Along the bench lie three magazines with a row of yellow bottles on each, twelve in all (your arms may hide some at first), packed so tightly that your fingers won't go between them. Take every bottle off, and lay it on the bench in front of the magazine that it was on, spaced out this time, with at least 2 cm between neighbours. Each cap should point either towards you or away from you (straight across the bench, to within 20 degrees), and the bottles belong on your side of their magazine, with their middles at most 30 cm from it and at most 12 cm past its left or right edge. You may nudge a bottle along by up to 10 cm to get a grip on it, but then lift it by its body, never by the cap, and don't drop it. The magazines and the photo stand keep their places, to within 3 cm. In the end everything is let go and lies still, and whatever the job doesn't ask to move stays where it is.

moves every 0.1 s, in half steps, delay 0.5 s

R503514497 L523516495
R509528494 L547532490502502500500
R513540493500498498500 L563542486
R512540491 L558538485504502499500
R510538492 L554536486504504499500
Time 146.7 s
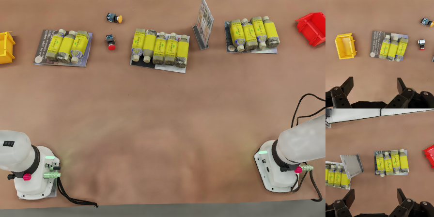C570 R596672448493599509600507498086e616621324 L356674435496600493600504505087e356622322

R509526494 L539526491
R511528494500498500500 L539528490
R510536492500496498500 L545530488502502498500
R514548491 L560540485
R509532494 L543528491
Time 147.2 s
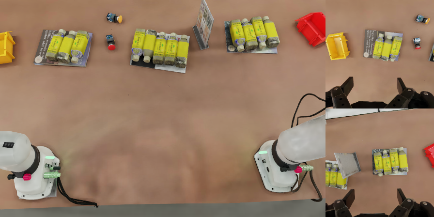C570 R598679447494600507600506499086e616621323 L367681432496600494600504503087e358620318

R510528492500498500500 L537526492502502500500
R510534492 L545530490
R514548491500498498500 L562542484504504499500
R509532494 L543528491
R509526494 L535524490
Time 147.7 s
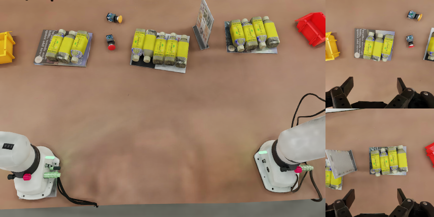C570 R601690445495600507600505501086e617620320 L381691429497600495600503500087e360619315

R510532492500498500500 L543528491502502500500
R514548491 L563540486
R509534494500498500500 L543532493
R509528494 L536526494502502500500
R511534494500498498500 L543530493
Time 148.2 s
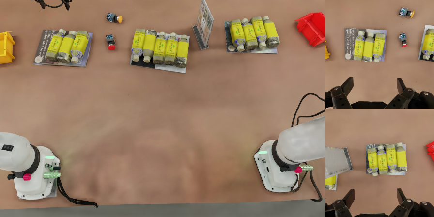C570 R604699443495600506600505502086e617620319 L393698427497600497600503498087e361619314

R514546491 L563542486504502499500
R509532496 L541530493
R509528496500498500500 L534526495502502500500
R511536494498498498500 L543528491502504500500
R513548493 L563542488
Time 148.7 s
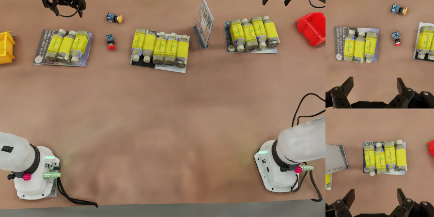C570 R607708441496600505600504503086e618620319 L405706424498600498600502496087e363620314

R509534496500498500500 L541530493
R509528494 L536524496502502502500
R510534492500498498500 L545528492
R512546491 L563542486504502499500
R510534498 L542532495
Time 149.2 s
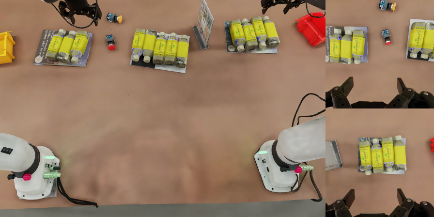C570 R610717439497600504600503504086e618620320 L416714421499600499600501493087e365620316

R512530497500498500500 L532526497502502500500
R511534494 L545528492
R512546491500498500500 L565540488502504500500
R507534496 L544530495
R507530496500498500500 L534524497504500499500
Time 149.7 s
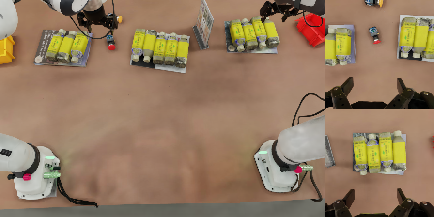C570 R613728437498600503600502506086e618620322 L432724418499600501600501491087e369622320

R511534494 L544526495504502499500
R514548491500498498500 L563540486
R509534496 L544530495
R507528496 L537524500502502502500
R509534494500498500500 L546528494
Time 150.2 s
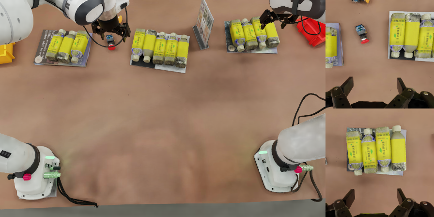C570 R616737435498600502600501507086e618621325 L443732415500600502599501489087e373625325

R514548491498496498500 L564542486504502499500
R509534496 L544530495
R508526498 L534524499502502500500
R509526496 L544526495
R513540493 L565540488502504500500
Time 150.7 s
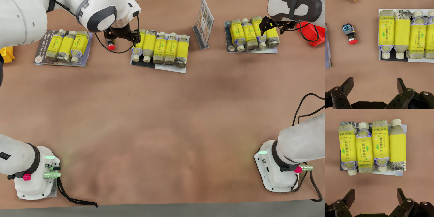C570 R618746433499600501600500509086e618622328 L455740413500600504599501487087e378628329

R507530496 L546530494
R502516500500498500500 L536524498
R502510500 L538524498504502499500
R502512498 L549532491
R504512499 L540528493
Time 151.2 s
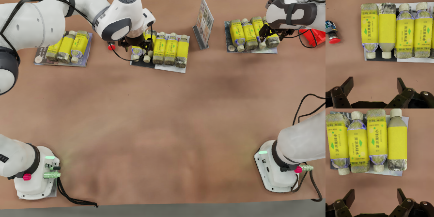C570 R621756431500600500599500510086e618624332 L468749409500600505599500485087e384634334

R502506500 L521512504
L517510502502502502500
L518512498
L518510498
L513508501
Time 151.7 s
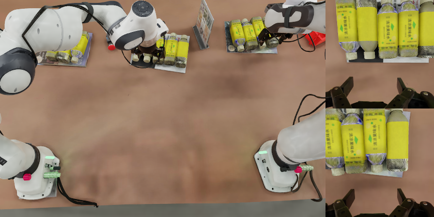C570 R622760430500600500599500511086e617625334 L479756407502600507598500482087e390639338

L509506502
L512508499
L514508499
L510506500
L503502503
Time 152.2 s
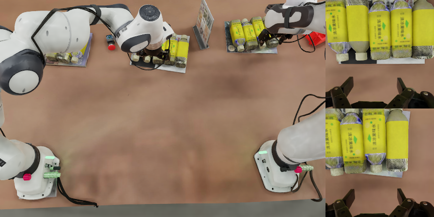C570 R623761430500600500599500511086e618625335 L485760406501600507598500482087e394643339

hold
hold
hold
hold
hold
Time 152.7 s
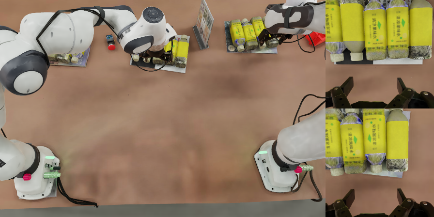C570 R623761430500600500599500511086e617625335 L487762406501600507598500482087e396645340

R500530502500498498500 L503526503502498500500
R502558502 L506552507502496500500
R503578503500498500500 L508574508
R501570506 L506572509
R500560508 L502560508500498498500
R496540529 L505540523
R493522551 L509524543
R491500563 L511508559
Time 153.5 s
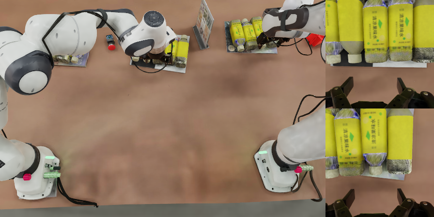C570 R623769430501600500599499512086e617628340 L487769406501600508599501483087e398648342

R492498559 L510502555
R492500559 L510498557
R492502559 L512498555
R493500555 L511500549
R494498548 L509502543
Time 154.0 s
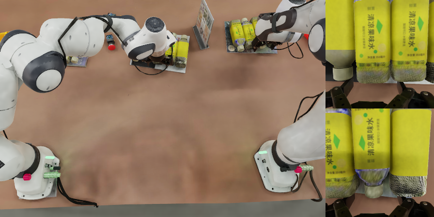C570 R622781437501600500599499513086e616635351 L489781413501600508599500484087e402658347

R497498525498500500460 L505500523500500500460
R500498508498500500460 L504498507500500500460
R502498498500500500460 L502498498500500500460
R500504498500500500460 L500498500500500500460
R500504498500500500460 L498498500500500500460
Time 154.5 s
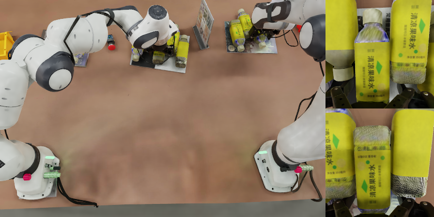C570 R620781452501600500599499513086e615642358 L491781427501600508599500484087e404668351

R502500500500500500460 L500498498500500500460
R502500500500500498460 L500500498500500500460
R502500500500500498460 L500500498500500500460
R502500500500500500460 L500500498500500498460
hold
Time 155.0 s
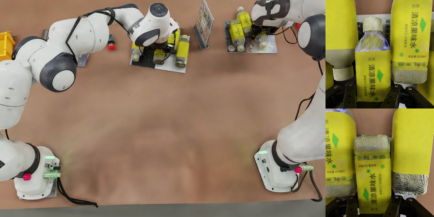C570 R620781454500600500599500513055e615643360 L491781429501600509599500484055e405670352

hold
hold
hold
R503468493 L498466492
R503434487 L499434484
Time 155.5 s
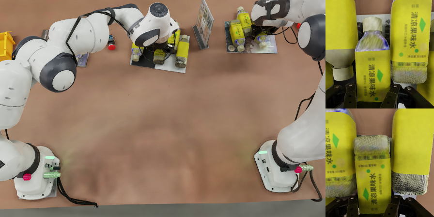C570 R620781454501600500599499513054e615643360 L491781429501600509599500484054e405670352

R505402456 L493404459
R508400433 L486404436
R505448450 L490450453
R501488485 L495488487
R499512506 L502514508
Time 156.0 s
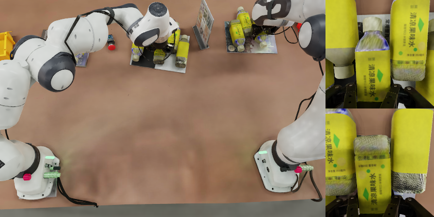C570 R620778454500600500599500513054e615642358 L491777428502600509599499484054e404667351

R501504506 L503508505
R500492500 L504492501
R500494498 L502494502
hold
hold
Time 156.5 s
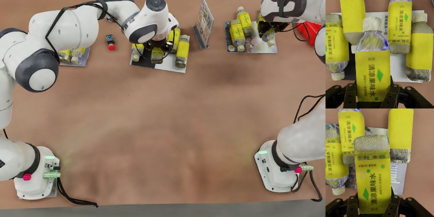C570 R621762444500600500599500513054e616631345 L489762419501600509599500484054e399653345

hold
hold
hold
hold
hold
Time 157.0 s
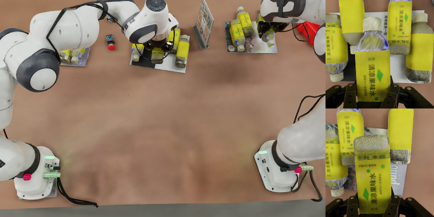C570 R621763445500600500599500513054e616631346 L490763419502600508599500484054e399654345

hold
R503498477 L500500471500498502490
R506498452500502498490 L502500444500494502490
R508498433 L503498421500492500490
R506500433502502500490 L500496426500492500490
R507502437 L495500431500492500490
R507502458502502500490 L498500451
R505504456 L501500447500494500490
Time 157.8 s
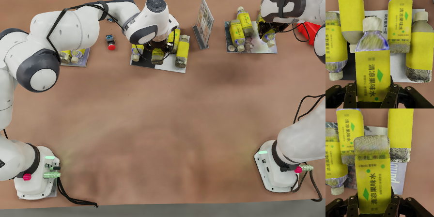C570 R621763442501600499599500512054e616630344 L490763416501600508599500486054e399653344

R507508447500502500490 L499502441500492500490
R508508433500504500490 L500506424500492500490
R507502456 L499504447
R505508458 L496508454500494500490
R505518450502502500490 L499514447500490500490
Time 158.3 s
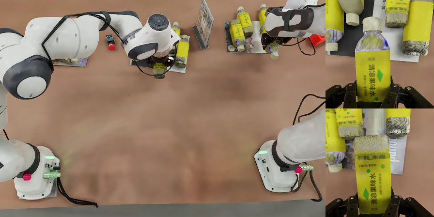C570 R623763427501600499599499510054e618624333 L491763399500600508600500491054e399645337

R508522435502504500490 L502518424500490500490
R505512456 L501508447502494500490
R506522470 L495522466502494500490
R505536474502502500490 L494538473500492500490
R506544470 L500544463
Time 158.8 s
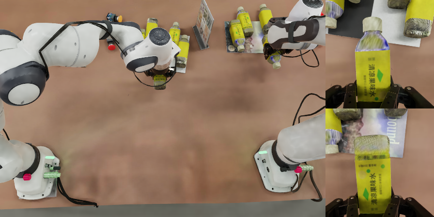C570 R625765413501600499600499508054e619621326 L491765385500600508600501498054e399641332

R504532479 L504532471502496500490
R502518489 L499516486
R503518495 L497518495
R502520500 L498520498
R500520502 L498522500
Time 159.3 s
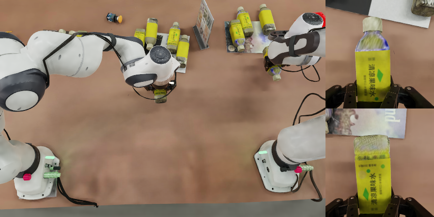C570 R626772402501600499600499506054e620621323 L492772371499600507600500504054e400640329

R498516502 L500516500
R498514502 L500512500
R500514502 L500512502
R500512502 L500514500
R500508502 L500510500
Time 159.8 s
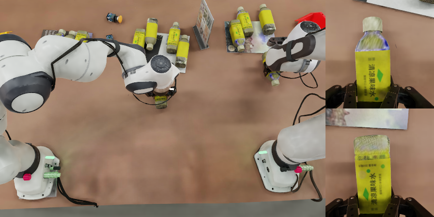C570 R626777399502600500600499506054e619622326 L492778368499600508600500505054e403642329

R500506502 L498506500
R500504502500502500516 L498502502500498502517
R498504502500502500516 L498502502500498502517
R498502502500500500516 L500500500500500500517
R498502500500500500510 L500500498500500500510
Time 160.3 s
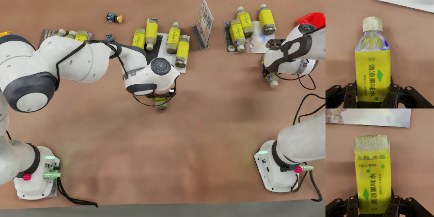C570 R626780399502600500600499506054e619623330 L492781368499600508600500505054e404643330

hold
hold
hold
hold
hold
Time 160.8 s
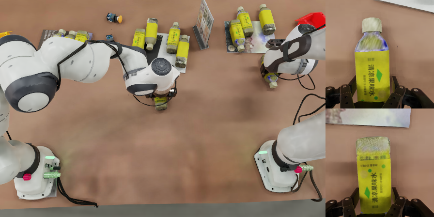C570 R626781399502600500600498505069e619623330 L492782368499600508600500506070e404644330

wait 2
R500480520 L498478519
R498458539 L498456537
R497428560 L495428562
R496416568 L495418569
R501440569498498500517 L487440564498504500517
R504470565498498500517 L480466558496506501517
R508488564498500500514 L477484552496506499514
R503490542498500502505 L488486537498504498505
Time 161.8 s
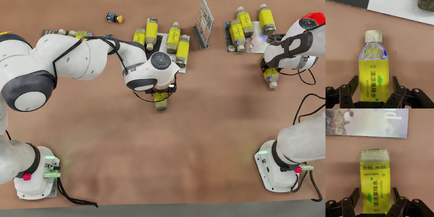C570 R626775405502600500600498505070e619623330 L491776374499600508600501506071e402642330

R505492544 L481492537498504500500
R508500554 L472498541496506501500
R510504574 L462498561496508499500
R503502553 L473500547496506499500
R504498548500498502500 L481502537496506501500
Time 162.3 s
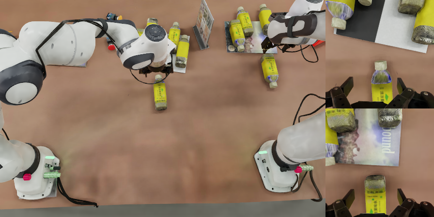C570 R626764423502600500600498506087e619624332 L487763390499600507600501503087e396640333

R506496554 L478498542496508501500
R509500572 L463498563496508499500
R505502550 L471500547498506498500
R502500549 L479502537498506498500
R506496554498498502500 L478498542496508501500
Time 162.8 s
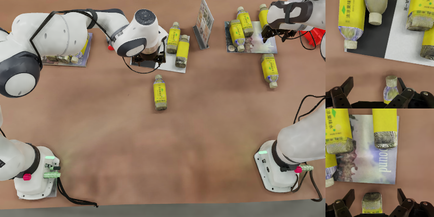C570 R628764437501600500600499506087e618629342 L479762402499600505600501498087e393640337

R508498564 L465498557496506501500
R506502554 L472500549496506499500
R502498538 L488502527498506498500
R501496531 L490500521
R502498526500498500500 L489500523498502500500
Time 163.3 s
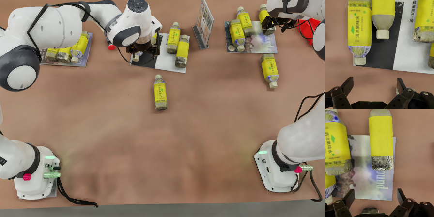C570 R630764450501600501600499506087e618634349 L473762412499600503600501492087e391642341

R500500520 L488500521
R499500515 L494500518498504498500
R503496514 L495500513
R503498514 L492502512
R501498514 L494502511
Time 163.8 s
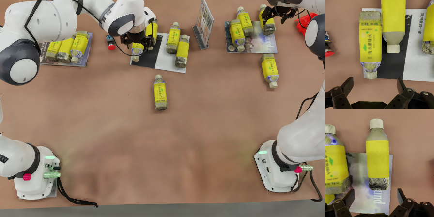C570 R632764463500600500600500507087e619641358 L466761423499600501599501488087e388645345

R500500508 L498500509
R499498506 L499500506
R501498504 L499502506
R499496504 L499502504
R498498500 L499502504
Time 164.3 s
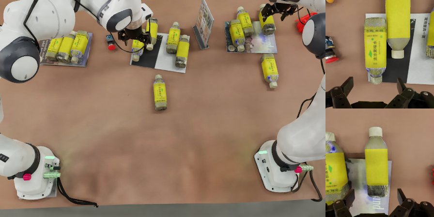C570 R632764468501600500600499508087e619644361 L463761427500600500599500486087e387646347

hold
hold
hold
R499518513 L502528502498502500500
R498538527 L502556502
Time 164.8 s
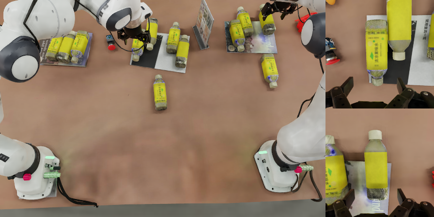C570 R632764469501600500600499508087e619645362 L462761428500600500599500486087e387647348

R499556533 L503576505
R498556529 L504574509
R497548525 L502564508
R496536519500498502485 L505540521
R499532515500498502485 L505520534
R499514506500500502460 L504502526502500500460
R499502504500500500460 L499500506500500500460
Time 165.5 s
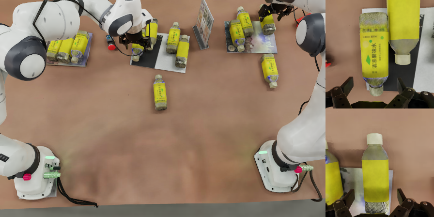C570 R632773473501600500600499508087e619652367 L462773428500600498599500485087e389652351

R498496502500500500460 L500500498500500500460
R500498500500500500460 L500498500500500500460
R500500500500500500460 L500498500500500500460
R500500500500500500460 L500500500500500500460
R500500500500500500460 L500500500500500500460
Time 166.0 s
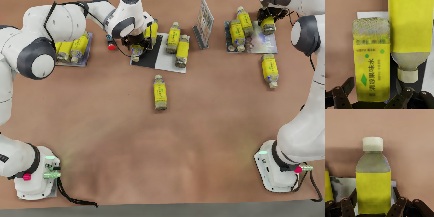C570 R632781476500600499600500508071e620659371 L463781433500600499599500485085e391659355

R500500500500500500460 L500500498500500500460
L500500500500500500460
hold
hold
hold
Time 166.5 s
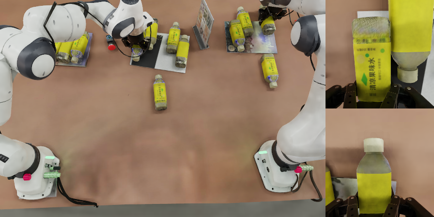C570 R631781477500600500600500508054e620659371 L463781433500600499599500485054e391659355

hold
R500468492 L498466492
R503434485 L497434486
R505402456 L493404457
R506402433 L487404433
R503450450 L489450451
R503490485 L495488487
R502514508 L500514508
R503506505 L503508503
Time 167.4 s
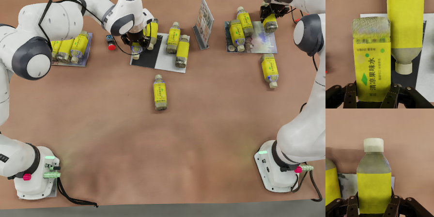C570 R632772475499600500600501508054e620654368 L463772431500600499599500485054e390655353

R500490502 L502494500
R500492500 L500494500
hold
hold
hold
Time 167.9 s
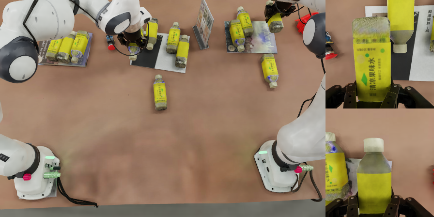C570 R632764468499600499600501508054e620644361 L461764424500600498599500485054e387645346

hold
R508498472 L493500477502498500490
R516500443 L485500452502496500490
R521498426 L481498432500494500490
R517498429 L482496434500492500490
R516500433 L482498438500494500490
R512502452502502498490 L488502455
R514500452 L488500455502496500490
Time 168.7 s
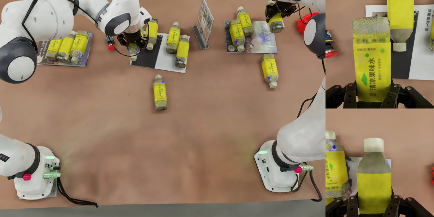C570 R633763464500600499600501508054e620642359 L461763421500600499599500486054e386643345

R514500444 L485500448502494500490
R519500428 L481500432500494500490
R514498450 L487498452
R512500452 L489500457500496498490
R515504446 L485504448502494498490
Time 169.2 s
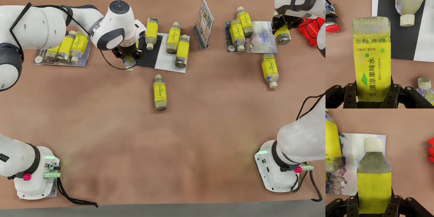C570 R638762448500600499600500507054e621633348 L456763406499600499600501491054e382634336

R521504428 L481504432502494498490
R514500450 L488500454
R510504453 L489506457500496500490
R515510446 L487514450500492500490
R521514428 L484516434500492500490
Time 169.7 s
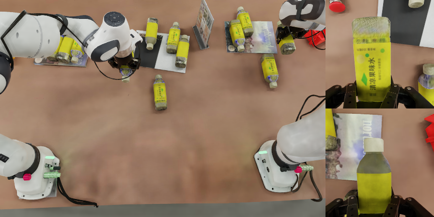C570 R641762435500600499600500507054e622628340 L453763395499600499600501495054e380629330

R514506452 L488506454
R509516459502502500490 L488516464500496500490
R513530454 L489530459500492498490
R518536441 L489540449502494498490
R511522459 L492528465502496500490
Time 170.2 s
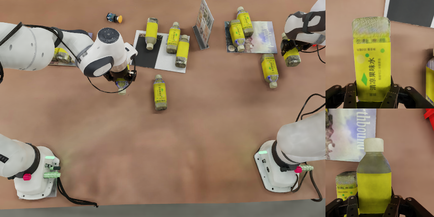C570 R646765418500600499600500507054e623623331 L448766379499600499600501500054e378625322

R504522483 L497524486
R503530495 L500526500
R503534497 L500530502
R502526498 L502524500
R500516498 L502516500
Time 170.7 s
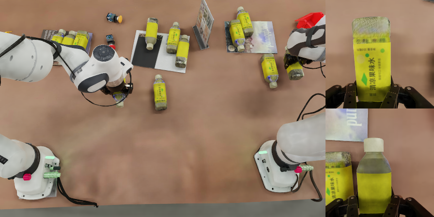C570 R649771404501600500600499506054e625622327 L445772367500600499600500505054e378624318

R499516496 L502514500
R500516498 L500514502
R500512500 L500510502
R500508500 L502508502
R500510500 L502508502
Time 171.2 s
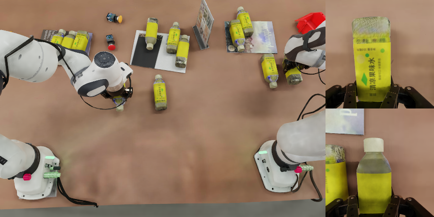C570 R650777402501600500600499506054e625624331 L444778365499600499600501506054e380625322

R498510502 L502508502
R500508502 L502508502
R500502502500500500516 L502504502500500500517
R500502502500500500516 L502504502500500500517
R498502500500500500516 L503502503500500500517
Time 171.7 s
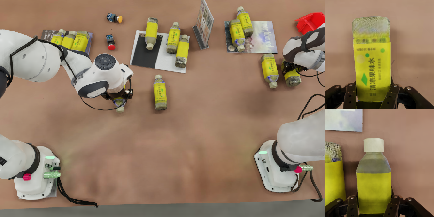C570 R650780402501600500600499506054e625625333 L444781365499600500600501506054e381626323

R498502500500500500510 L500502502500500500510
hold
hold
hold
hold
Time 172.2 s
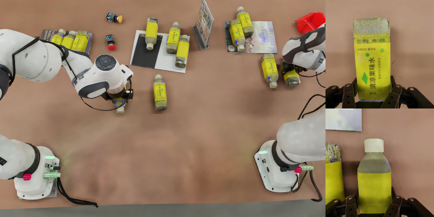C570 R650781402501600500600499506064e625625334 L444782365499600499600501506065e382627324

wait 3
R500478518 L500480518
R498456537 L500458537
R495426561 L494428559
R495414569 L494414565
R486438567498500500517 L505436562502502500517
R474468557498498498517 L516464556504502499517
R467486554498498498514 L522482553504502499514
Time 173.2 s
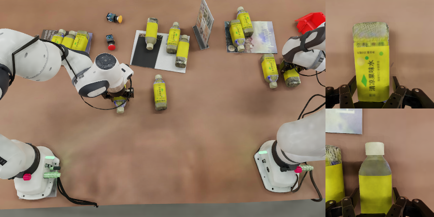C570 R650779404501600501600499506070e625625334 L444780368500600500600500506071e381627324

R479490537498498500505 L510486539502502502505
R479490537 L515490542504502501500
R469498544 L526500545506502501500
R452502560500498500500 L536502564508504500500
R466502542 L524502546
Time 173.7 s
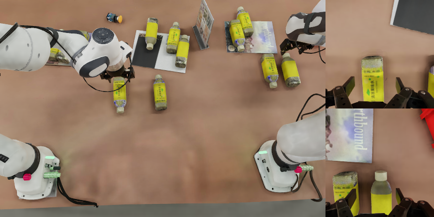C570 R647764420501600501600499507082e623623331 L445765383500600502600500505083e376624321

R473500537498498500500 L521498540504502501500
R467496544 L525496550508502500500
R452498560498496500500 L534500564510502500500
R468502542 L526504543506502501500
R474500539 L523500542506502501500
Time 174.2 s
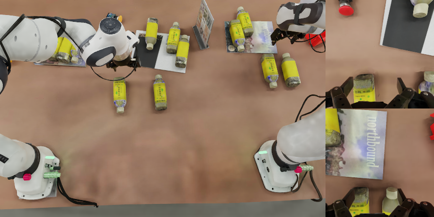C570 R638763433501600500600499508087e621627338 L451763396501600508600499502087e379628327

R467496546500498502500 L528496551506504501500
R451498558 L534498564508504500500
R468502540 L524504544
R474500539498498500500 L522500542506502501500
R467496546 L528494551508502500500
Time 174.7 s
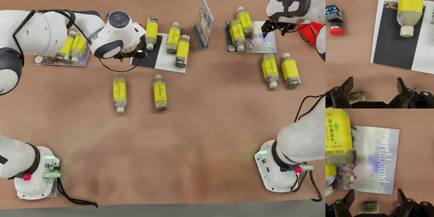C570 R629764445502600500599498511087e618632347 L459764410501599514600499499087e384634334

R454498559498496500500 L536498564510504500500
R468502542 L524504544
R472500539 L522500544504502501500
R467496546500498500500 L526494554506504501500
R457496554 L534496560508504500500
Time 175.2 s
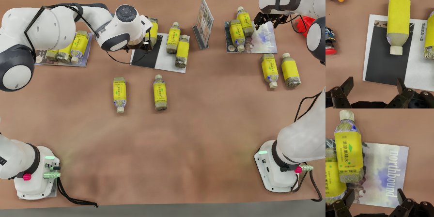C570 R621764455501600500599499512087e616636352 L464764421502598520600499496087e388639339

R468500540 L525502542506502501500
R480498531 L517498533
R481496527500498500500 L515496530504500501500
R479498525 L515498530
R484500520 L513502522504502499500
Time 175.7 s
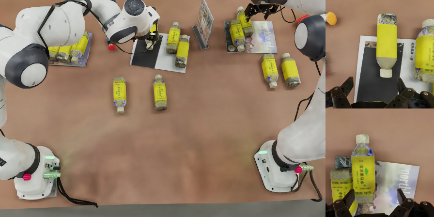C570 R610764470501600500599499515087e613645361 L473763437503596527600499493087e393648345

R489496515 L510498516
R490496512498498498500 L507496515
R490498510 L507498513
R490498512 L507498513502500502500
R492498512 L508498510
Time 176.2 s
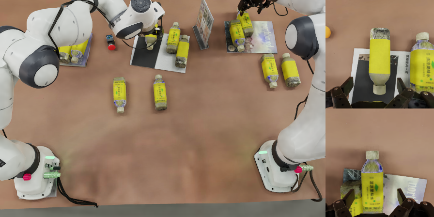C570 R604764478500600501599500515087e610652366 L478764446503595531600500491087e397655348

R492496510 L508496510
R495498505 L504498507
hold
hold
R500496498
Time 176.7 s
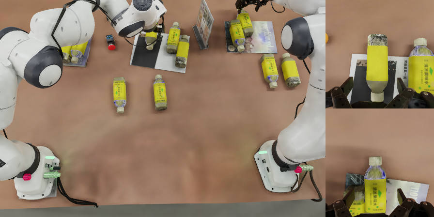C570 R602764481501600500599499516087e610655368 L479764449503594533600500490087e398658349

R500496498
hold
hold
hold
hold
hold
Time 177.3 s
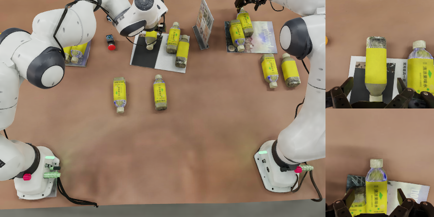C570 R601764482501600500599499516087e609657369 L480764450503594534600500491087e399659350

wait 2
R498526498 L499524515500502500500
R498552498500504502500 L498548529
R498570502502504502485 L502568536500502498485
R499570504502500502485 L507570533502502498485
R497544503500500502488 L507546523502500500488
R497528503 L505526515
R497518505 L504516509
R499512504502500502460 L501512504500500500460
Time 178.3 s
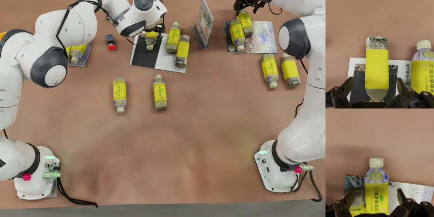C570 R601771481501600499599499515085e609658370 L479770453503594533599500490086e399663352

R497506505502500502460 L501508504500500500460
R497500503500500502460 L501500504500500500460
R498498500498500500460 L503498503502500500460
R498500500500500500460 L502500502500500500460
R498500502500500500460 L502500502502500500460
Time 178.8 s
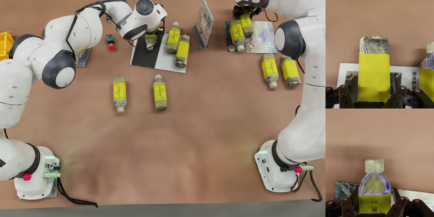C570 R601780481501600500599499515070e608663373 L480780457504594533599500490071e401673355

R498502502500500500460 L500502502500500500460
hold
hold
hold
hold
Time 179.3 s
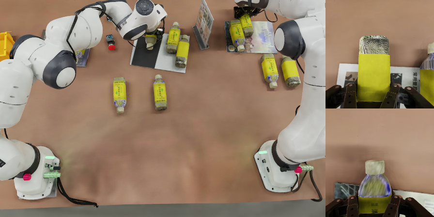C570 R601781481501600500599499515054e608663373 L480780458504594533599500490054e401673356

R500466502 L501468494
R500434502 L499434486
R500404498 L493404457
R501406496 L487404433
R501452496 L491452449
R502492498 L495490485
R502512500 L498514509
R502504502 L501506506
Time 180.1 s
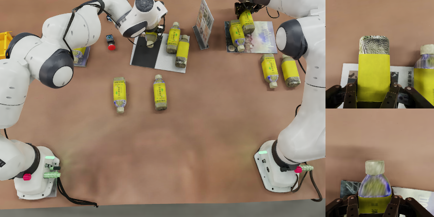C570 R601772482501600500599499515054e609661371 L481771456504594533599500489054e400669354

R500494502 L502492502
L500494500
hold
hold
hold
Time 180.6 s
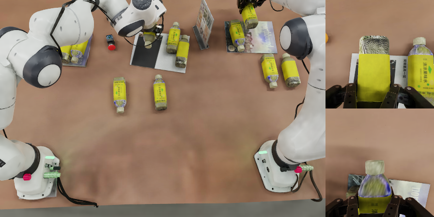C570 R601763481501600499599499515054e609656369 L479763449504595532599499490054e398657349

hold
R502500471 L494500473502498500490
R502500442 L490500445
R502498424502502502490 L488498425502496502490
R502498426 L487496429500494502490
R503502428502504500490 L487500433500494500490
R500502451 L490502453
R499500449 L488500454
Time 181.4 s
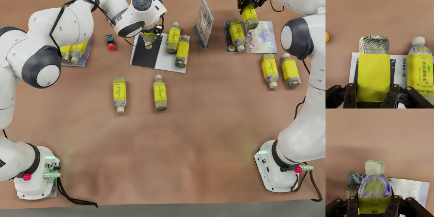C570 R601763478501600499599499515054e609653367 L479763445504594533600500490054e397655348

R501500440 L490498445502496500490
R504500425500502502490 L490498426
R501498449 L491496449502496500490
R500500451502502500490 L488498455
R500502443 L487502450500496500490
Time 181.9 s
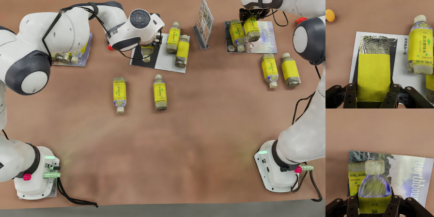C570 R601763461501600500599499512054e610640356 L476763429502594533600500494054e396644339

R500500424502502500490 L490502426
R503496446 L493496448502498502490
R503500450500502500490 L490500455502496500490
R502502442 L489508447
R500500426502502500490 L489508429500498500490
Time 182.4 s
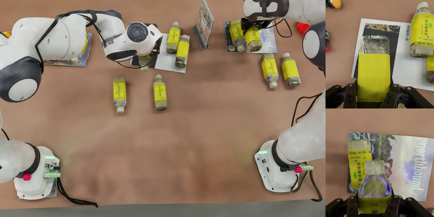C570 R601763446501600499599500511054e611633347 L474763414501594533600500497054e394637332

R501496449 L491500451
R502504451502502500490 L491504457502496500490
R502512444 L487516450502494500490
R502514426502502502490 L489520429500494500490
R501504449 L494510452
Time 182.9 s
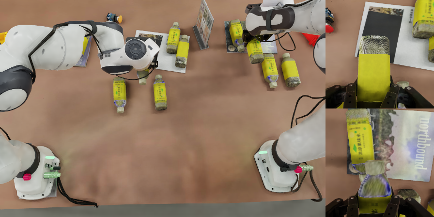C570 R602763430500600499600500509054e612626337 L471764398500594533600500500054e392632325

R499526469 L493520469
R498546482500502500490 L492536473502498500490
R497556478 L496544462502496500490
R498540482 L498532472
R498518490 L499516488
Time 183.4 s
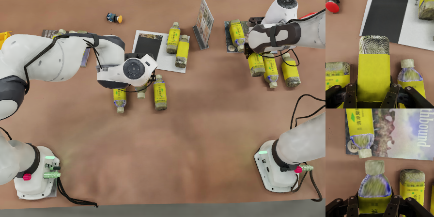C570 R602765414500600500600500507054e614622327 L469767383498594534600500504054e392630319

R497518497 L497518497
R498522500 L500522500
R498524500 L502522502
R498518502 L505516503
R497512503 L505512503
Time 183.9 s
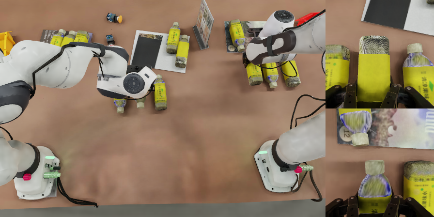C570 R602774409500600500600500506054e613623330 L468775375497594535600501506054e394631319

R498512502 L502514502
R498514500 L502514502
R498512500 L502510502
R498506502 L502506502
R500502502500500500516 L502502502500500500517
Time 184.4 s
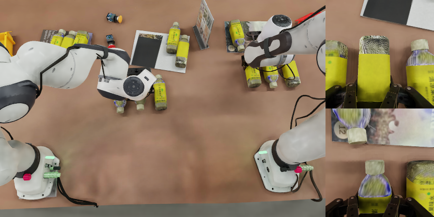C570 R602779408500600500600500506054e612625334 L467779375497594534600501506054e397633320

R500502502500500500516 L502502502500500500517
R500502500500500500516 L502502502500500500517
R500502500500500500510 L502502502500500500511
hold
hold
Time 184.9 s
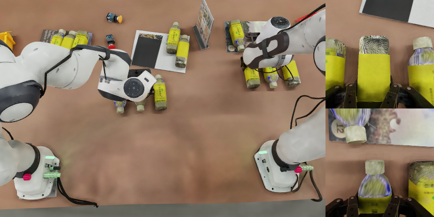C570 R602781408500600500600500506054e611626336 L467782375497594535600501506054e398634321

hold
hold
hold
hold
R498488509 L500478518
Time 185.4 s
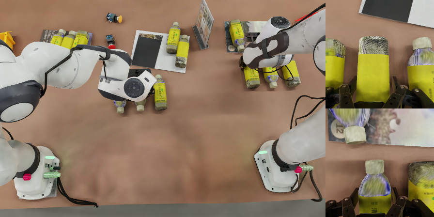C570 R602782409500600500600500506069e611626336 L467782375497594535600500506071e398634321

R497474515 L498458537
R497452525 L493426561
R501440531 L492414567
R501444533 L473436553496502501517
R500454527 L452464533492504502517
R499460525 L439482521490504500514
R497468531500498500517 L437482520492504500500
R492480539498498500517 L433488513494506499500
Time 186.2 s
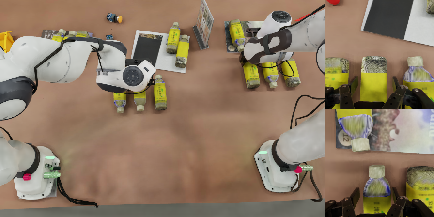C570 R602775413500600501600500506069e612625334 L467771385498594535600500506071e393631321

R489490541498498500514 L431500503492506500500
R490494529498498500505 L451500502494504499500
R488494529 L452496506494504499500
R487498534 L446496504494506499500
R484500547500498500500 L426496510492506500500
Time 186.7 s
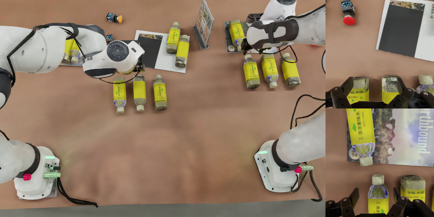C570 R601764421500600501600500506077e613623331 L454762395498595530600501503087e383626320

R488502531 L448496507496504499500
R488498529 L458496503494504499500
R487498536498498500500 L447498503492504502500
R484500547 L424496510492504500500
R489504533 L446496508496504499500
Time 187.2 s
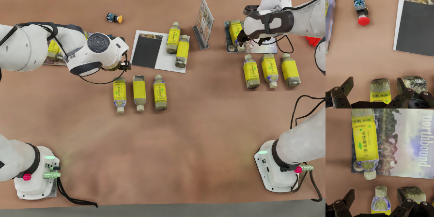C570 R598763431500600501600500508087e611626336 L438762397499597524600502499087e376623319

R491500524500498502500 L455496502494504499500
R489498523500496502500 L446496506492506502500
R486498532 L425494512492506500500
R491502523 L446496508
R497500513 L455498502494504499500
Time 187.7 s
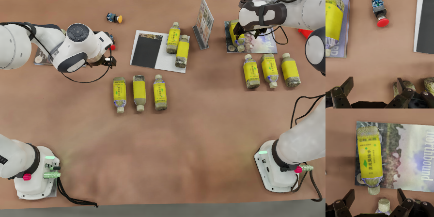C570 R595763441501600500600499509087e609630343 L423762400499598519600502496087e370621317

R497498505 L448498505494506501500
R495498505 L425496512492504500500
R495500505 L446496508494504499500
L458498503494504499500
L448496507494506501500
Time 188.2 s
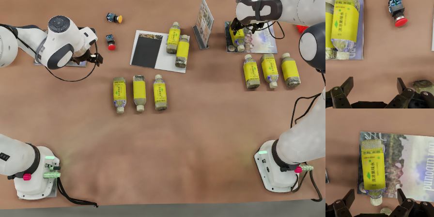C570 R593764447500600501599500510087e608633348 L409761403500599514600501492087e366620315

L425494512492506502500
L448496507494504499500
L462496504494504499500
L460498505494504499500
L449498509
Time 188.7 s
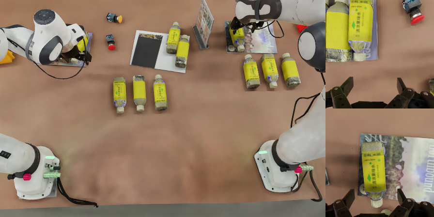C570 R593764449500600501599500510087e608634349 L395761405500600508599501487087e363620315

L460500507496502501500
L476500503496504501500
L482498504
L482498502
L485500499498502498500
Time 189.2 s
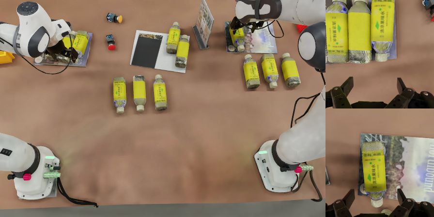C570 R593764449500600500599500510087e608634349 L380760408500600503599501484087e360620316

L485500499
L484500501496500501500
L486500501
L486500503498502500500
L490500500
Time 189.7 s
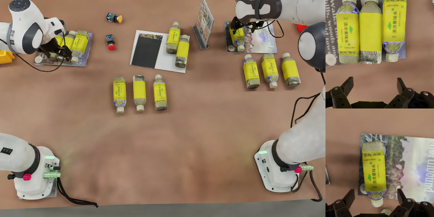C570 R593764449500600500599500511087e608634348 L374760409499600502598501482087e359620316

L496500499
hold
hold
hold
hold
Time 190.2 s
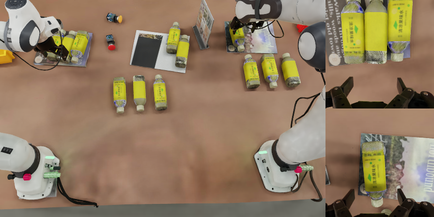C570 R593764449500600500599500511087e608634349 L370760410500600500598500482087e359620318

R497506505 L503528495
R496514509500498498500 L507556494498498498500
R493524516 L506576499
R494528520 L504574507
R494526520 L502562508
R494534522 L506540527
R495546524 L509520549
R497548523500500500485 L510502563
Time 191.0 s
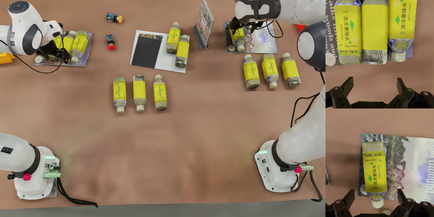C570 R592765449500600500599500511087e607635350 L371768408500600498598500482087e360622322

R498538519500500500485 L511502559
R499524515500500500488 L510502557
R500522510 L510500557
R500516508 L506500538
R499508506 L504500520
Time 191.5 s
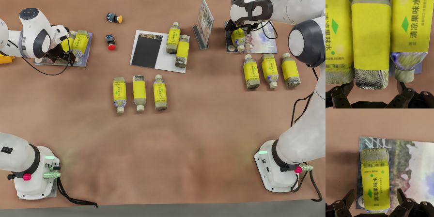C570 R591775454501600500599499512085e606641356 L372779416500600499598500482087e362629335

R499500504500500500460 L501500504500500500460
R500502502500500500460 L500498502500500500460
R500502502500500500460 L500500500500500500460
R500502502500500500460 L500500500500500500460
R500502502500500500460 L500500500500500500460
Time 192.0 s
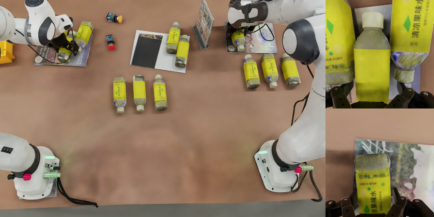C570 R591781456501600500599499512071e605646360 L374779428500600498598500482087e363634342

R500502502500500500460 L500500500500500500460
R500502502500500500460 L500502500500500500460
L500502500500500500460
L500502500500500500460
hold
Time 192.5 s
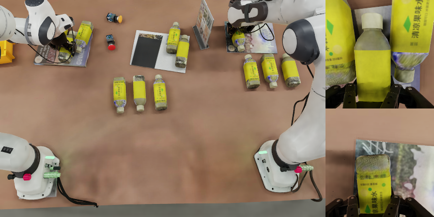C570 R590780456501600500599499512054e605646360 L374779428500600498598499482055e363634342

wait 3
R500470500 L499468494
R500436500 L497434486
R500404498 L491400457
R501398496 L485396432
R503448495 L489444451
R503488497 L497484484
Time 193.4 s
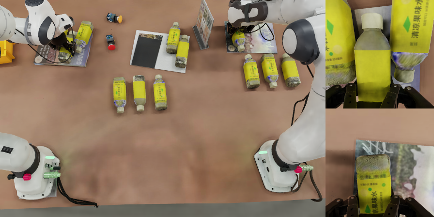C570 R590780456501600500599499512054e605645360 L374779428500600498598499482054e363633340

R502510500 L499508506
L499502504
R500492500 L500490500
R502494498 L500492498
R502496498 L500494498
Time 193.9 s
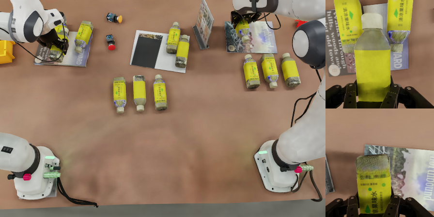C570 R590762456500600499599500512054e607638353 L373760419501600499598499482054e360623325

R502496498 L498494498
R502496498 L498494498
R502496498 L500494498
R502496498 L500494498
R502496498 L498494498
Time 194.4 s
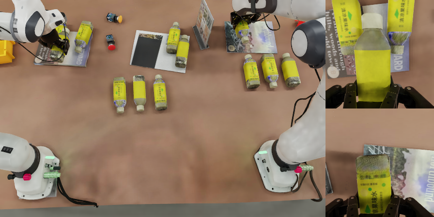C570 R590763457500600500599500512054e607639354 L373762420501600498598499482054e360624326

R502496498 L498494498
L498494498
L498494498
L498494498
L500496498
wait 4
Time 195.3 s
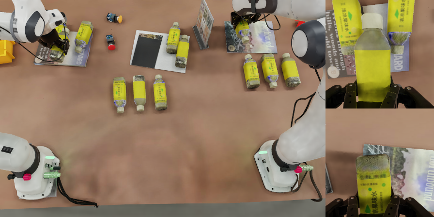C570 R590763457501600500599499512054e607638353 L373762420500600498598499482054e360624326

R494500471 L499500476500496502490
R488500443500502500490 L500500451500492502490
R482498428 L498498435502492500490
R483498432 L499498437502492500490
R486502434502502500490 L497502439502492500490
R490502453 L501502459
R490502453502502502490 L499502457502496500490
R488504445 L499504449500492500490
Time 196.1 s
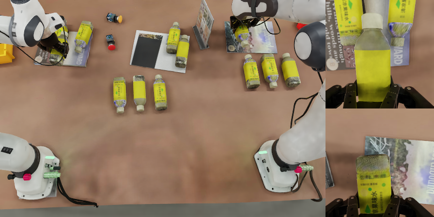C570 R589763449501600499599499511054e606635349 L373761413499600498599500486054e360622322

R483506430500502502490 L500508434500490500490
R485502450 L500504455
R488504455 L499510459502494500490
R489512447500502500490 L500516451502490502490
R483516430 L499520437502488502490
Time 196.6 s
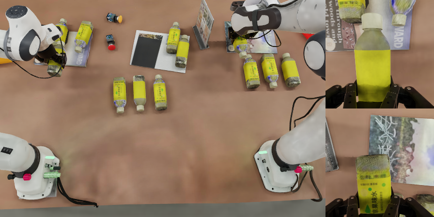C570 R586763434501600500600499509054e607628339 L372762399500600499600500492054e358619311

R488508454502502500490 L499510457502492500490
R492520463 L498522472502496500490
R489534459502502500490 L500540471500494500490
R485540452 L501550465
R488530464502502502490 L499536478502496500490
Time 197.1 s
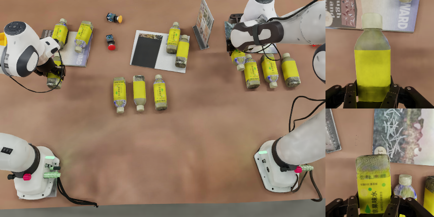C570 R582765418501600499600499508054e608624332 L372765384499600499600501500054e357617303

R497524486 L499526494
R497528497 L500524498
R496530501 L500524502
R496524501 L501520504
R496514501 L501514504
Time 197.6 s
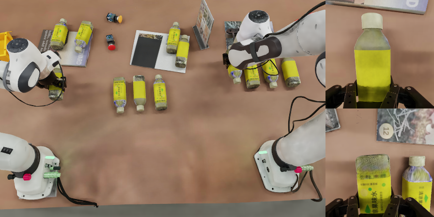C570 R579771406501600500600499507054e607623328 L372772375500600499600501505054e357617303

R496512501 L501514504
R496516499 L501512504
R498514500 L498510502
R498510500 L498508502
R497504503 L500506502
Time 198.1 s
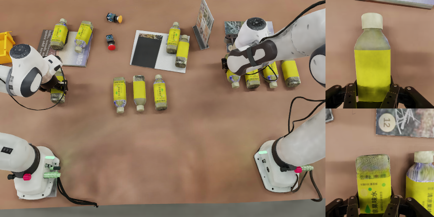C570 R579778404501600500600499506054e606625332 L371779374500600500600500506054e358618310

R497504503 L500506502
R497506503 L500506502
R497506503500500500516 L501504504500500500517
R497504503500500502516 L501504504500500500517
R498502502500500502516 L501502504500500500517
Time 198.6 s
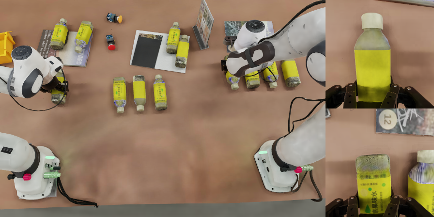C570 R579780403501600500600499506054e605626334 L371781374500600500600500506054e359619313

R498502502500500500510 L500502502500500500510
hold
hold
hold
hold
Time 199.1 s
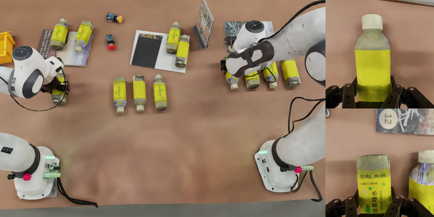C570 R579781403501600500600499506064e604626335 L371782374500600500600500506065e359619314

hold
hold
hold
R500474500 L498478519
R500448500 L497456535
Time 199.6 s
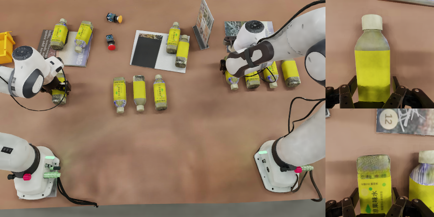C570 R578781404501600500600499506069e604626334 L371782374500600500600500506071e359619314

R491412498500502500517 L496426558
R485400497500502500517 L496414566
R459436499500504500514 L504438567498504500517
R439478501498506500505 L511466561498506500517
R427506504498506500500 L519484559498506498514
R454502506 L513486540498504498505
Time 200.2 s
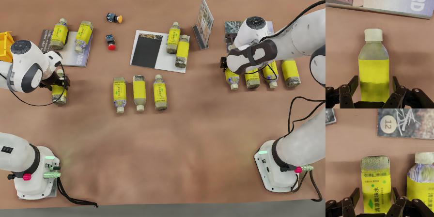C570 R578777404501600500600499506069e606625331 L371778379500600500600500507071e359619312

R458494505500506500500 L515490542498506498500
R447498501500508500500 L523498548500508500500
R425502502500506500500 L531502567500508500500
R449502503 L520500547498506500500
R457500507500504500500 L516496544498506498500
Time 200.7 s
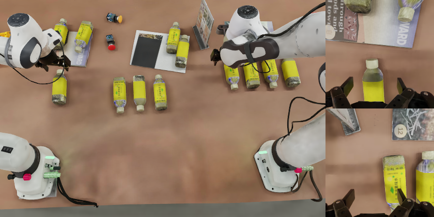C570 R565763405501600500600499501087e606622324 L373764397499600500600501503087e358619311

R446498508500506500500 L520494553498508498500
R428500506500506500500 L529498567498510498500
R450502505 L522502546498506500500
R459500509500506500500 L518498543500506500500
R447500511500508500500 L519494551500508500500
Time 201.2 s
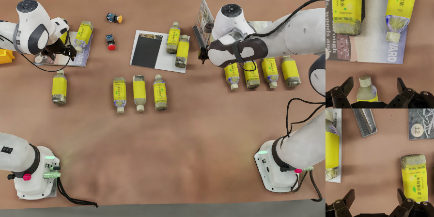C570 R552763406500600500600500496087e602624327 L378763410499600500600501497087e361622321

R427500512500506500500 L527496568498510500500
R449502509 L520502547498506500500
R466500512500504500500 L517498539498506500500
R468498513500506500500 L516494535500506500500
R460500513 L517496539498506498500
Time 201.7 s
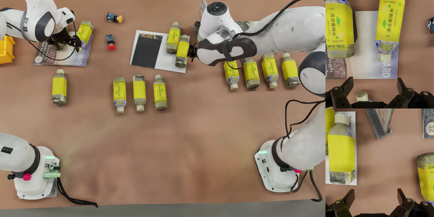C570 R538763408500600500599500490087e597627331 L383762424500600500600501490087e363626330

R465502510498504500500 L515500530
R477500509 L509498523500504500500
R481500506 L510494518
R484500501500502500500 L508498510
R484500501 L506500511498502500500
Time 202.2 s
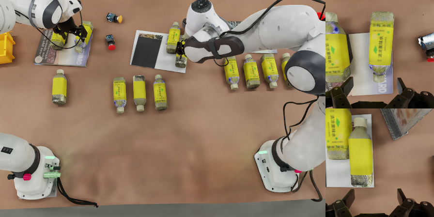C570 R526763411500600500599500486087e591631335 L388762437499600500599501484087e365631339

R487500505 L507498513
R487500507500502500500 L507496513498504498500
R487502507 L507496513
R491500504 L504498507
R496500501 L505498503
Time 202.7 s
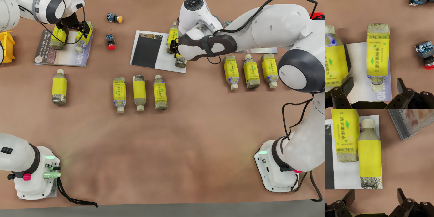C570 R520763413500600500599500483087e588634338 L390763442499600500598501482087e366635343

L504498499
L503498497
hold
hold
hold
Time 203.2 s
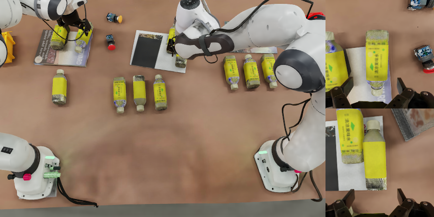C570 R517763414500600500598500482087e587635339 L391762446499600499598500481087e366636345

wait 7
R499524515 L501522516502504500500
R498548527500502500500 L505546532502508500500
R497570533500502500485 L507568540500504500485
R498570529500500500485 L506570536500500502485
R500546520500500500488 L504546526502500502488
R501528514 L501528516
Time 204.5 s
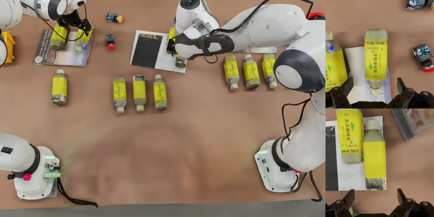C570 R518764414500600500598500482087e586636340 L392763445500600499598500480087e366637346

R500520508 L500520510
R499514504500500500460 L500514508500500500460
R499508504500500500460 L499508506500500500460
R498498502500500500460 L499500504500500502460
R500498500500498500460 L498500502500500502460
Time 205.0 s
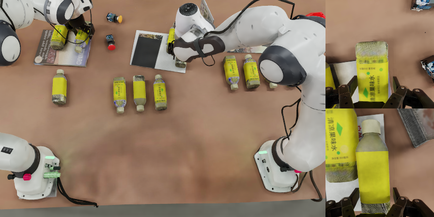C570 R518778420500600500598500481071e582644347 L393777452500600499597500477072e368646354

R500500500500498500460 L500500500500500500460
R500500500500500500460 L500500500500500500460
R500500500500500500460 L500500500500500500460
hold
hold
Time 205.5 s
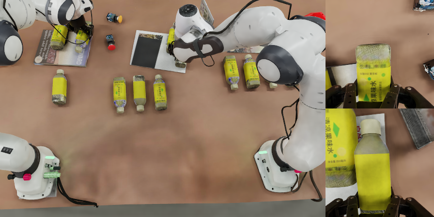C570 R518780421500600500598500481054e581645348 L393779453500600499597500477054e368648356

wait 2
R499466494 L497468495
R497434486 L495434487
R493404457 L489406459
R489406433 L484406434
R494452452 L490452453
R501490487 L497490486
R505512511 L504514509
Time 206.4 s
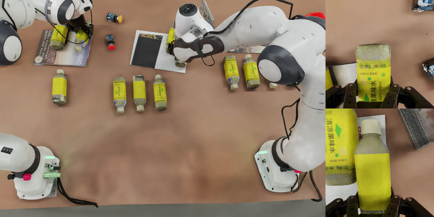C570 R517777420500600501598500482054e582643347 L393775452500600500597500477054e368646354

R497506505 L504508507
R493494497 L501494504
R498496498 L500496500
hold
hold
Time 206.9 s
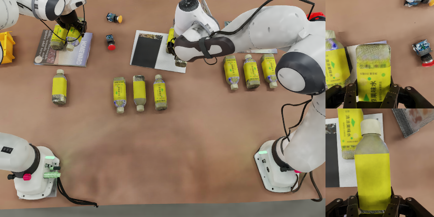C570 R517762412501600500598499481054e587634337 L391761443499600499597500477054e365634342

hold
hold
hold
hold
hold
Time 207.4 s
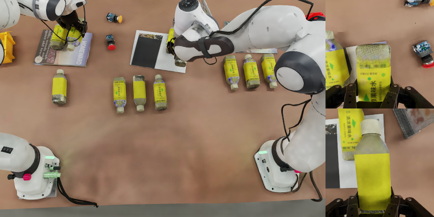C570 R516762412500600501598500482054e587634338 L391761444500600499597500477054e366635343

R510500479498498500490 L502500473500496500490
R522500458498494500490 L505500446500492500490
R530498442500492500490 L506498423500490500490
R530498442502492502490 L504498425502488500490
R531500444502492500490 L503500428502488500490
R521500463 L502502451500494502490
R518500461500496500490 L503500448500494502490
R523504454500494502490 L504500442500492500490
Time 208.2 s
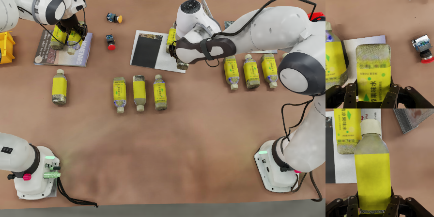C570 R519762406501600499599499484054e588632335 L392761437500600499598500480054e365632339

R532504440500494502490 L502502424500492500490
R524500458 L503500446
R520502461502494500490 L504504452502494502490
R521510455500492500490 L504510442502490500490
R530514440500492500490 L504512423500490500490
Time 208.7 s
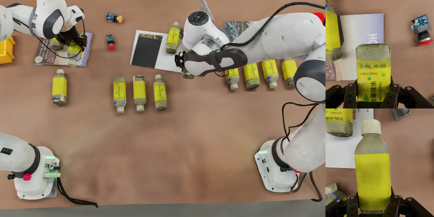C570 R525762396501600499599499489054e593627329 L393761423500600499599500488054e365626330

R522506460502494502490 L501504447500494500490
R519512465502492502490 L503512456500492500490
R522524458500488502490 L505524448502486500490
R527532447500488500490 L505534429502486500490
R517518464500494502490 L504520452502492500490
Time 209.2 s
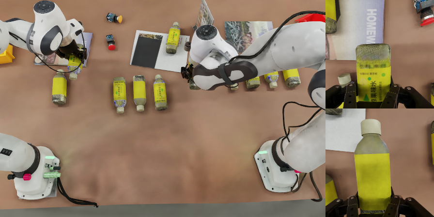C570 R531764383501600499600499495054e597623322 L394763407500600499600500495054e364622320

R506522482 L501526477
R505530493 L500536492
R506538490 L501544487
R503530493 L502534489500498502490
R503518495 L500522492
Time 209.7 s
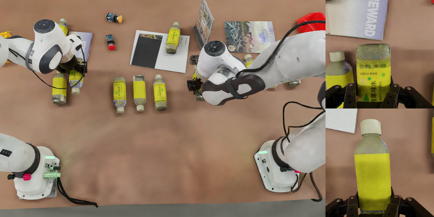C570 R538770370501600499600499505054e600622317 L395768390500600499600500505054e363620314

R503516495 L501518494
R501510496 L499514496
R500508498 L500510498
R500510500 L498512500
R500514500 L498516500
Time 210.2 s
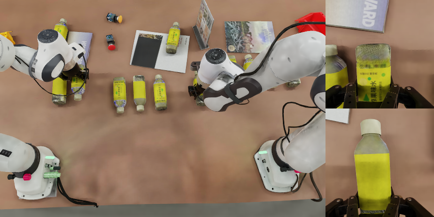C570 R539776368500600499600500505054e597623320 L395776387500600499600500506054e365621318

R500514500 L500518500
R498508500 L500510502
R498504500 L500506502
R500504500502500500516 L498502500500500500517
R500504500502500500516 L500504500500500500517
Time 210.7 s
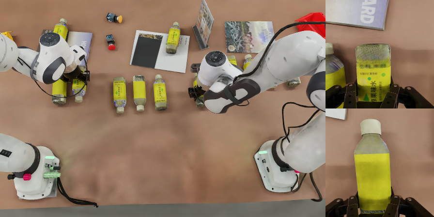C570 R540779367500600499600500505054e596624322 L395780386500600499600500506054e366622321

R500502500502500500516 L500502500500500500517
R500500500500500500510 L500502500500500500511
hold
hold
hold
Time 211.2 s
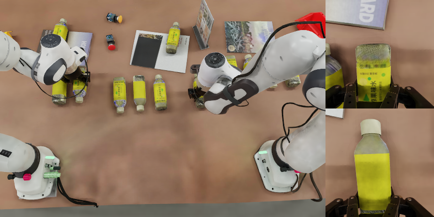C570 R540781367501600499600499505057e595625323 L395782386500600499600500506057e366623324

hold
R499480516 L499484515
R498458537 L498464529
R497426562 L494436546
R497414570 L495422554
R488438566500502500517 L489438554498500500517
R480470560500504500517 L484460547498502500517
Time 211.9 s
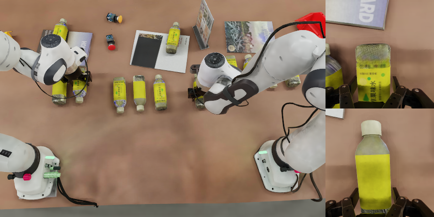C570 R540781367501600499600499505070e594625323 L395782386500600499600500506071e366623324

R474490557500504500514 L479474544500502500514
R485490542500502498505 L488482529
R481490543500502498500 L482490531498502500500
R472500549502506500500 L472498539498504500500
R463504565502506500500 L461498554498504500500
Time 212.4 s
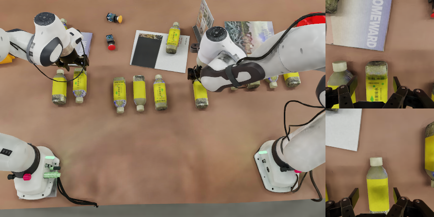C570 R537764384500600500600500504077e600622320 L393766400500600500600500506078e364621318

R477504546500504498500 L475498534
R476498542500504498500 L478498531500504500500
R470498552500506498500 L470498539500506500500
R463502565500508498500 L458498552
R475504546 L473500537
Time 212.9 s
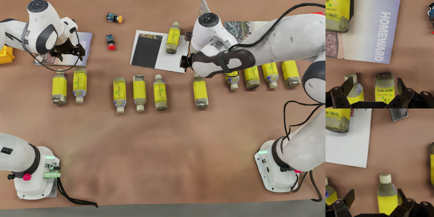C570 R532762395500600500600500500087e597625326 L388763409500600500600500504087e362622321

R476500542502504500500 L481498533500504500500
R472496551502506500500 L472496539500506500500
R463500567502506498500 L458498550498504500500
R473504547500504498500 L473500537
R474502542502506500500 L481500533500504500500
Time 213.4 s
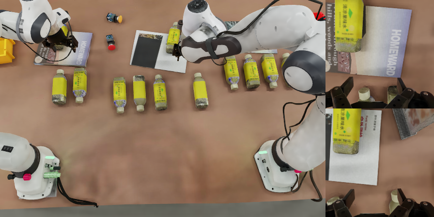C570 R523763410500600499600500495087e590632337 L378763421500600500600500501087e361625328

R473498545502506500500 L477498536
R470500552500506498500 L466498540500504500500
R476504542 L474500532
R486500528 L490498519
R488496521502502500500 L491498514
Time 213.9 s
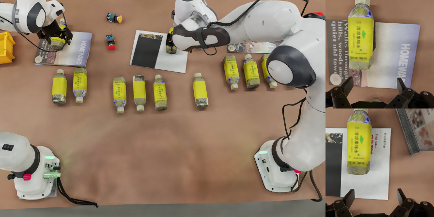C570 R516763423500600500600500490087e584640344 L371762432500600499600500497087e359628335

R488498519 L488498513498502500500
R490502519500504500500 L488498513
R491502516 L492498510
R493500514 L493498508
R492498512 L493500508
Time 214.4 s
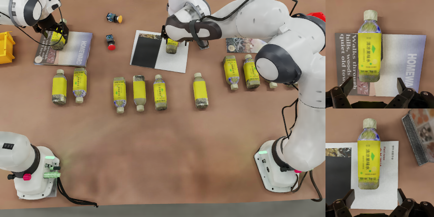C570 R510763433500600500599500487087e581647350 L365762439500600500600500494087e358631339

R492500512 L494500510500502500500
R492500512502502498500 L493500508
R495500507 L495498503
hold
hold
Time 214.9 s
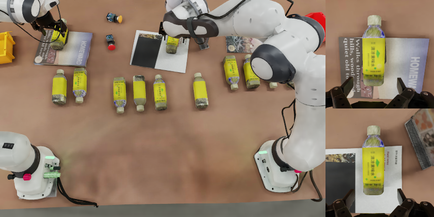C570 R508763437500600500599500485087e579650352 L363762442500600500600500493087e358632341

R503500503
hold
hold
hold
hold
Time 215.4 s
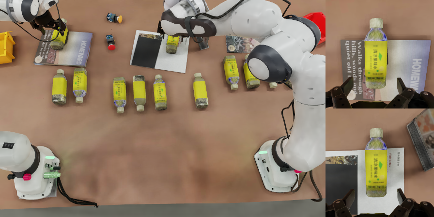C570 R507763438500600500599500484087e578652353 L362762444500600500600500493087e357633342

R501524516500504500500 L499522515
R503546532498508500500 L498546529500504498500
R502566538498504502485 L500568539500504498485
R499566533500500502485 L501570534500500500485
R498548521500500502488 L503548524500500500488
R499532515 L503532516
R501522512 L500524510
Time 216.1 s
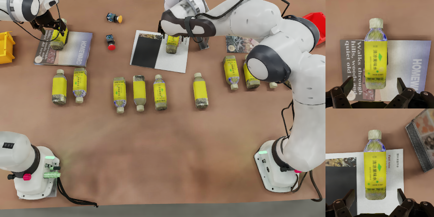C570 R507766440501600500598499482087e577654354 L362764445500600499600500492087e357635343

R499512506500500500460 L499516506502500502460
R497504503500500500460 L499506504502500502460
R498498500500500502460 L498500502500500500460
R502498500500500500460 L500500500500500500460
R502500500500500500460 L500500498500500500460
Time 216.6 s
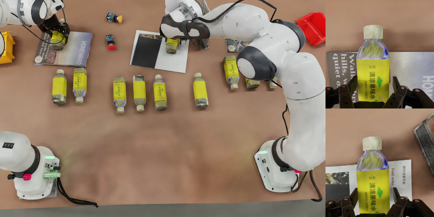C570 R508780447501600500598499481071e575665360 L362778451500600498600500491072e358644353

R500500500500500500460 L500502500500500500460
R500500500500500500460 L500502500500500500460
hold
hold
hold
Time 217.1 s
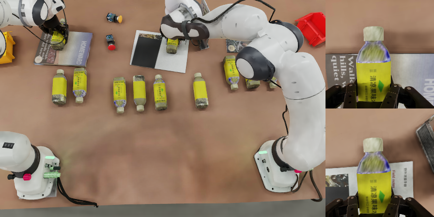C570 R508781447501600500598499481054e575666360 L362779452500600499600500491054e358645354

hold
R498466492 L498468492
R499434486 L499434486
R495404456 L496402456
R492404434 L493400432
R493452450 L495450450
R501490485 L497490486
R506514509 L502512508
R499506506 L501504506
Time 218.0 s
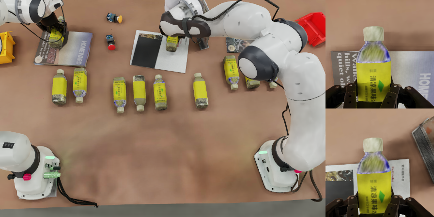C570 R507772445501600500598499481054e575661358 L362771450500600499600500491054e357641350

R493494497 L500492500
R497496497 L500494498
hold
hold
hold
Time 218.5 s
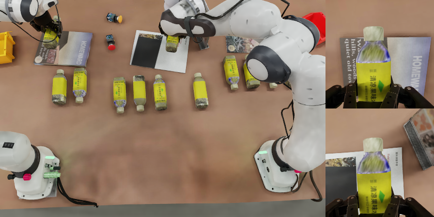C570 R507763439501600500598499481054e577652353 L361762442500600499600500491054e357633341

hold
hold
hold
hold
hold
hold
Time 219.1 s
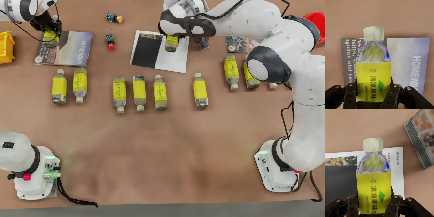C570 R506763438501600500598499481054e578651352 L361761442500600499600500491054e357632340

R504498472500496500490 L494500473500498500490
R507498445500494500490 L488500445500496500490
R511498428500494502490 L484498426502494500490
R512500432500494500490 L483498430
R515502435500494500490 L485502432500496500490
R509500455 L490502455
R508498453502494500490 L490500453502496500490
R510500445500492500490 L488500445
R510502432502492500490 L484500426500496500490
R508500453 L489498451
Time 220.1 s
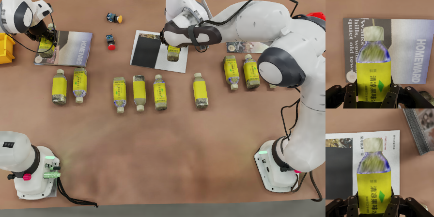C570 R508763424500600499599499486054e581643345 L358761427500600499600500495054e356626331

R509500455502498500490 L490500455502496500490
R511504446500496500490 L486504446
R511504430500494500490 L482504426502496500490
R508500451 L487500452
R507504458500496500490 L491506457500498500490
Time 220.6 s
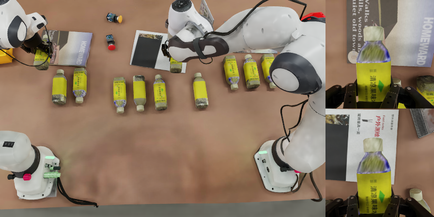C570 R510762409500600499600500492054e584635338 L355761412500600499600500498054e355621320

R509510449500494500490 L489514447500496500490
R509514430500494502490 L483514430
R506506452502496502490 L487506452502498502490
R508516459500494500490 L490518461500496500490
R507530456500492500490 L489534459500494500490
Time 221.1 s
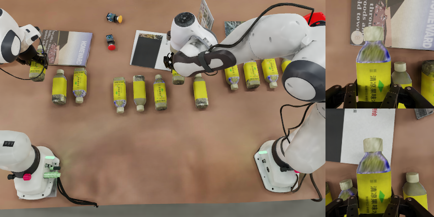C570 R513763395500600499600500496054e587630331 L352762398500600499600500501054e354618308

R507538445500492500490 L487542448
R504526462 L490528463502498500490
R503522487 L495526487
R500526498 L498530498
R499534496 L498536500
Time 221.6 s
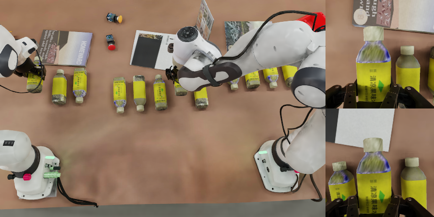C570 R515767381500600499600500503054e589628326 L349766384500600499600500505054e354617302

R498528498 L498528500
R500518500 L496518501
R500514500 L496516501
R500514498 L498516500
R500512500 L498512502
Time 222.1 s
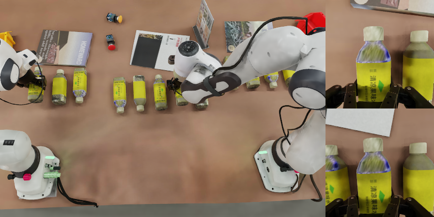C570 R516775374500600499600500505054e587628327 L348775377500600499600500506054e353617306

R500510502 L498510502
R499510504 L498512502
R498510502 L498512502
R498508502 L499508504
R498504502502500500516 L499504504500498500517
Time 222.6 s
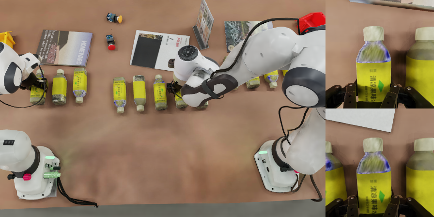C570 R516779373500600499600500505054e585630329 L348779377500600499600500506054e353619312

R498502502502500500516 L499502504500498500517
R498502502502500500516 L498502502500500500517
R501502504500500500510 L498502502500500500510
R501502504
hold
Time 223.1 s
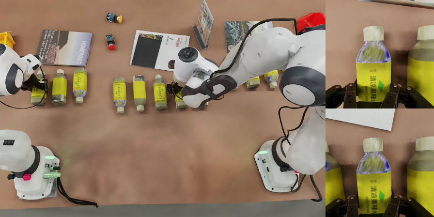C570 R516781373500600499600500505054e584631329 L348781377500600500600500506054e353620315

hold
hold
hold
hold
hold
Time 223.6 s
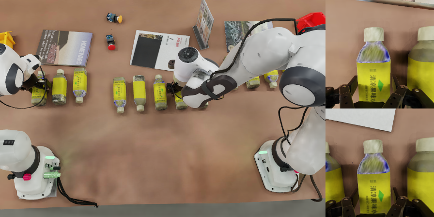C570 R516781373500600499600500505070e584631329 L348781377500600500600500507071e353620315

hold
R500472500 L500472500
R500444498 L500442500
R502402498500500500517 L500402498500500500517
R503386495500500498517 L501386494500500500517
R505382497500500498514 L500382492498500500514
R503386497500500498505 L501384494
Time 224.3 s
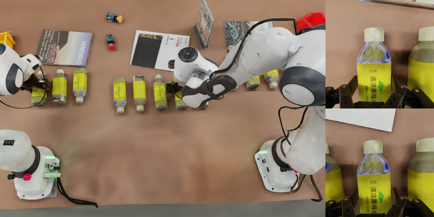C570 R516781373499600499600501505070e585631328 L348781377500600500600500507071e353619312

R502388498 L499384496
R503388497 L501386496
R503394497 L501392494
R504402499 L501400496
R502440502 L501438496
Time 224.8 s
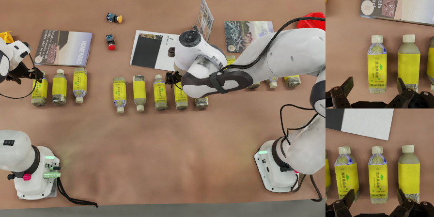C570 R515754373500600500600500505087e596623317 L348755377500600500600500507087e354617284

R502472500 L501470496
L501498496
hold
hold
hold
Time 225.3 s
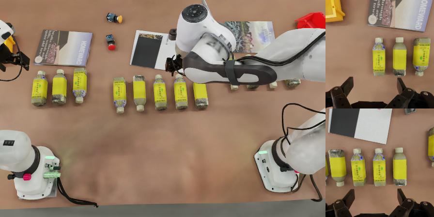C570 R515727373500600500600500506087e606619307 L347727378500600500600500507087e356621264

hold
hold
hold
hold
hold
hold
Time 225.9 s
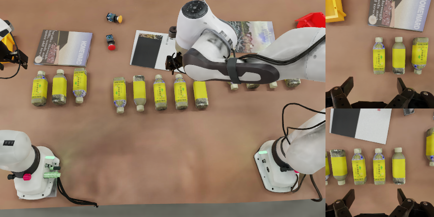C570 R515725373500600500600500506087e607618306 L348726377500600499600500507087e356622263

hold
hold
hold
hold
hold
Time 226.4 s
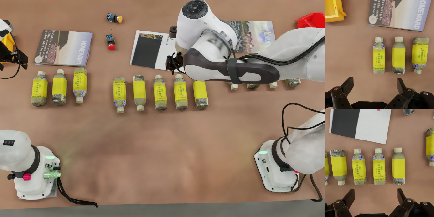C570 R515725373500600500600500505087e607618306 L348725377500600499600500507087e356622263

done
